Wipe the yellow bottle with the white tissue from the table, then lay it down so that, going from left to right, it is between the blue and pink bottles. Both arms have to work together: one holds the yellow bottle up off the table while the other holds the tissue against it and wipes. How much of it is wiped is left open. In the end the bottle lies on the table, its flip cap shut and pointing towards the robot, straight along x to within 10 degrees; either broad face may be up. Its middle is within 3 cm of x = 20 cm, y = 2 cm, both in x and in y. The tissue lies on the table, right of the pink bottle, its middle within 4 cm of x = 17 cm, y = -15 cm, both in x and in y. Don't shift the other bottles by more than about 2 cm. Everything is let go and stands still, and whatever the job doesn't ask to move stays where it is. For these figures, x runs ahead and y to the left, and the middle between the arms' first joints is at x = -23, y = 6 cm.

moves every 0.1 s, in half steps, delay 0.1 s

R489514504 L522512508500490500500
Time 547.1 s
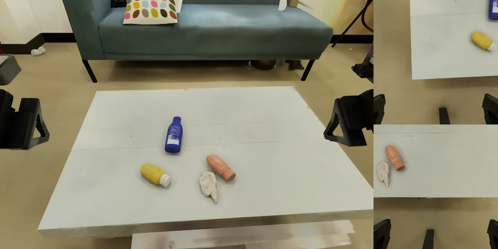C543 R568566314499588548600498505090 L433565312500587549600500500090

R477528508498502501500 L544526517500480500500
R468542511496504501500 L561538526502472499493
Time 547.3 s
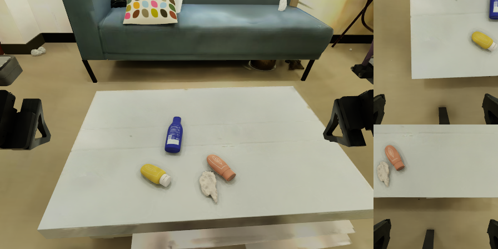C543 R567567314499588547600498505090 L435566312499588547600500501090

R465542514498506501500 L560536533506462500493
R468540517502510499500 L553530539509454501500
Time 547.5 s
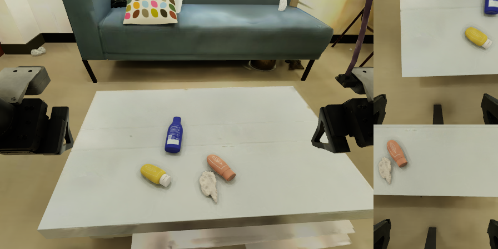C543 R564571314498590544600499507090 L442571313499590544600499503086

R480526515504510499500 L533518535511460502500
R480524515506510498495 L532524538511458501500
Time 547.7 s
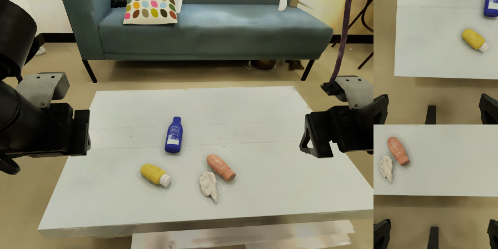C543 R560575315498590543600499506090 L448573315496589545600500510084

R479526518506510498495 L536534538509458501500
R470538518504510499500 L550542542507456502500
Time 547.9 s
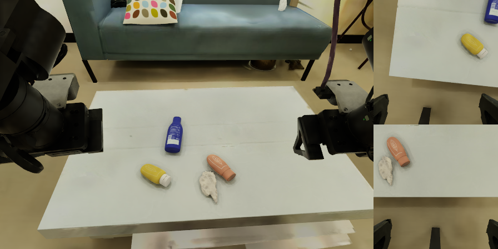C543 R559578316499590543600499505087 L451575317492589545598500518084

R478528516503510501500 L542532537507464502500
R479528520503510501500 L537534536507462502493
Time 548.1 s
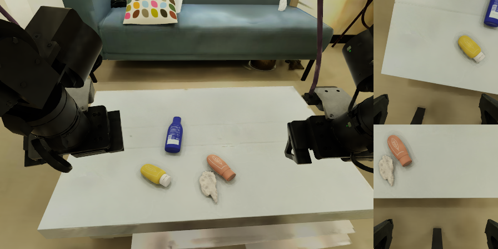C543 R556581316499591542600499504085 L457579319489589544597501524084

R478534522502510499500 L537536536509460501493
R472548522499508498500 L549542540509458503500
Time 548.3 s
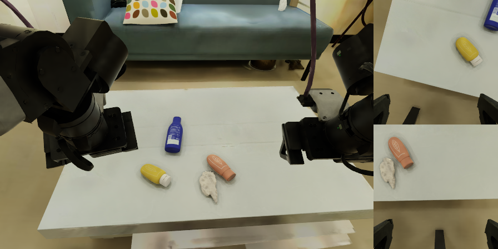C543 R554583317499590543600499502085 L460582321485589543595501531079

R479542518499508498500 L541534535509466501500
R479540520500510500500 L537530536509464503500
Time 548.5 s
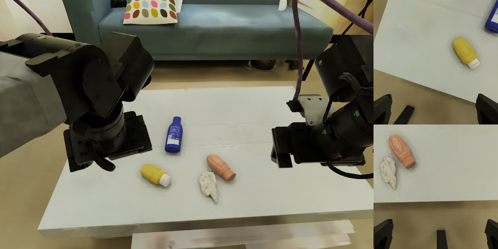C543 R551587318500591541600499502085 L465587323482590540593502538077

R478540522502510499500 L539526540513464502500
R472550524500508500500 L549532545513462502500
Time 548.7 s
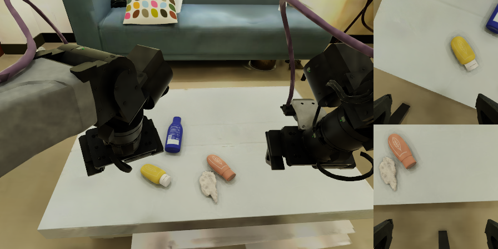C543 R550590319500591541600499501085 L468591325479590539590502544077

R479542520499508498500 L542530537511470501500
R482540521499508498495 L536532537509468501495
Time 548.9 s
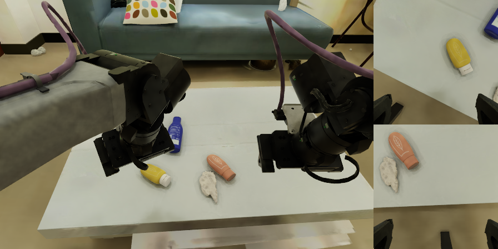C543 R547594320501592540600499500085 L473595327476589538587503550077

R480540522502508499495 L534534539511464502495
R476550523500508500500 L543544545509462503500
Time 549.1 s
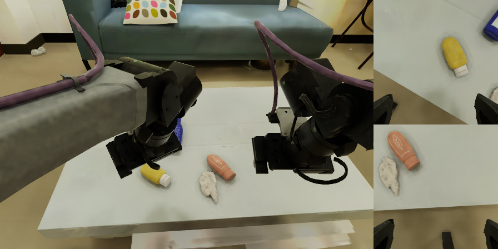C543 R546596321501592539600499499083 L475597328474589536584502554075

R480542517499508498500 L534540531508470504500
R482542521499508498500 L525546530506470504500
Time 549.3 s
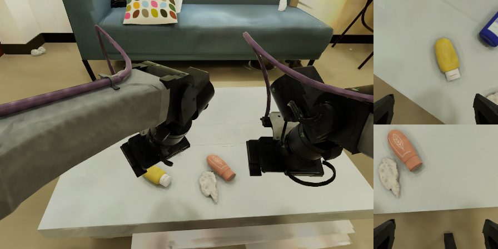C543 R544601322501592538600500498081 L480602333471589535578501562073

R480542522502508499500 L517546530508468504500
R480548522499508498500 L520550535508468506500
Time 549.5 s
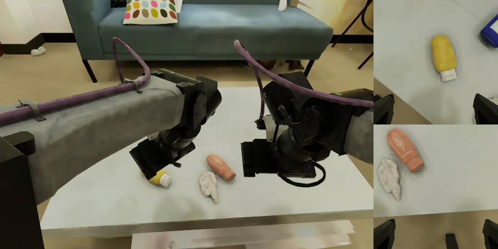C543 R542604324502592538600500497081 L483606334469589533574501567073

R482546517499506498500 L516552528504472507500
R487536517499506498500 L506544523504478507500
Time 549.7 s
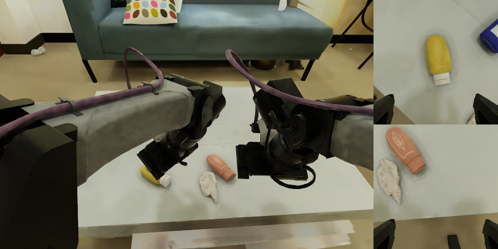C543 R540608325502593537600500496081 L485611337466589531569501572073

R490530514501506497500 L496532520506482504500
R494526513 L489524518506484506500
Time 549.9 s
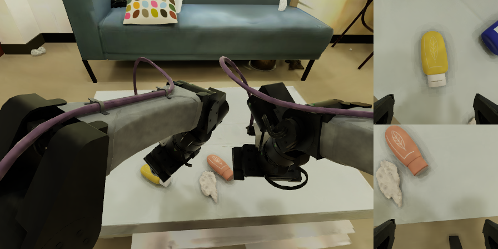C543 R539610326502593537600500495081 L486615339465589530565501576073

R494524508 L489522518504486507500
R498522507 L489522516504488507500
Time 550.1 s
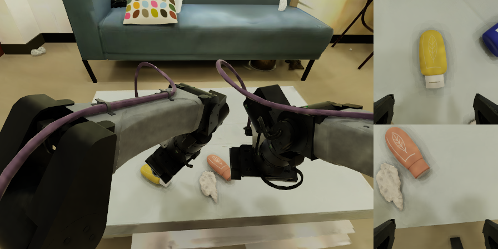C543 R538612327502593537600500495081 L486617339465589529563500577073

R497520505 L488520515503490508500
R497520505 L484516514503490508500
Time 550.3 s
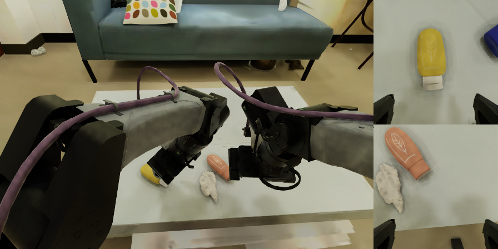C543 R538613327502593537600500494081 L487619340464589529562499579073

R497520503497504497500 L484516514503490508500
R497520503 L484518514503490508500
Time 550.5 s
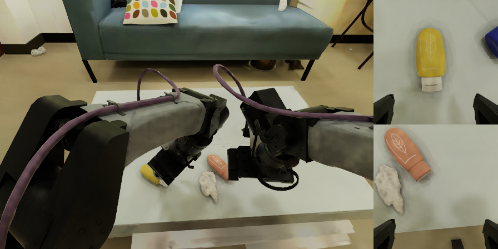C543 R537614328502593537600500494081 L487621340464589528560499580073

R499516503 L485512513503492508500
R499510503 L487508511503494508500
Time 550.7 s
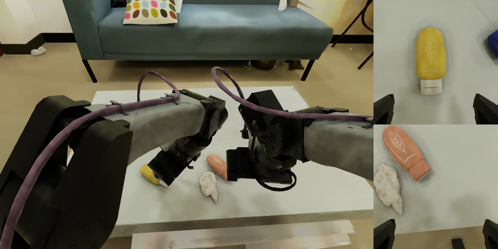C543 R537615328503593536600500494081 L486622341463589528559499581073

R501506502 L487502511503496508500
R500506500 L486500509503496508500
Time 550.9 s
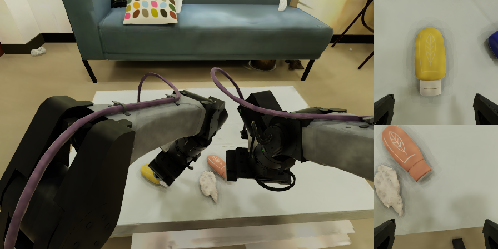C543 R537615328503593536600500493081 L486622341463589527558499581073

R502506499 L485500507503498508500
R502506499 L485500507501498508500
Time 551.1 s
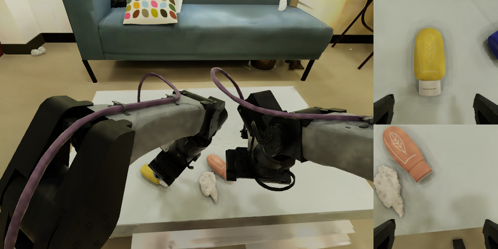C543 R537615328503593537600500493081 L486622341463589528558499581073

R502506499 L487502506501498508500
R502504499 L491502503
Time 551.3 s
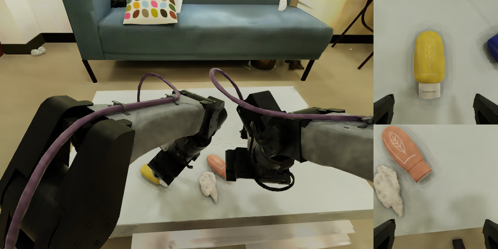C543 R537616328503593536600499493081 L486622342462588528558499582073

L492502496
L496498495
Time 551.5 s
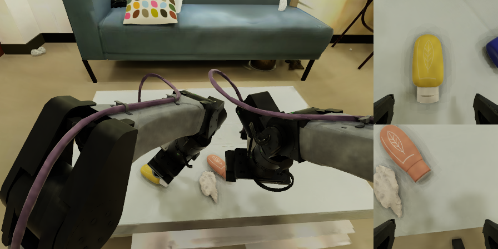C543 R537616328504593536600499492081 L485623343460587529558499582073

L498498494
L499500496
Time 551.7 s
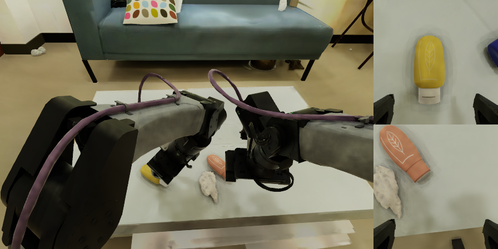C543 R537616328504593536600498492081 L485623343460587528557500582073

hold
hold
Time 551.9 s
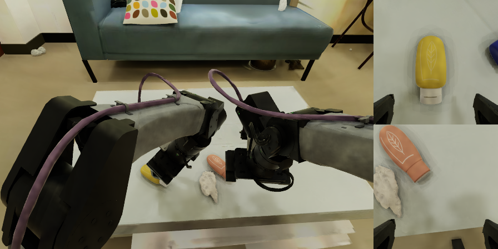C543 R537616328504593536600498492081 L484623342459587528557501582073

hold
L491524503
L479542507
L477548506
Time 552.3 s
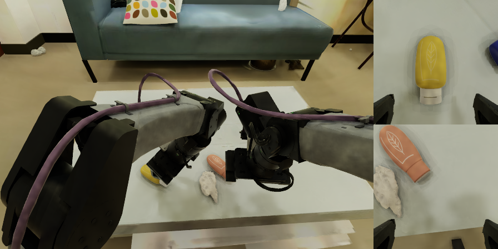C543 R537616328504593536600498492081 L484623342459587528557500582073

L477552508499500498500
L487548511
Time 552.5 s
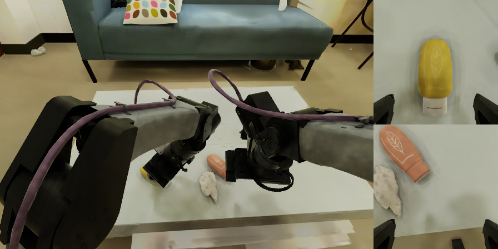C543 R537616328504593536600498492081 L481627342458587527556501583073

L491546511
L492544509
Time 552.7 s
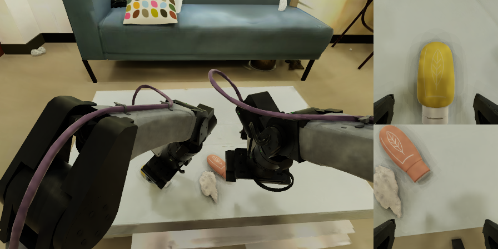C543 R537616328504593536600498492081 L480629343459587527555501583073

L494538506
L497528505
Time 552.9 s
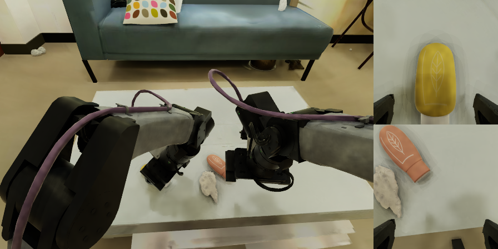C543 R537616328504593536600498492081 L479632344459587527555500583073

L497526503
L497528503
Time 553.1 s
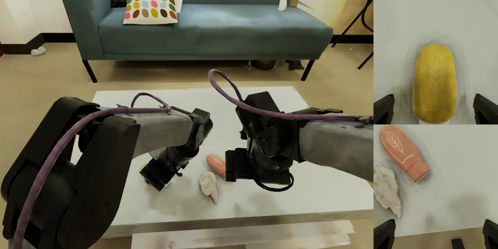C543 R537616328504593536600498492081 L479633344459587528556500583073

L494532500
L494534500
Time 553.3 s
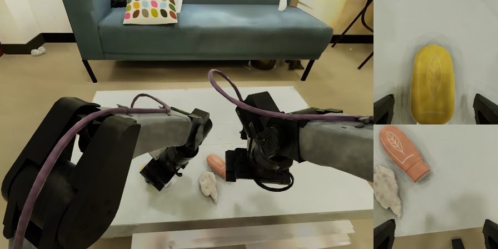C543 R537616328504593536600498492081 L478634345459587528556499583073

L496528499
L499522498
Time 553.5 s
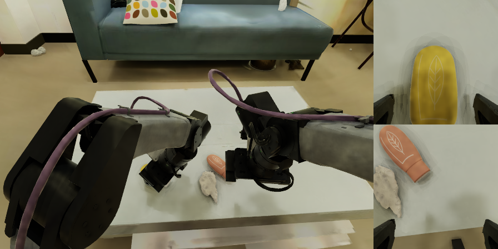C543 R537616328504593536600498492081 L478635345459587528556500583073

L499518498
L499516496
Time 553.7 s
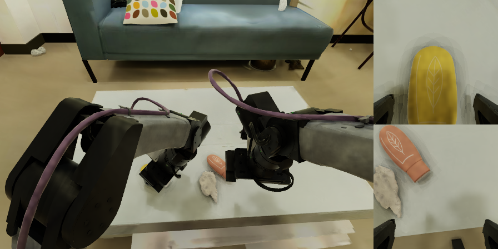C543 R537616328504593536600498492081 L478636345459587528556499583073

L499516496
L498514494
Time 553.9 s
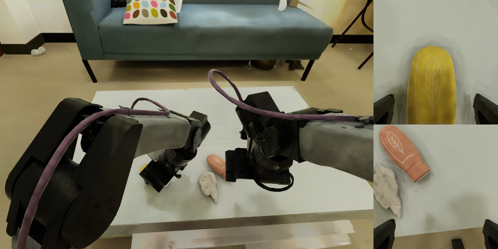C543 R537616328504593536600498492081 L478636345459587528556499583073

L499512496
L501508497
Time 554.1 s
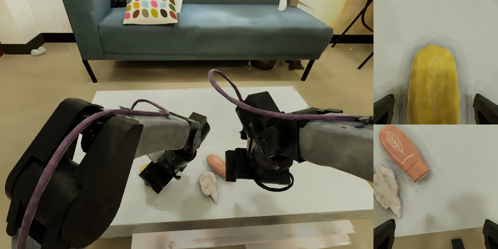C543 R537616328504593536600498492081 L477637345459587528556500583073

L504506499
L504504499
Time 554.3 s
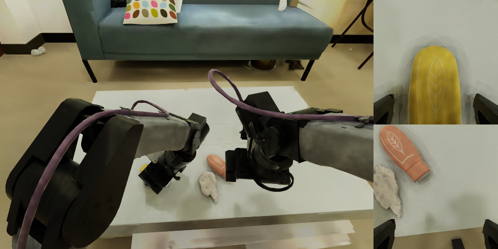C543 R537616328504593536600498492081 L477637345459587528557500582073

L503502497
hold
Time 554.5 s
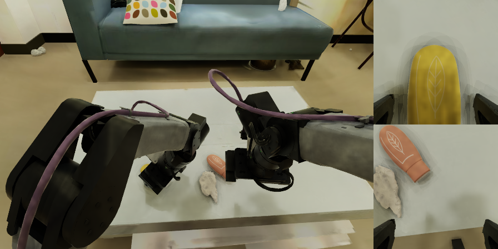C543 R537616328504593536600498492081 L478638345459587528557500582073

hold
hold
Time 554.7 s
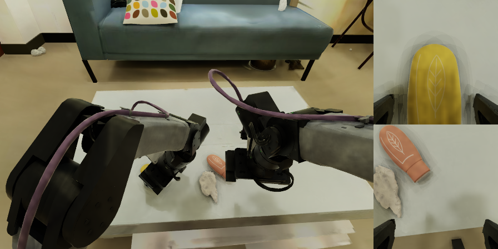C543 R537616328504593536600498492081 L478638345460587528557500582073

hold
L500498500500498500492
L500498500500498500492
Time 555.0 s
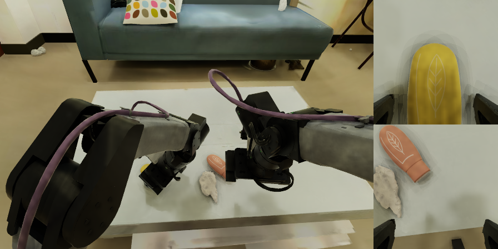C543 R537616328504593536600498492081 L478638345460587528557500582071

L500498500500498500484
L500498500500500500484
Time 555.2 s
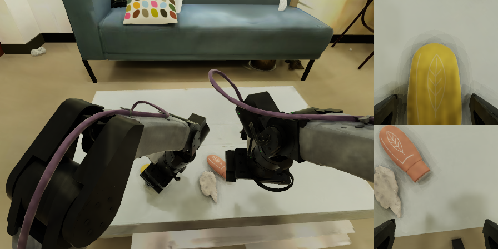C543 R537616328504593536600498492081 L478638345460587528557500582063

L500498500500500500484
L500498500500498500484
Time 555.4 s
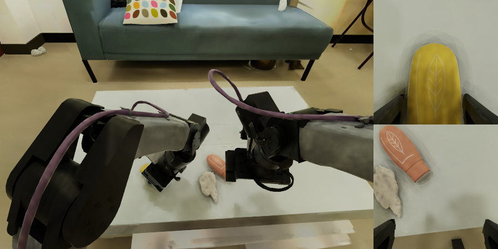C543 R537616328504593536600498492081 L478638345460587528557500582050

L500498500500498500484
L500498500500500500484
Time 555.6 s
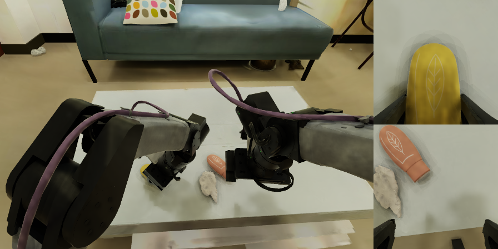C543 R537616328504593536600498492081 L478638345460587528557500582045

L500498500500500500492
L500498500501500502492
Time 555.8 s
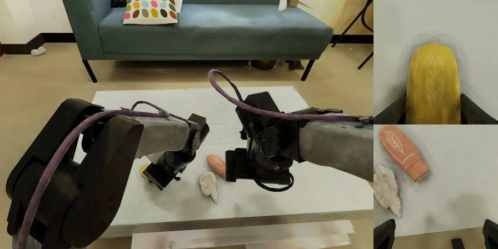C543 R537616328504593536600498492081 L478638345460587528557500582045

L500498500500500500492
hold
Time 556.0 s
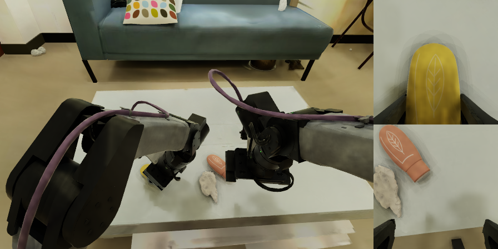C543 R537616328504593536600498492081 L478638345460587527557500582045

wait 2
R498500501501498502500 L501478502
R496500499 L501458502
R492500501501496502500 L503452503505504490490
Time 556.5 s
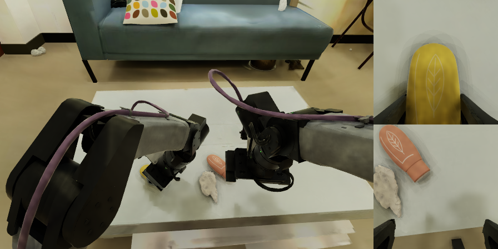C543 R537616328504593536600498492081 L477638344459587526557502582045

R488502502500494500500 L506450506510508480490
R484502503500492500500 L506446506514514466490
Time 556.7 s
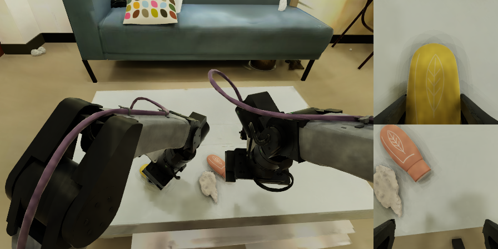C543 R537616328504593536600499493081 L478636344460588526557502582045

R482502504502490499500 L506444513519518456490
R479504507502490499500 L513444521523520448490
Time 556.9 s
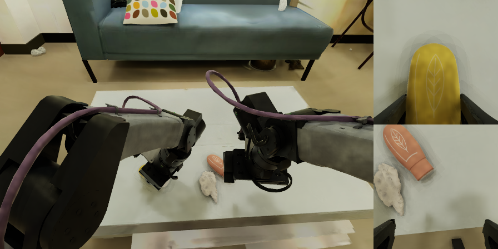C543 R536616328504593536600499494081 L477635342464590526558499582045

R477502508503492501500 L523448526524524446490
R474504511503492501500 L531450530527526442490
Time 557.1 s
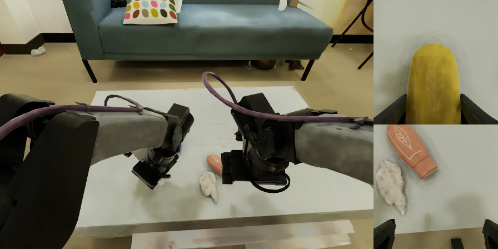C543 R534617327503593536600498497081 L475631341478593529559490580044

R473502513503492501500 L535450528527528442490
R472502516503492503500 L537448528529528442490
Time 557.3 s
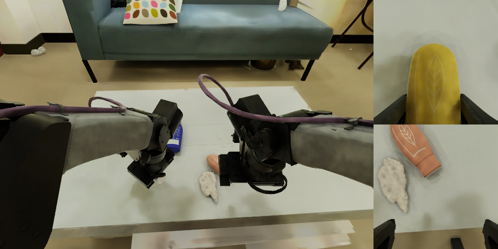C543 R533617327503594535600498498081 L476630342487594531560482578044

R471498520505492503500 L538442531531528443490
R468494524508492504500 L540438531533528442490
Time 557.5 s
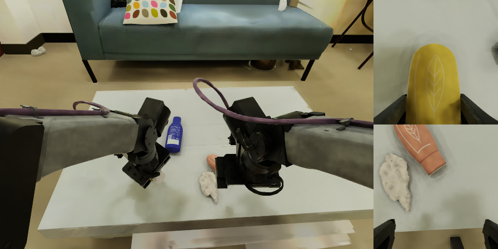C543 R532619326502594534600497500081 L476629341504594534560471574044

R467492526508492504500 L540436531533528442490
R467492526508492504500 L542432530535528442490
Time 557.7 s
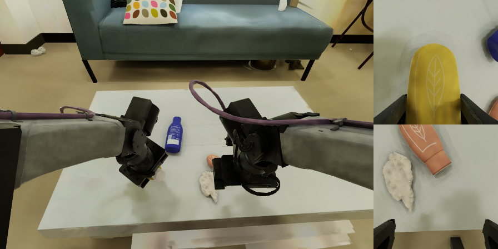C543 R530619326502594534600497502081 L477627342516592537558461571044

R467492526508492504500 L542430530535530442490
R466494524508492504495 L541426528537530441490
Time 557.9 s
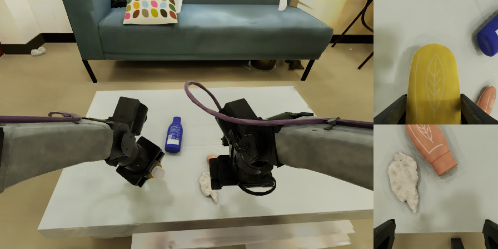C543 R528620327501594534600497504081 L478626342529588539555452568044

R468494524508492504495 L541422528537530441490
R468494525508492504500 L541420526539530440490
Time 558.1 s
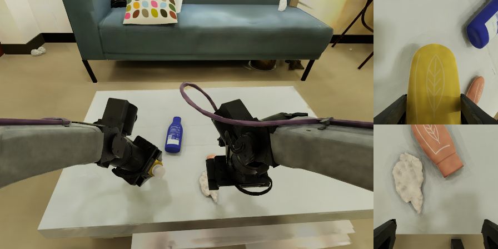C543 R526620327500594534600497506078 L480624343541582540551443565044

R468496525508492504500 L542416524541530440490
R467496526508492504500 L539416523541530440490
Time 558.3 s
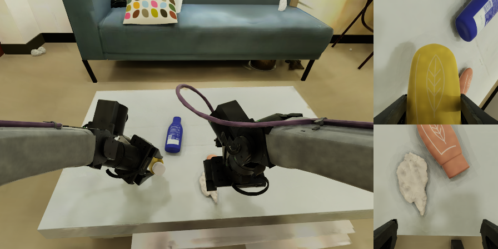C543 R525621327500594534600497507077 L481622344553575541545435561044

R467498526508492504500 L538416519541530440490
R467498526506492504500 L535418518539530440490
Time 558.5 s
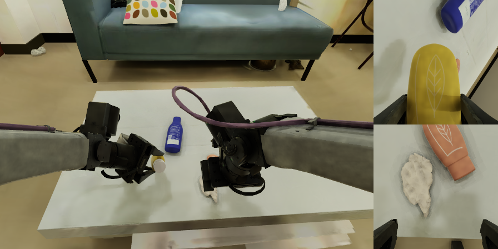C543 R523622328499594534600497509077 L482619344564565542539426556044

R469498527508492504500 L532426514537528441490
R475496525508494504500 L528440507531524456490
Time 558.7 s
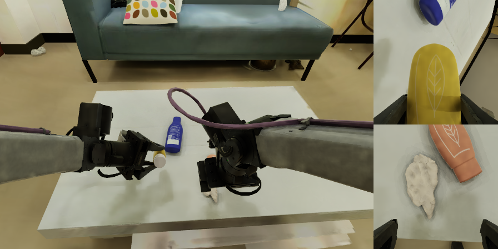C543 R521623328499594534599497511077 L484616346573554542531419550044

R476496523508494504500 L523442505531522460490
R479496524506494504500 L520438504531522460490
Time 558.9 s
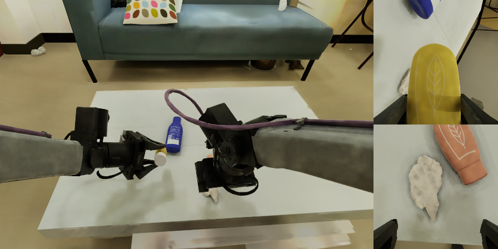C543 R520623329498594534599497512077 L485614346579545541524415547044

R477498525506494504500 L516440505531522460490
R477500525506494504500 L513442502529520461490
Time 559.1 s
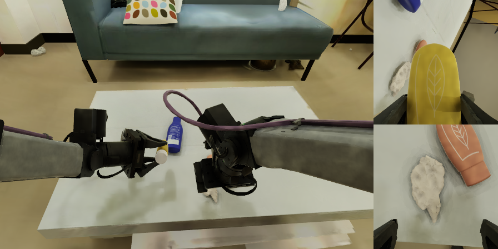C543 R520624329498594534599497513077 L486612346583539540520413545044

R476502523508494504500 L514440497529522461490
R478498522508494504500 L513442496530518469490
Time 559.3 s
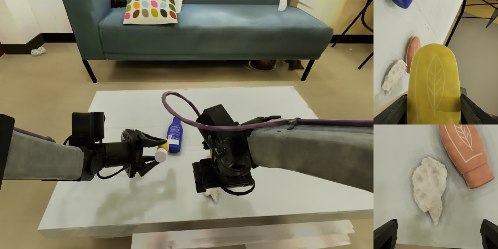C543 R519625329498594533599498514077 L487611347587529539511410543044

R482494521508496504500 L509448495526516478490
R487492519506498504500 L506454494525512487490
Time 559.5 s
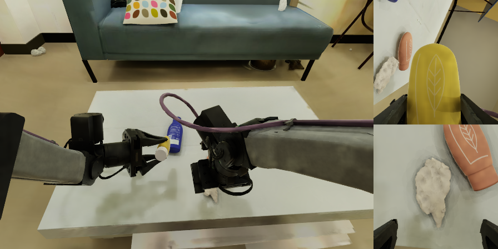C543 R518625330497594534599498515077 L487610348590522537506409541044

R489492518505498503500 L504458494523510492490
R489492518505498503500 L502466493521508493490
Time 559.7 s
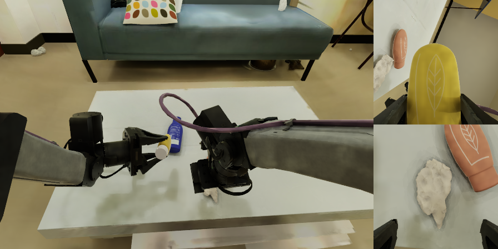C543 R518626330497594534599498515077 L488608348591520537504408539044

R489492518505498503500 L502470493520508496490
R491492516 L503474495518506496490
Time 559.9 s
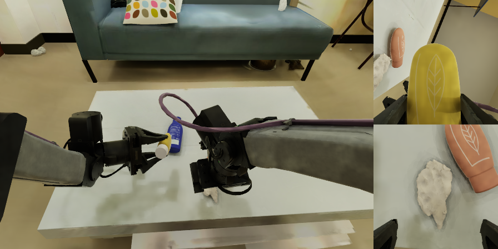C543 R517625330497594534599498515077 L488607347592518536503408538044

R493494511 L501478497516504499490
R497498505 L502482499513502500490
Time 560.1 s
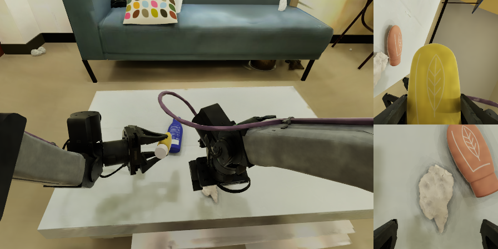C543 R517625331496593536599498515077 L488606347592516535503406535044

L500488500508502499490
L499490503
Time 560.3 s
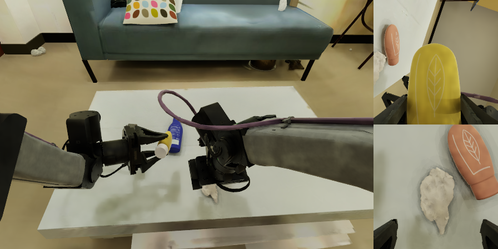C543 R516625332496593536599499516077 L488605347593515535503406533044

L499494503
L499496503
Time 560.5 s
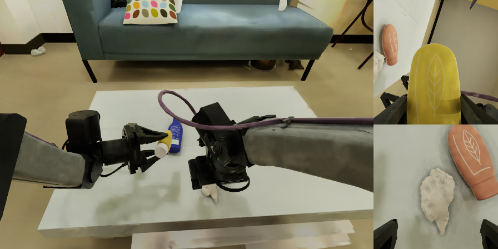C543 R516625332496593536599499516077 L488605347593514534503405532044

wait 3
R498524511500502500490
R494544519500504500490
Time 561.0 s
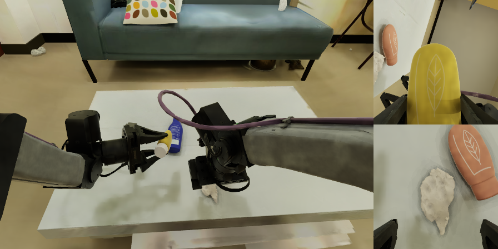C543 R516625332495593536599499516074 L488605347593514534503405531044

R494546521500504500494
R496542520
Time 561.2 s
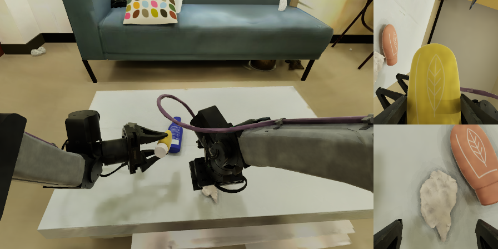C543 R516629333496593535599498516067 L488605347593514534503405531044

R496530520503506503500
R496528520505506503500
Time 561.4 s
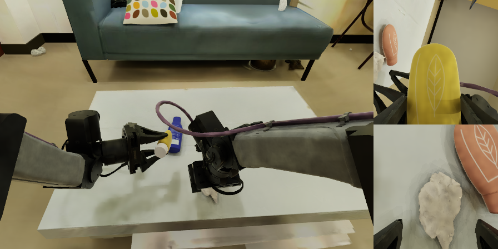C543 R515632334496594535599498516067 L488605347593514534503405531044

R499528515503506501500
R500524513503506501500
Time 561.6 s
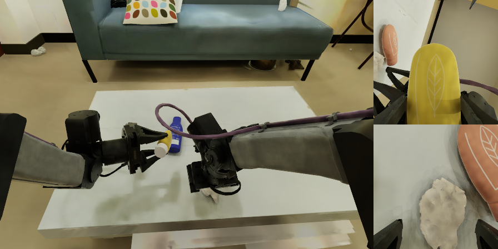C543 R514635335496593536599498516067 L488605347593514534503405531044

R503516508503506501500
R504514507
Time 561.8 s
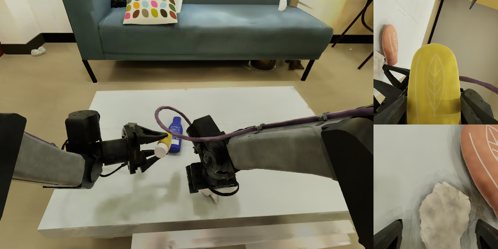C543 R514637336496593536599499515067 L488605346593514534503405531044

R506516506
R508522504
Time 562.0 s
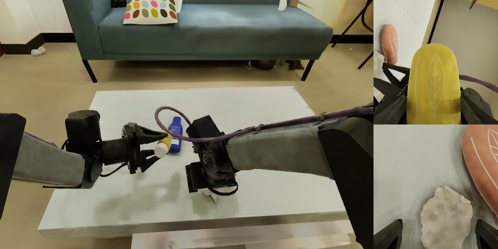C543 R513637337495593537599499515067 L488605347593514534503405531044

R509526501
R511520501
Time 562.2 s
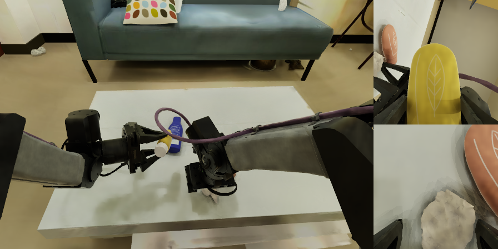C543 R513638338495593537599499515067 L488604347593514534503405531044

R510514499
R511510496
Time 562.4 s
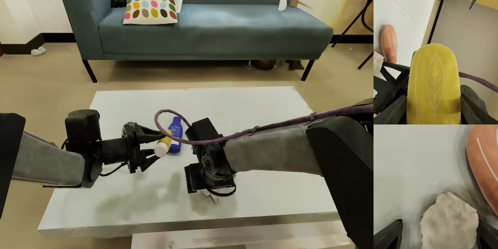C543 R513639338495593537599499515067 L488604347593514534503405531044

R511508496
R513510494497504497500
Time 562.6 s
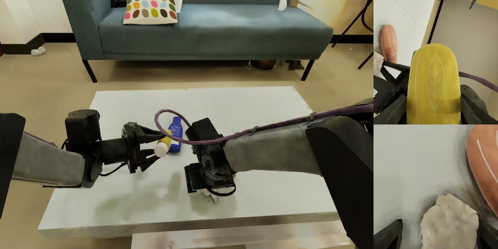C543 R513639338495593538599499515067 L488604347593514534503405531044

R513510494497504497500
R513510494497504497500
R511508494
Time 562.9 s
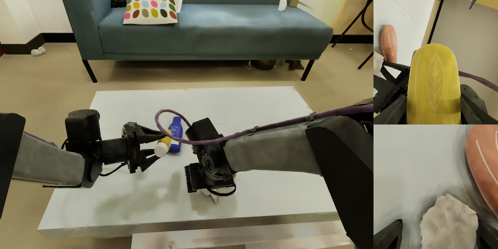C543 R513639338495593538599499515067 L488604347593514534503405531044

R511508494
R510508492
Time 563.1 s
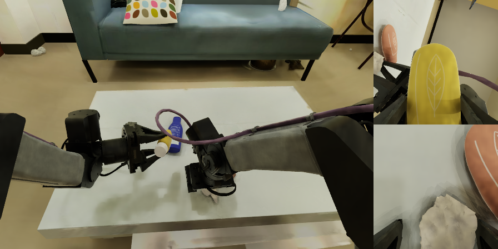C543 R513639338495592538599500514067 L488604347593514534503405531044

R508508493
R508508491
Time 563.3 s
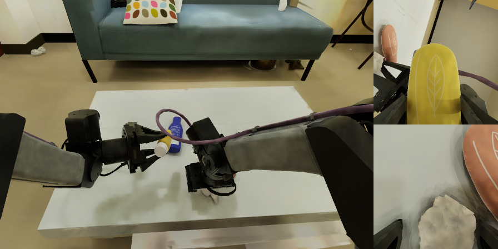C543 R513639339495592538599499514067 L488604347593514534503405531044

R506508492
R506508492
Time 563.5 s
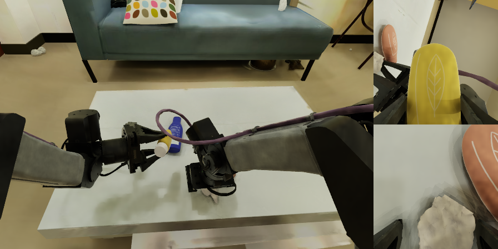C543 R513639339496592538599499513067 L488604347593514534503405531044

R506508492
R506508492
R506508492
R506508492
R506508492
R506508492
R506508492496500499492
R506508492496500499492
R506508492496500499484
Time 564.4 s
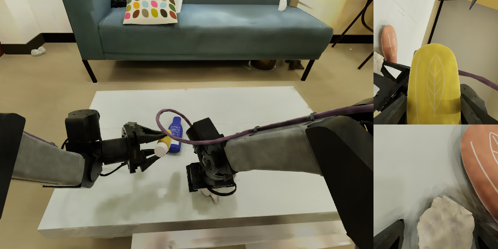C543 R514639339496592538599499513062 L488604347593514535503405531044

R501506491496500499484
R501506491496498499484
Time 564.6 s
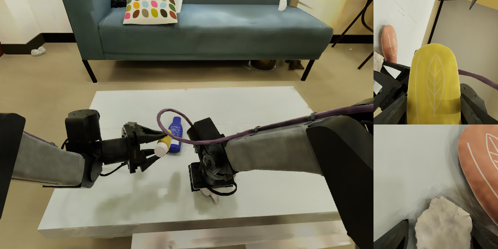C543 R514639339496592539599499512051 L488604347593514535503405531044

R499506492496498499484
R499506492496498499484
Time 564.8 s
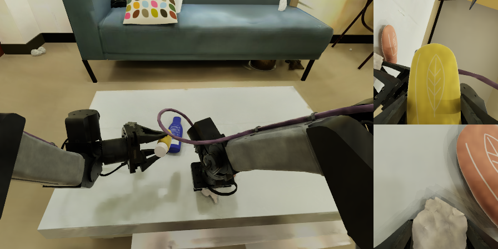C543 R514639339496592539599499512044 L488604347593514535503405531044

R499506492496498499484
R499506492496498499492
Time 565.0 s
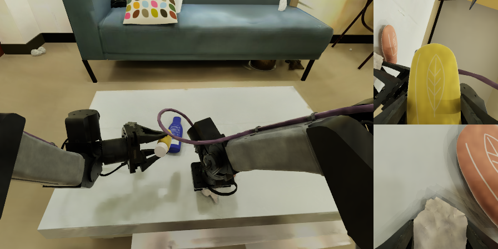C543 R514639339496592539599499512043 L488604347593514535503405531044

R499506492496498499492
R499506492496498499492
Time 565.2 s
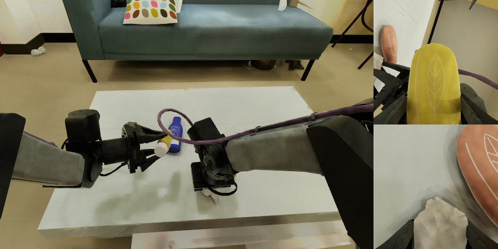C543 R514639339496592539599499512042 L488604347593514535503405531044

R499506490
R499506492
R499506492
R499506492
R499506492
R499506492
R499506492
R499506492
R499506492
R499506492
R499506492
R499506492
R501496489 L502500499
R501484489
R500472487495502510490 L504500501
R501458485494506521490 L506500500
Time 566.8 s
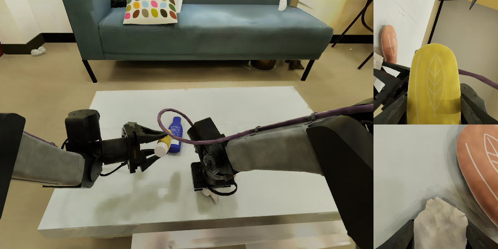C543 R514639339496592538599499512042 L488604347593514535503405531044

R500446487493510536490 L510500499
R495432497497514547490 L511500501
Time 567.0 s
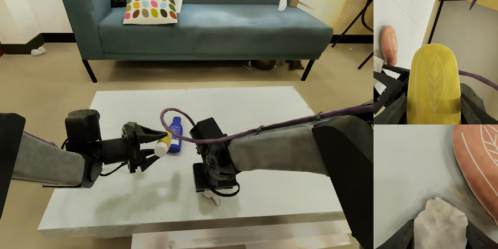C543 R516639337494594535599502511042 L488605347593514535503405531044

R487420511502516556490 L513500500
R478410522508516563490 L516500499
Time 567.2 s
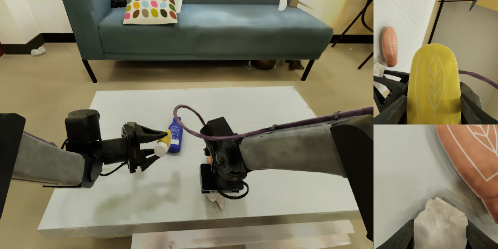C543 R518638333488595529599511505042 L488605347592514535503405531044

R472398535514516567490 L523500499
R469390546519516568490 L525500498
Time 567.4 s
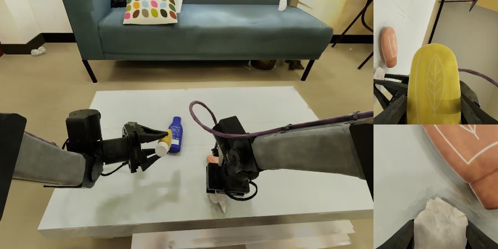C543 R520637331479595525598522498042 L488605347592514536503405531044

R469386557523518568490 L525500500
R472384560525516568490 L525502500
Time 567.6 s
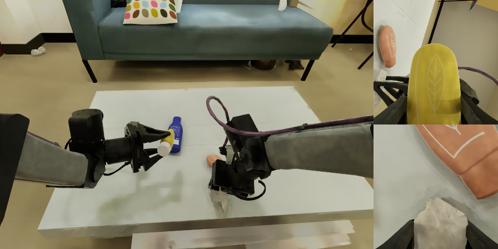C543 R520634331469592524594534491042 L490604347592514535503405531044

R475386563525516568490 L525502500
R480386566526516569490 L527504499
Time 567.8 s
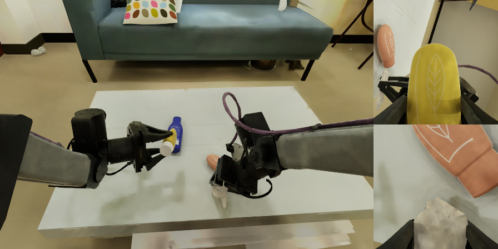C543 R521631332459588525588546484042 L491604347592514535503405531044

R482386572527516569490 L530504501
R484386573529514566490 L532506500
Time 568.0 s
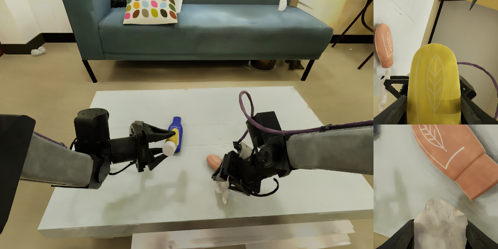C543 R522629334449582527579557476042 L493604347593514535503405531044

R486384577531514566490 L532506502
R486386577531514566490 L533508504
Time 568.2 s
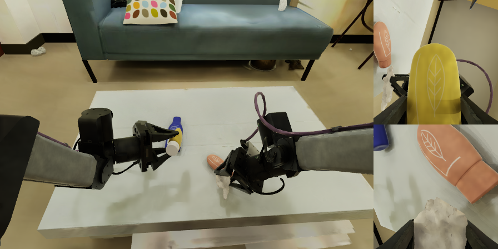C543 R523627336441575530569566471042 L495603347593514535503405530044

R485392575528514564490 L535508503
R484398573526514563490 L535510505
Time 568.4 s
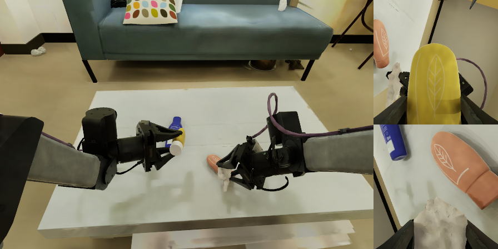C543 R523623339433566535557575467042 L497603347593514535503405530044

R477398569525512561490 L537512504
R472394562528512558490 L534514506
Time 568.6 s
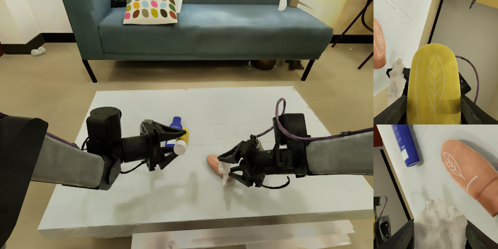C543 R523621342427557538544581462042 L500602347593514535503405530044

R472394554531508547490 L527518506
R474394547531508542490 L523520505
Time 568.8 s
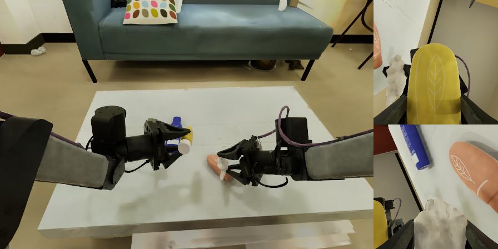C543 R522620344423549541532585459042 L502602347593514535503404529044

R475396544532508538490 L518522504
R475400538532508538490 L520520504
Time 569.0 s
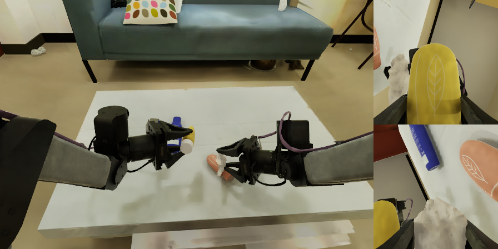C543 R521618345421542544523587457042 L503602347593514535503404529044

R478406535532506532490 L518520502
R477404531534504531490 L518520502
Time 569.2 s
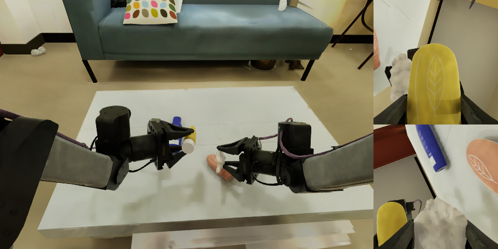C543 R521617346420537548514588455042 L504602348593514535503405530044

R474400530534504531490 L517520501
R475404527535504528490 L515520501
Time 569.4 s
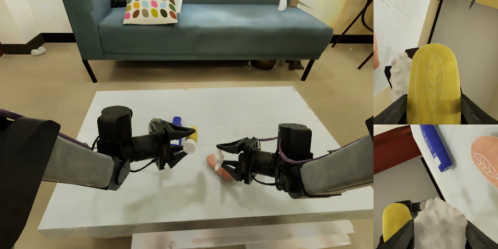C543 R520616347419532550507589454042 L505602348592514535503405530044

R479408524535500522490 L513520502
R485412524536498513490 L511520502
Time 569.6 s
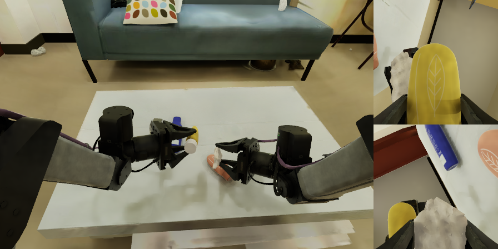C543 R519615347419529551502589454042 L505602348592514535503405530044

R489414523537498509490 L509520501
R488420521535498505490 L509520501
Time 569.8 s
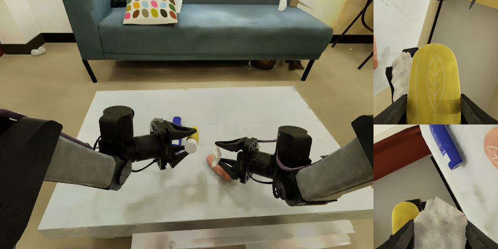C543 R519614348418525552498589454042 L506602348592514536503405530044

R489424518535496505490 L509520501
R491430516533496504490 L508518499
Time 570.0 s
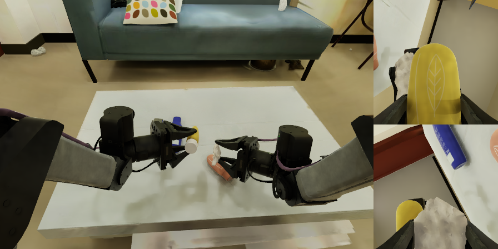C543 R518613348418524553497590456042 L506603348592514535503405530044

R492436515530498502490 L504510499
R494444515523498501490
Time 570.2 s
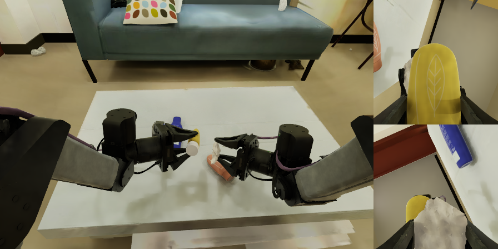C543 R518611349418521553497591459042 L507605348593515535503405531044

R495456510519498500490
R500470506513500500490
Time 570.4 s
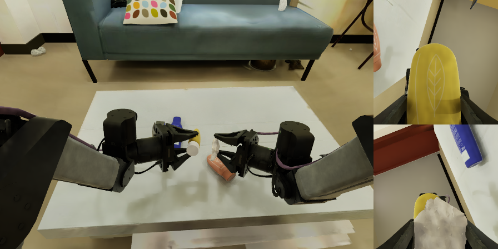C543 R517607350417518554497593464042 L507604348593514535503405531044

R501490502
R502506499
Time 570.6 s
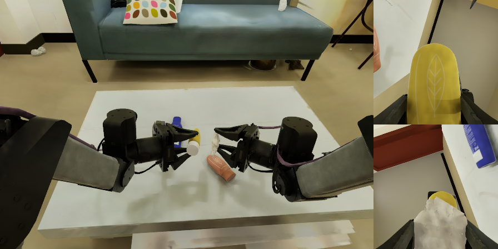C543 R517604350417515554497595469042 L507604348593514535503405531044

R502508499
R502508499
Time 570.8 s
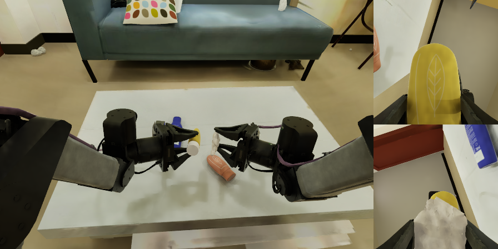C543 R517603350417515554497595469042 L507604348593514535503405531044

R502508499
R501508497
R501508497
R502508499
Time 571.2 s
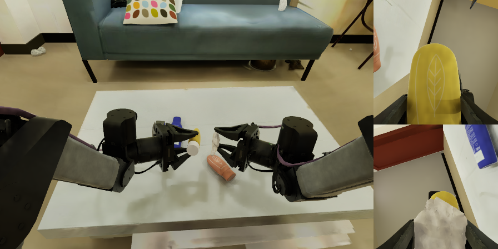C543 R517603350417515554497595469042 L507604348593514535503405531044

R501508497
R501508497
R480506496
R458504495
R448506503
R453506512
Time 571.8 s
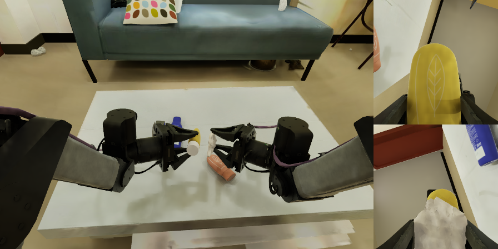C543 R513604349416515553498595469042 L507604348593514535503405531044

R477508531496506501490
R491510547498508501490
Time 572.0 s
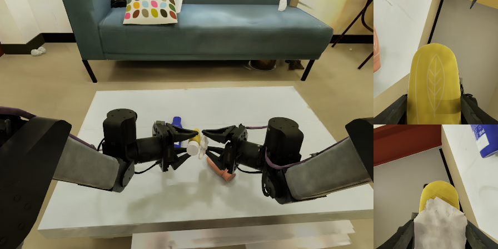C543 R509604349415515551499595469042 L507604348592514535503405531044

R498516556496506501490 L503502497
R498522558496506501490 L504502494
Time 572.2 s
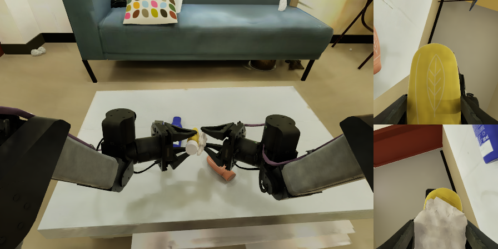C543 R509604352416515552498595470042 L506604349592514537503405531044

R501524554494504502490 L508502491
R504524549494504502490 L511500490
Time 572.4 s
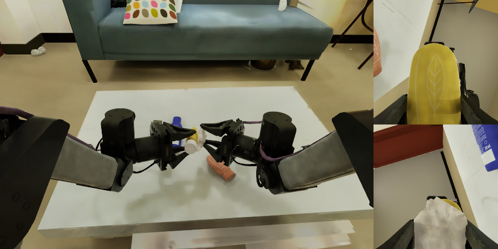C543 R509605356416515553498595470042 L505604349591515538502405531044

R508514523 L511500490
R515506499 L509500490
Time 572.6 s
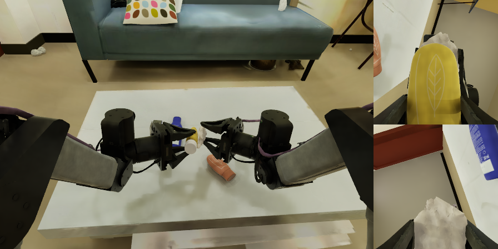C543 R509606359417515553498595470042 L505604349591515538503405531044

R512498473 L508500491
R505490452 L504500494
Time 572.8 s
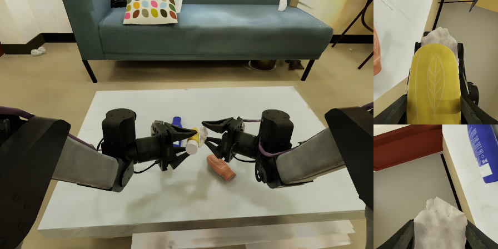C543 R510607359417516554498595469042 L506604348592514536503405531044

R492478452
R482468466 L494502506
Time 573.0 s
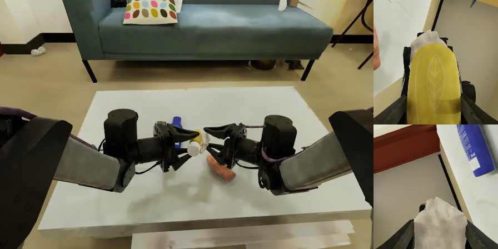C543 R511608355418518554498594466042 L508604347593514534503405531044

R480476496505500503490 L492502509
R480488515 L492502509
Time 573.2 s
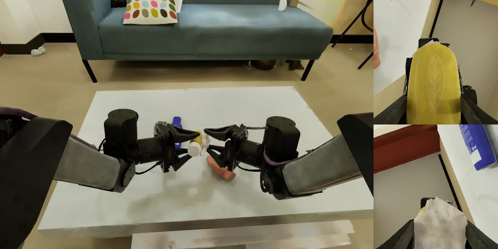C543 R511607352418518554498594466042 L508604347593514533503405531044

R483494531 L494502506
R486500545 L496502506
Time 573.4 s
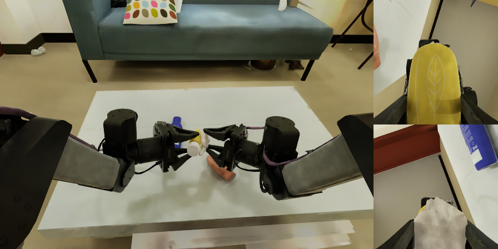C543 R510606353418518555498594467042 L507604347593514534503405531044

R489508548
R494514544
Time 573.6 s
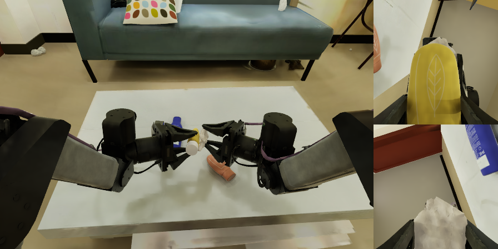C543 R510606356418516555498595468042 L506604348592514536503405531044

R502508518 L506500494
R509502497 L506500494
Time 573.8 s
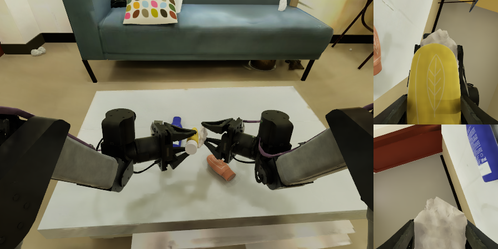C543 R510606359418516555498595469042 L506605349592515537503405531044

R506496468 L506500494
R504488448 L504500494
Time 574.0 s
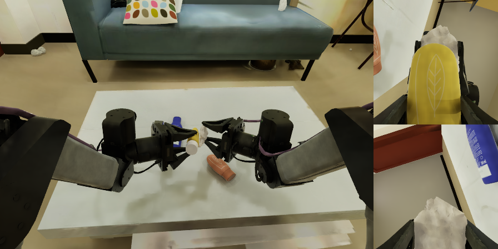C543 R510607359418517555498595468042 L506605348592515536503405531044

R492478450
R482466464507498502490 L495500504
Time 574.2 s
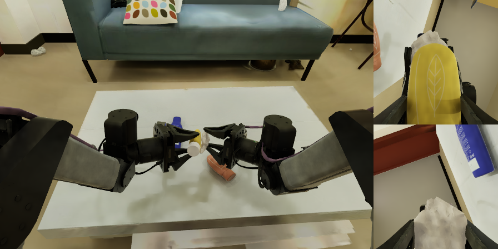C543 R511608355418519554498594465042 L508605347593514534503405531044

R479476494508498504490 L492500507
R482488515505498503490 L494500506
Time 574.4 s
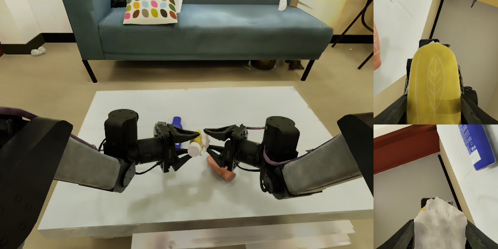C543 R511607353418518554498594466042 L508605347593514534503405531044

R485494530505498503490 L496500506
R488500546505498503490 L497500503
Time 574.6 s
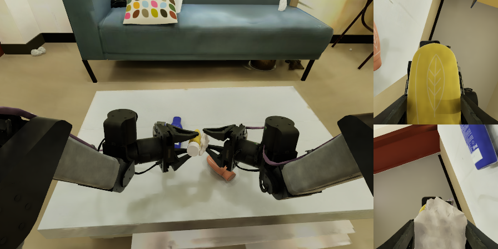C543 R510606353418518554498594467042 L507605348593514534503405531044

R491508547
R494514544
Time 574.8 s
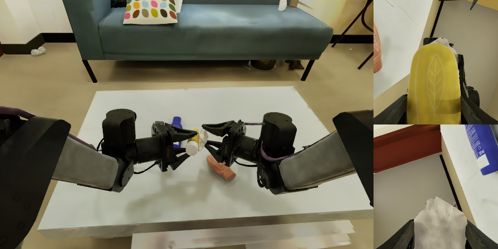C543 R510606356418517555498595468042 L506605348592515536503405531044

R512508530 L507498496
R525504517 L506498494
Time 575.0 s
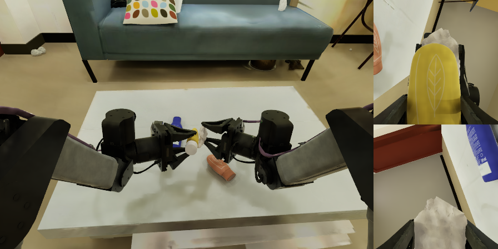C543 R510606359418516555498595469042 L506605349592515536503405531044

R523502507 L506498494
R530482501
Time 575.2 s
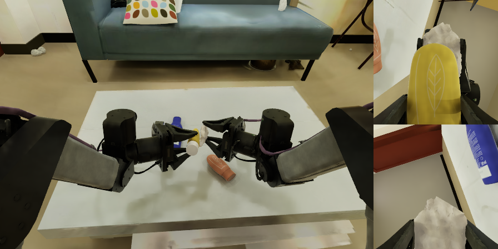C543 R511606360418516554498595468042 L507605348592515535503405531044

R537460496 L494498502
R530458494 L492500507
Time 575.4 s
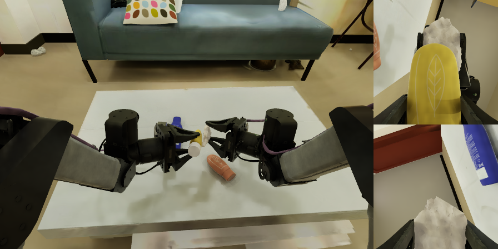C543 R513607360418517554498594467042 L508605347593514534503405531044

R518460496 L492500507
R503480497 L494500506
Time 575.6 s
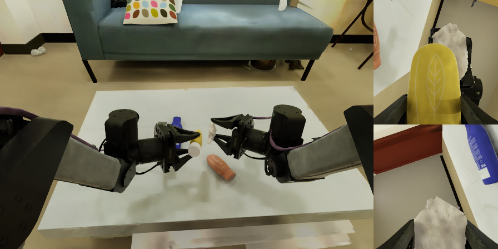C543 R516603360418516555497595468042 L508605347593514533503405531044

R499496496 L495500504
L495500504
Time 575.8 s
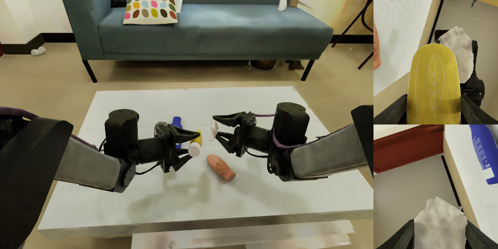C543 R517602360418516555497595468042 L508605347593514533503405531044

R499496498 L495500504
R500494500 L495500504
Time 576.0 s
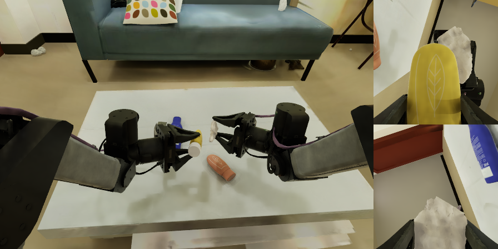C543 R517602360418516554497595467042 L508605347593514534503405531044

R501494502 L495500504
R501494502 L497500503
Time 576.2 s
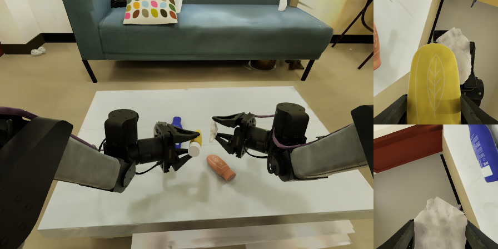C543 R517602360417516554497594467042 L508605347593514534503405531044

R501494502
R501494502
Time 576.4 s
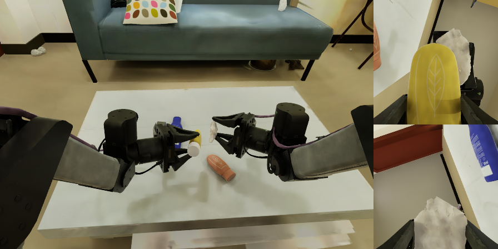C543 R517602360417516554497594467042 L507605347593514534503405531044

R501494502
R501494502
R514494497501500491490 L501502502504500511490
R527494493498500482490 L503504503505500521490
R540494488495498468490 L506506504506502536490
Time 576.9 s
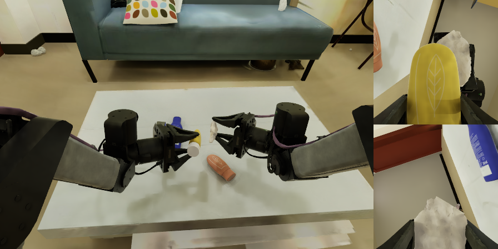C543 R517602359417518553499594467042 L507606347592516535505405531044

R551502487495498460490 L506494506511504545490
R552518480488496453490 L509484508515506550490
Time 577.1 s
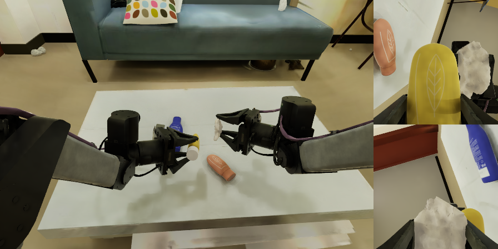C543 R520599359419523554506595469042 L506609348590524535513406531044

R554538471483496451490 L510490499514506554490
R555554469478498448490 L510506492510506556490
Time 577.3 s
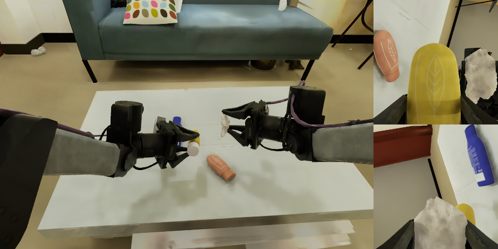C543 R524596359421530554516594471042 L507607350587532536524406526044

R558558466478500446490 L505516490507506559490
R558556466480500446490 L501516491507506559490
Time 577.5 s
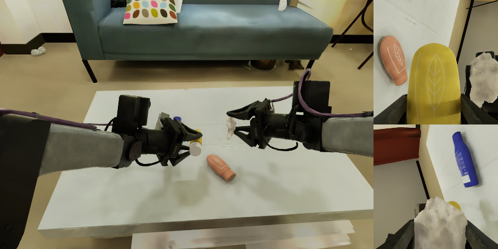C543 R528597358425540552527591469042 L508609350583543536536410523044

R560554465481500445490 L500510494509506558490
R561552467481500445490 L500508494511506558490
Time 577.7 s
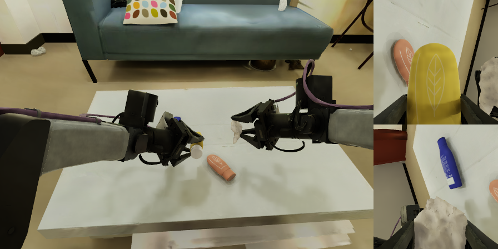C543 R531600356430551551538586466042 L508611350577553536549415521044

R561554469483500444490 L500510494511506558490
R561556469483500444490 L498512494509506558490
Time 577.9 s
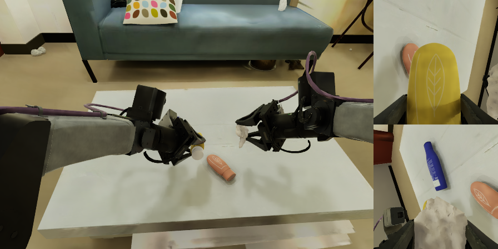C543 R535602355437560549548580464042 L509612351570562537560422518044

R559556469483498444490 L494516496509504558490
R558558472484500446490 L492524496507504559490
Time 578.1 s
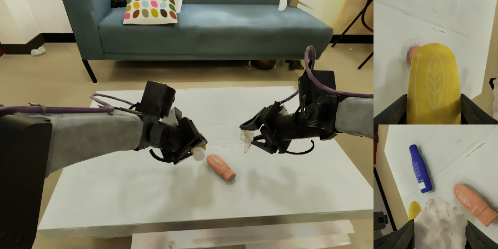C543 R538605353444569547558573463042 L509613351562569538570430514044

R555560475486500446490 L490536495506502561490
R549566477485500444490 L489540493504502562490
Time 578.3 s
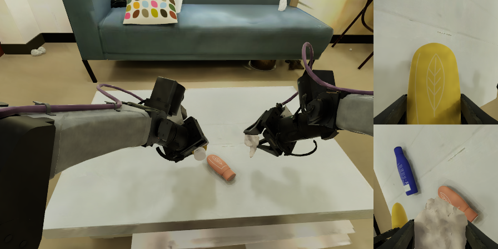C543 R542608352453576545566564462042 L510614351553575540578439511044

R547570478485500444490 L487538494506502561490
R537574479485500444490 L486530496508502561490
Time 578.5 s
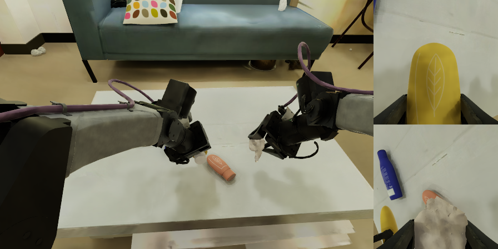C543 R545610351460580545572558461042 L510617351545579541584447510044

R535580480483500444490 L485526499508502561490
R533590478481502445490 L482524498508502561490
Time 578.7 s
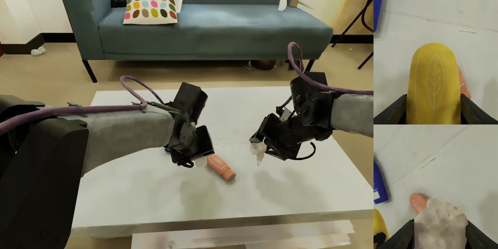C543 R547613351472585544581546462042 L510620351532585542592462507044

R534600476479502444490 L482524498508502561490
R533606474478504442490 L479524494507500557490
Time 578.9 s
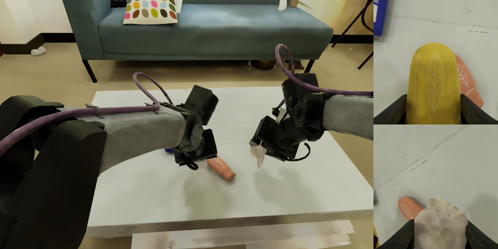C543 R548616351482588543586536463042 L510622351522587544596474505044

R532602476480504441490 L480522496507500552490
R532594481483504449490 L480530496505498539490
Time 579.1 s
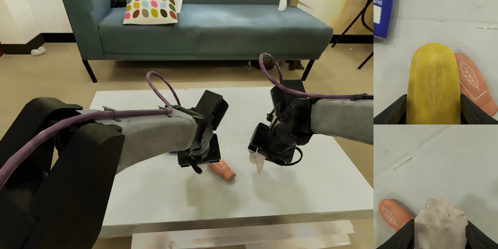C543 R548622350493591540590524462042 L510625351511588546599485503044

R530582483485504456490 L482534498503498527490
R530572483488506464490 L484534497501498516490
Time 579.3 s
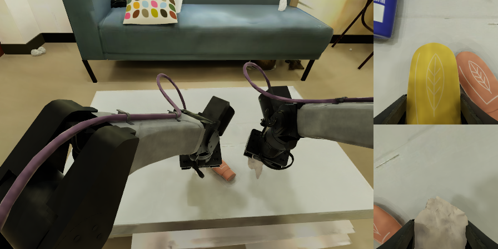C543 R549626350502593538592513463042 L509628351504588547600493503044

R528560482489506472490 L489526498502498512490
R523556480489506480490 L492526494501500508490
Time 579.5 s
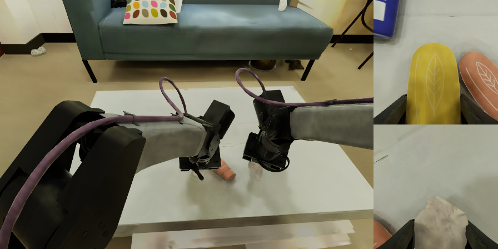C543 R550629350508592537592507462042 L508630351502588548600496503044

R518556479490504484490 L494526496499500509490
R516556478489504487490 L496526493498500507490
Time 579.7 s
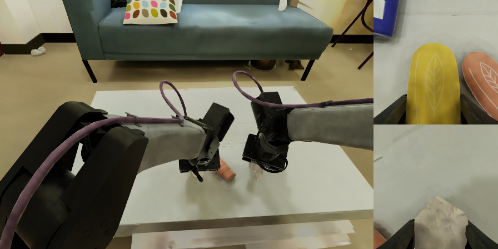C543 R551630350511592538592505462042 L508632351502588548600496503044

R514558478488504489490 L496528493498500507490
R512556479489504491490 L493526492498500507490
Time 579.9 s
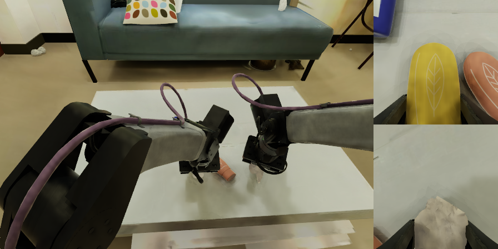C543 R551631350512592538592504462042 L508633352502588548600496503044

R511556477489504491490 L493526492498500507490
R513554477489504491490 L495524491498498507490
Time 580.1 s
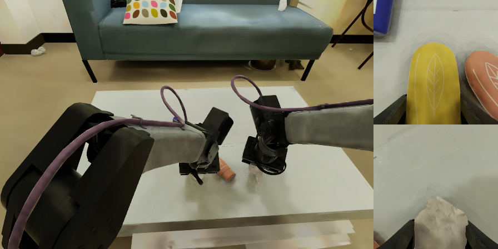C543 R551632350512592538592504462042 L508635352502588548600496503044

R513550475489504491490 L495518491498498507490
R513546475489504491490 L493514492498498507490
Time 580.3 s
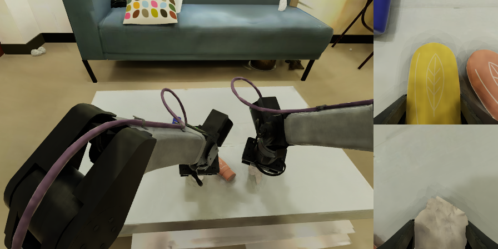C543 R551633351512592538592504462042 L508636352502588548600496503044

R513544475489504491490 L492510490498498507490
R513542477489504491490 L492508490496498508490
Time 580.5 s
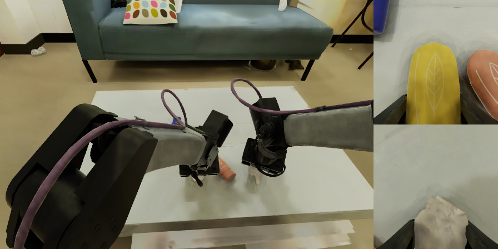C543 R551634350512592538592504462042 L508636352502587549600496503044

R513542477489504491490 L492508490496498508490
R511538477489502491490 L492508490496498508490
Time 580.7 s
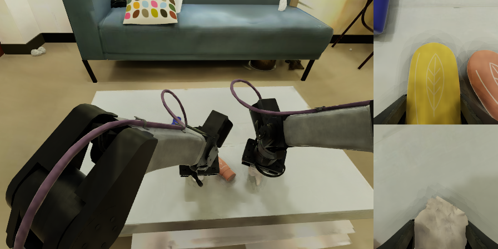C543 R551635350513592537592503461042 L508636352502587549600496503044

R507524483492502494490 L494506489496500508490
R503506495 L497504491497500505490
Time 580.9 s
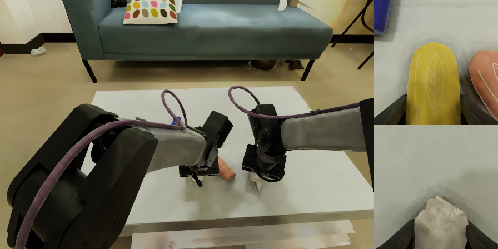C543 R552639348515593534592499461042 L508637352501587549600497503044

L497502492
L499500496
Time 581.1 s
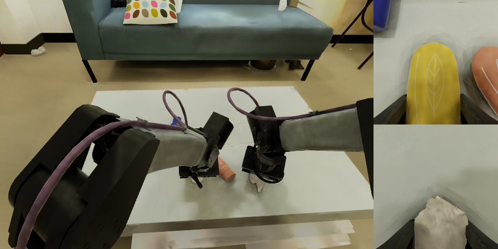C543 R552639347516593533592498461042 L507637351499588548600499503044

hold
hold
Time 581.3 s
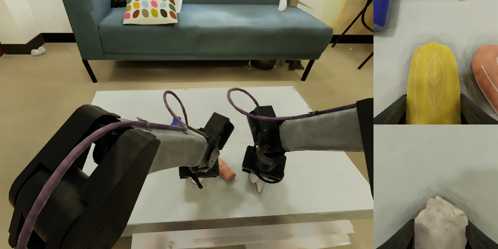C543 R553639347516593533592498461042 L507637351499588548600500503044

hold
hold
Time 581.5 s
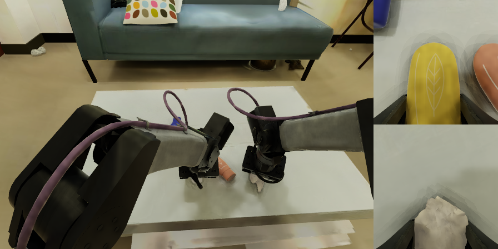C543 R553639347516593533592498461042 L507637350499588548600500503044

R498498501500500500533 L500500500500500500514
R498498501500500500533 L500500500500500500512
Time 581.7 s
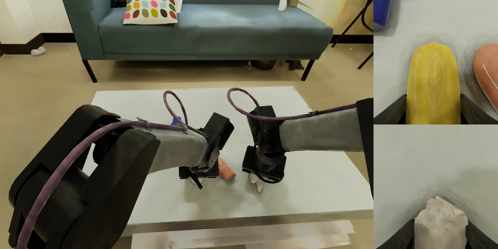C543 R553639347516593533592498461046 L507637350499588548600500503045

R498498501501500502523 L500500500500500500509
hold
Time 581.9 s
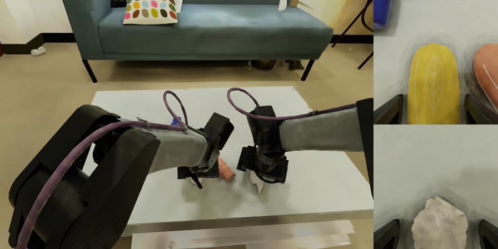C543 R553639347517593533592497460073 L507637350499588548600500503055

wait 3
R499472498 L500474494
R499444496 L502448489
R502402487 L502406476
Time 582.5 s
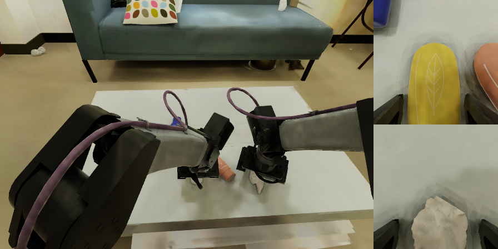C543 R553639347517593532592497460074 L507638350498588547600501503055

R505360484 L505362471
R511342477507500502500 L510332467507498496500
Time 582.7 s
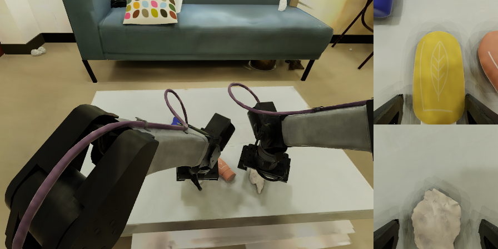C543 R553633346517594531592497461074 L506635347496590544600503503055

R518348465 L507328464508498493500
R517406463 L501384470
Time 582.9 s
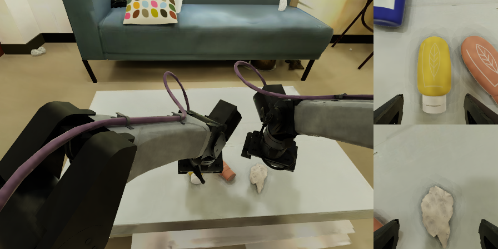C543 R553620346516592535592499460074 L508622345498588547600500502055

R514458466493500498500 L492440475
R509492478491498499500 L489478487
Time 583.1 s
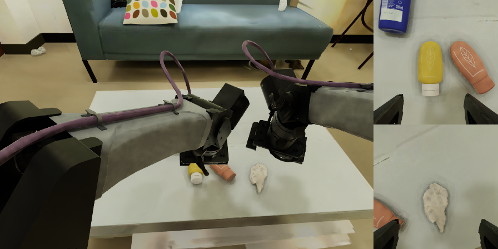C543 R553612344516592536592500460074 L509613343500587549600499502055

R506498487494498500500 L491488492
R504494494 L496486499
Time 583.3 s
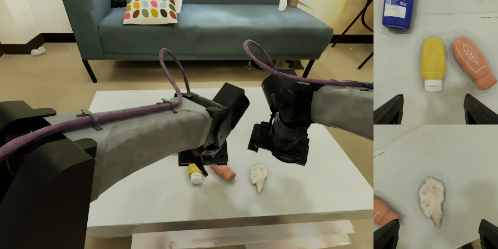C543 R554612342516593534592499460074 L508613342499588547600500503055

R504492501 L498484501
R503492503 L499482503
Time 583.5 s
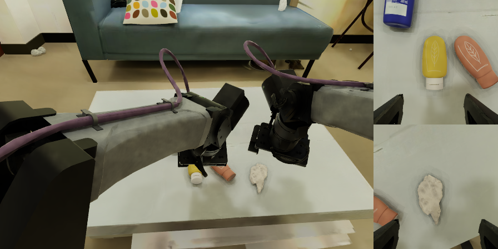C543 R554613341516593532592498460074 L508613342498589546600501503055

R501490504 L499482504
R501492504 L502482506
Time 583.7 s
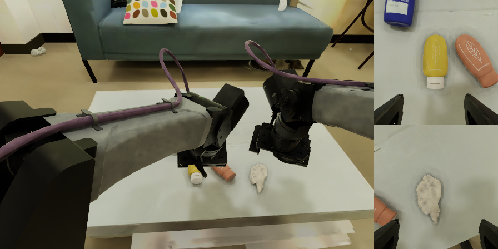C543 R554612341516593532592498461074 L508613341498589546600501503055

R501494502 L502484506
R501494502 L501486504
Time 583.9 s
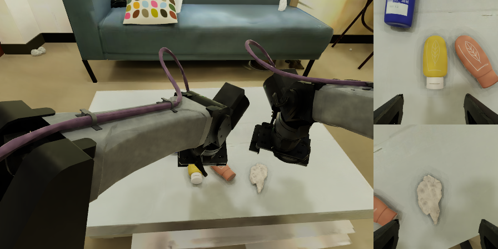C543 R554612341516593532592498461074 L508613342498589546600500503055

R499494503 L501492502
R499494503 L501496502
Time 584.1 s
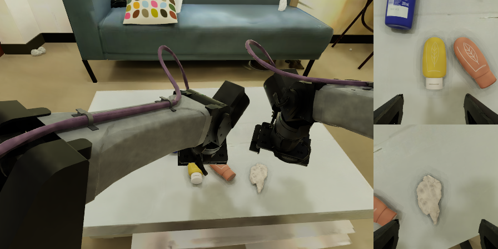C543 R554612341516593532592498461074 L508611342499588547600500503055

R499494503
R500496500
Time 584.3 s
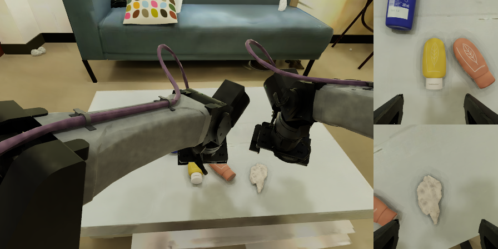C543 R554612341516593532592498461074 L508611342499588547600500503055

R500496500
hold
hold
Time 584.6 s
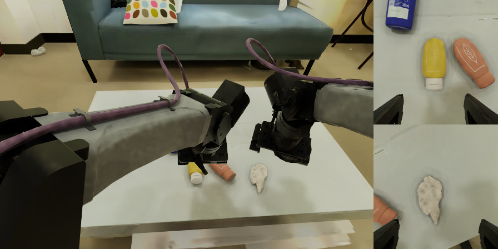C543 R554611342516593533592498461074 L508611342499588547600500503055

hold
hold
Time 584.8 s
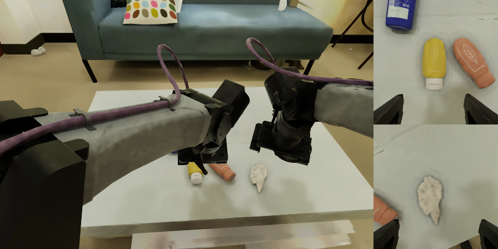C543 R554611342516593533592498461074 L508611342499588547600500503055

hold
hold
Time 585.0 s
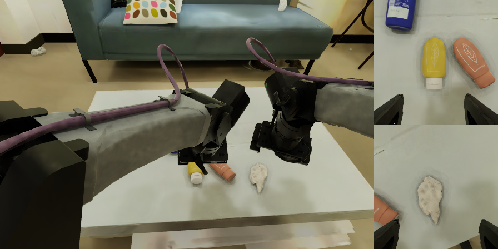C543 R554611342516593533592498461074 L508611342499588547600500503055

hold
hold
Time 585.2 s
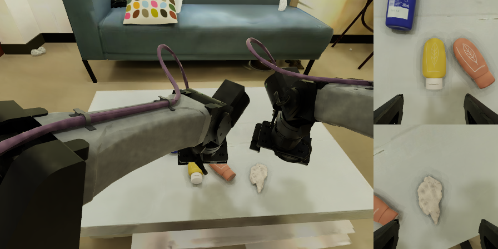C543 R554611342516593533592498461074 L508611342499588547600500503055

hold
hold
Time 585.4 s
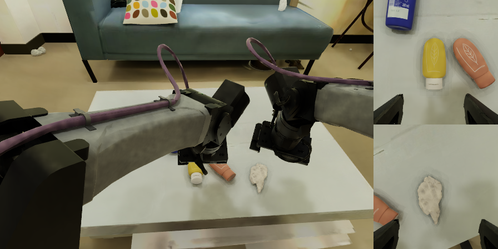C543 R554611342516593533592498461074 L508611342499588547600500503055

hold
hold
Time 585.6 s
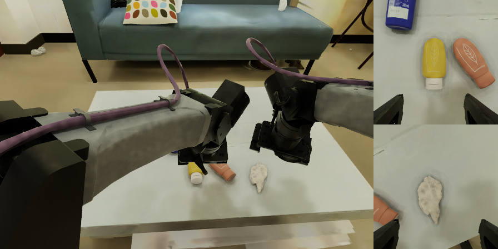C543 R554611342516593533592498461074 L508611342499588547600500503055

hold
hold
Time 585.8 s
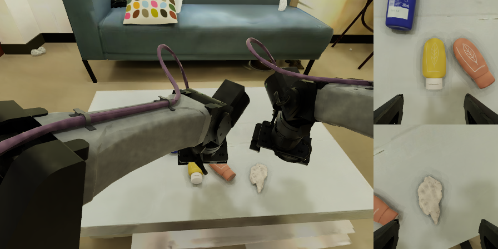C543 R554611342516593533592498461074 L508611342499588547600500503055

done
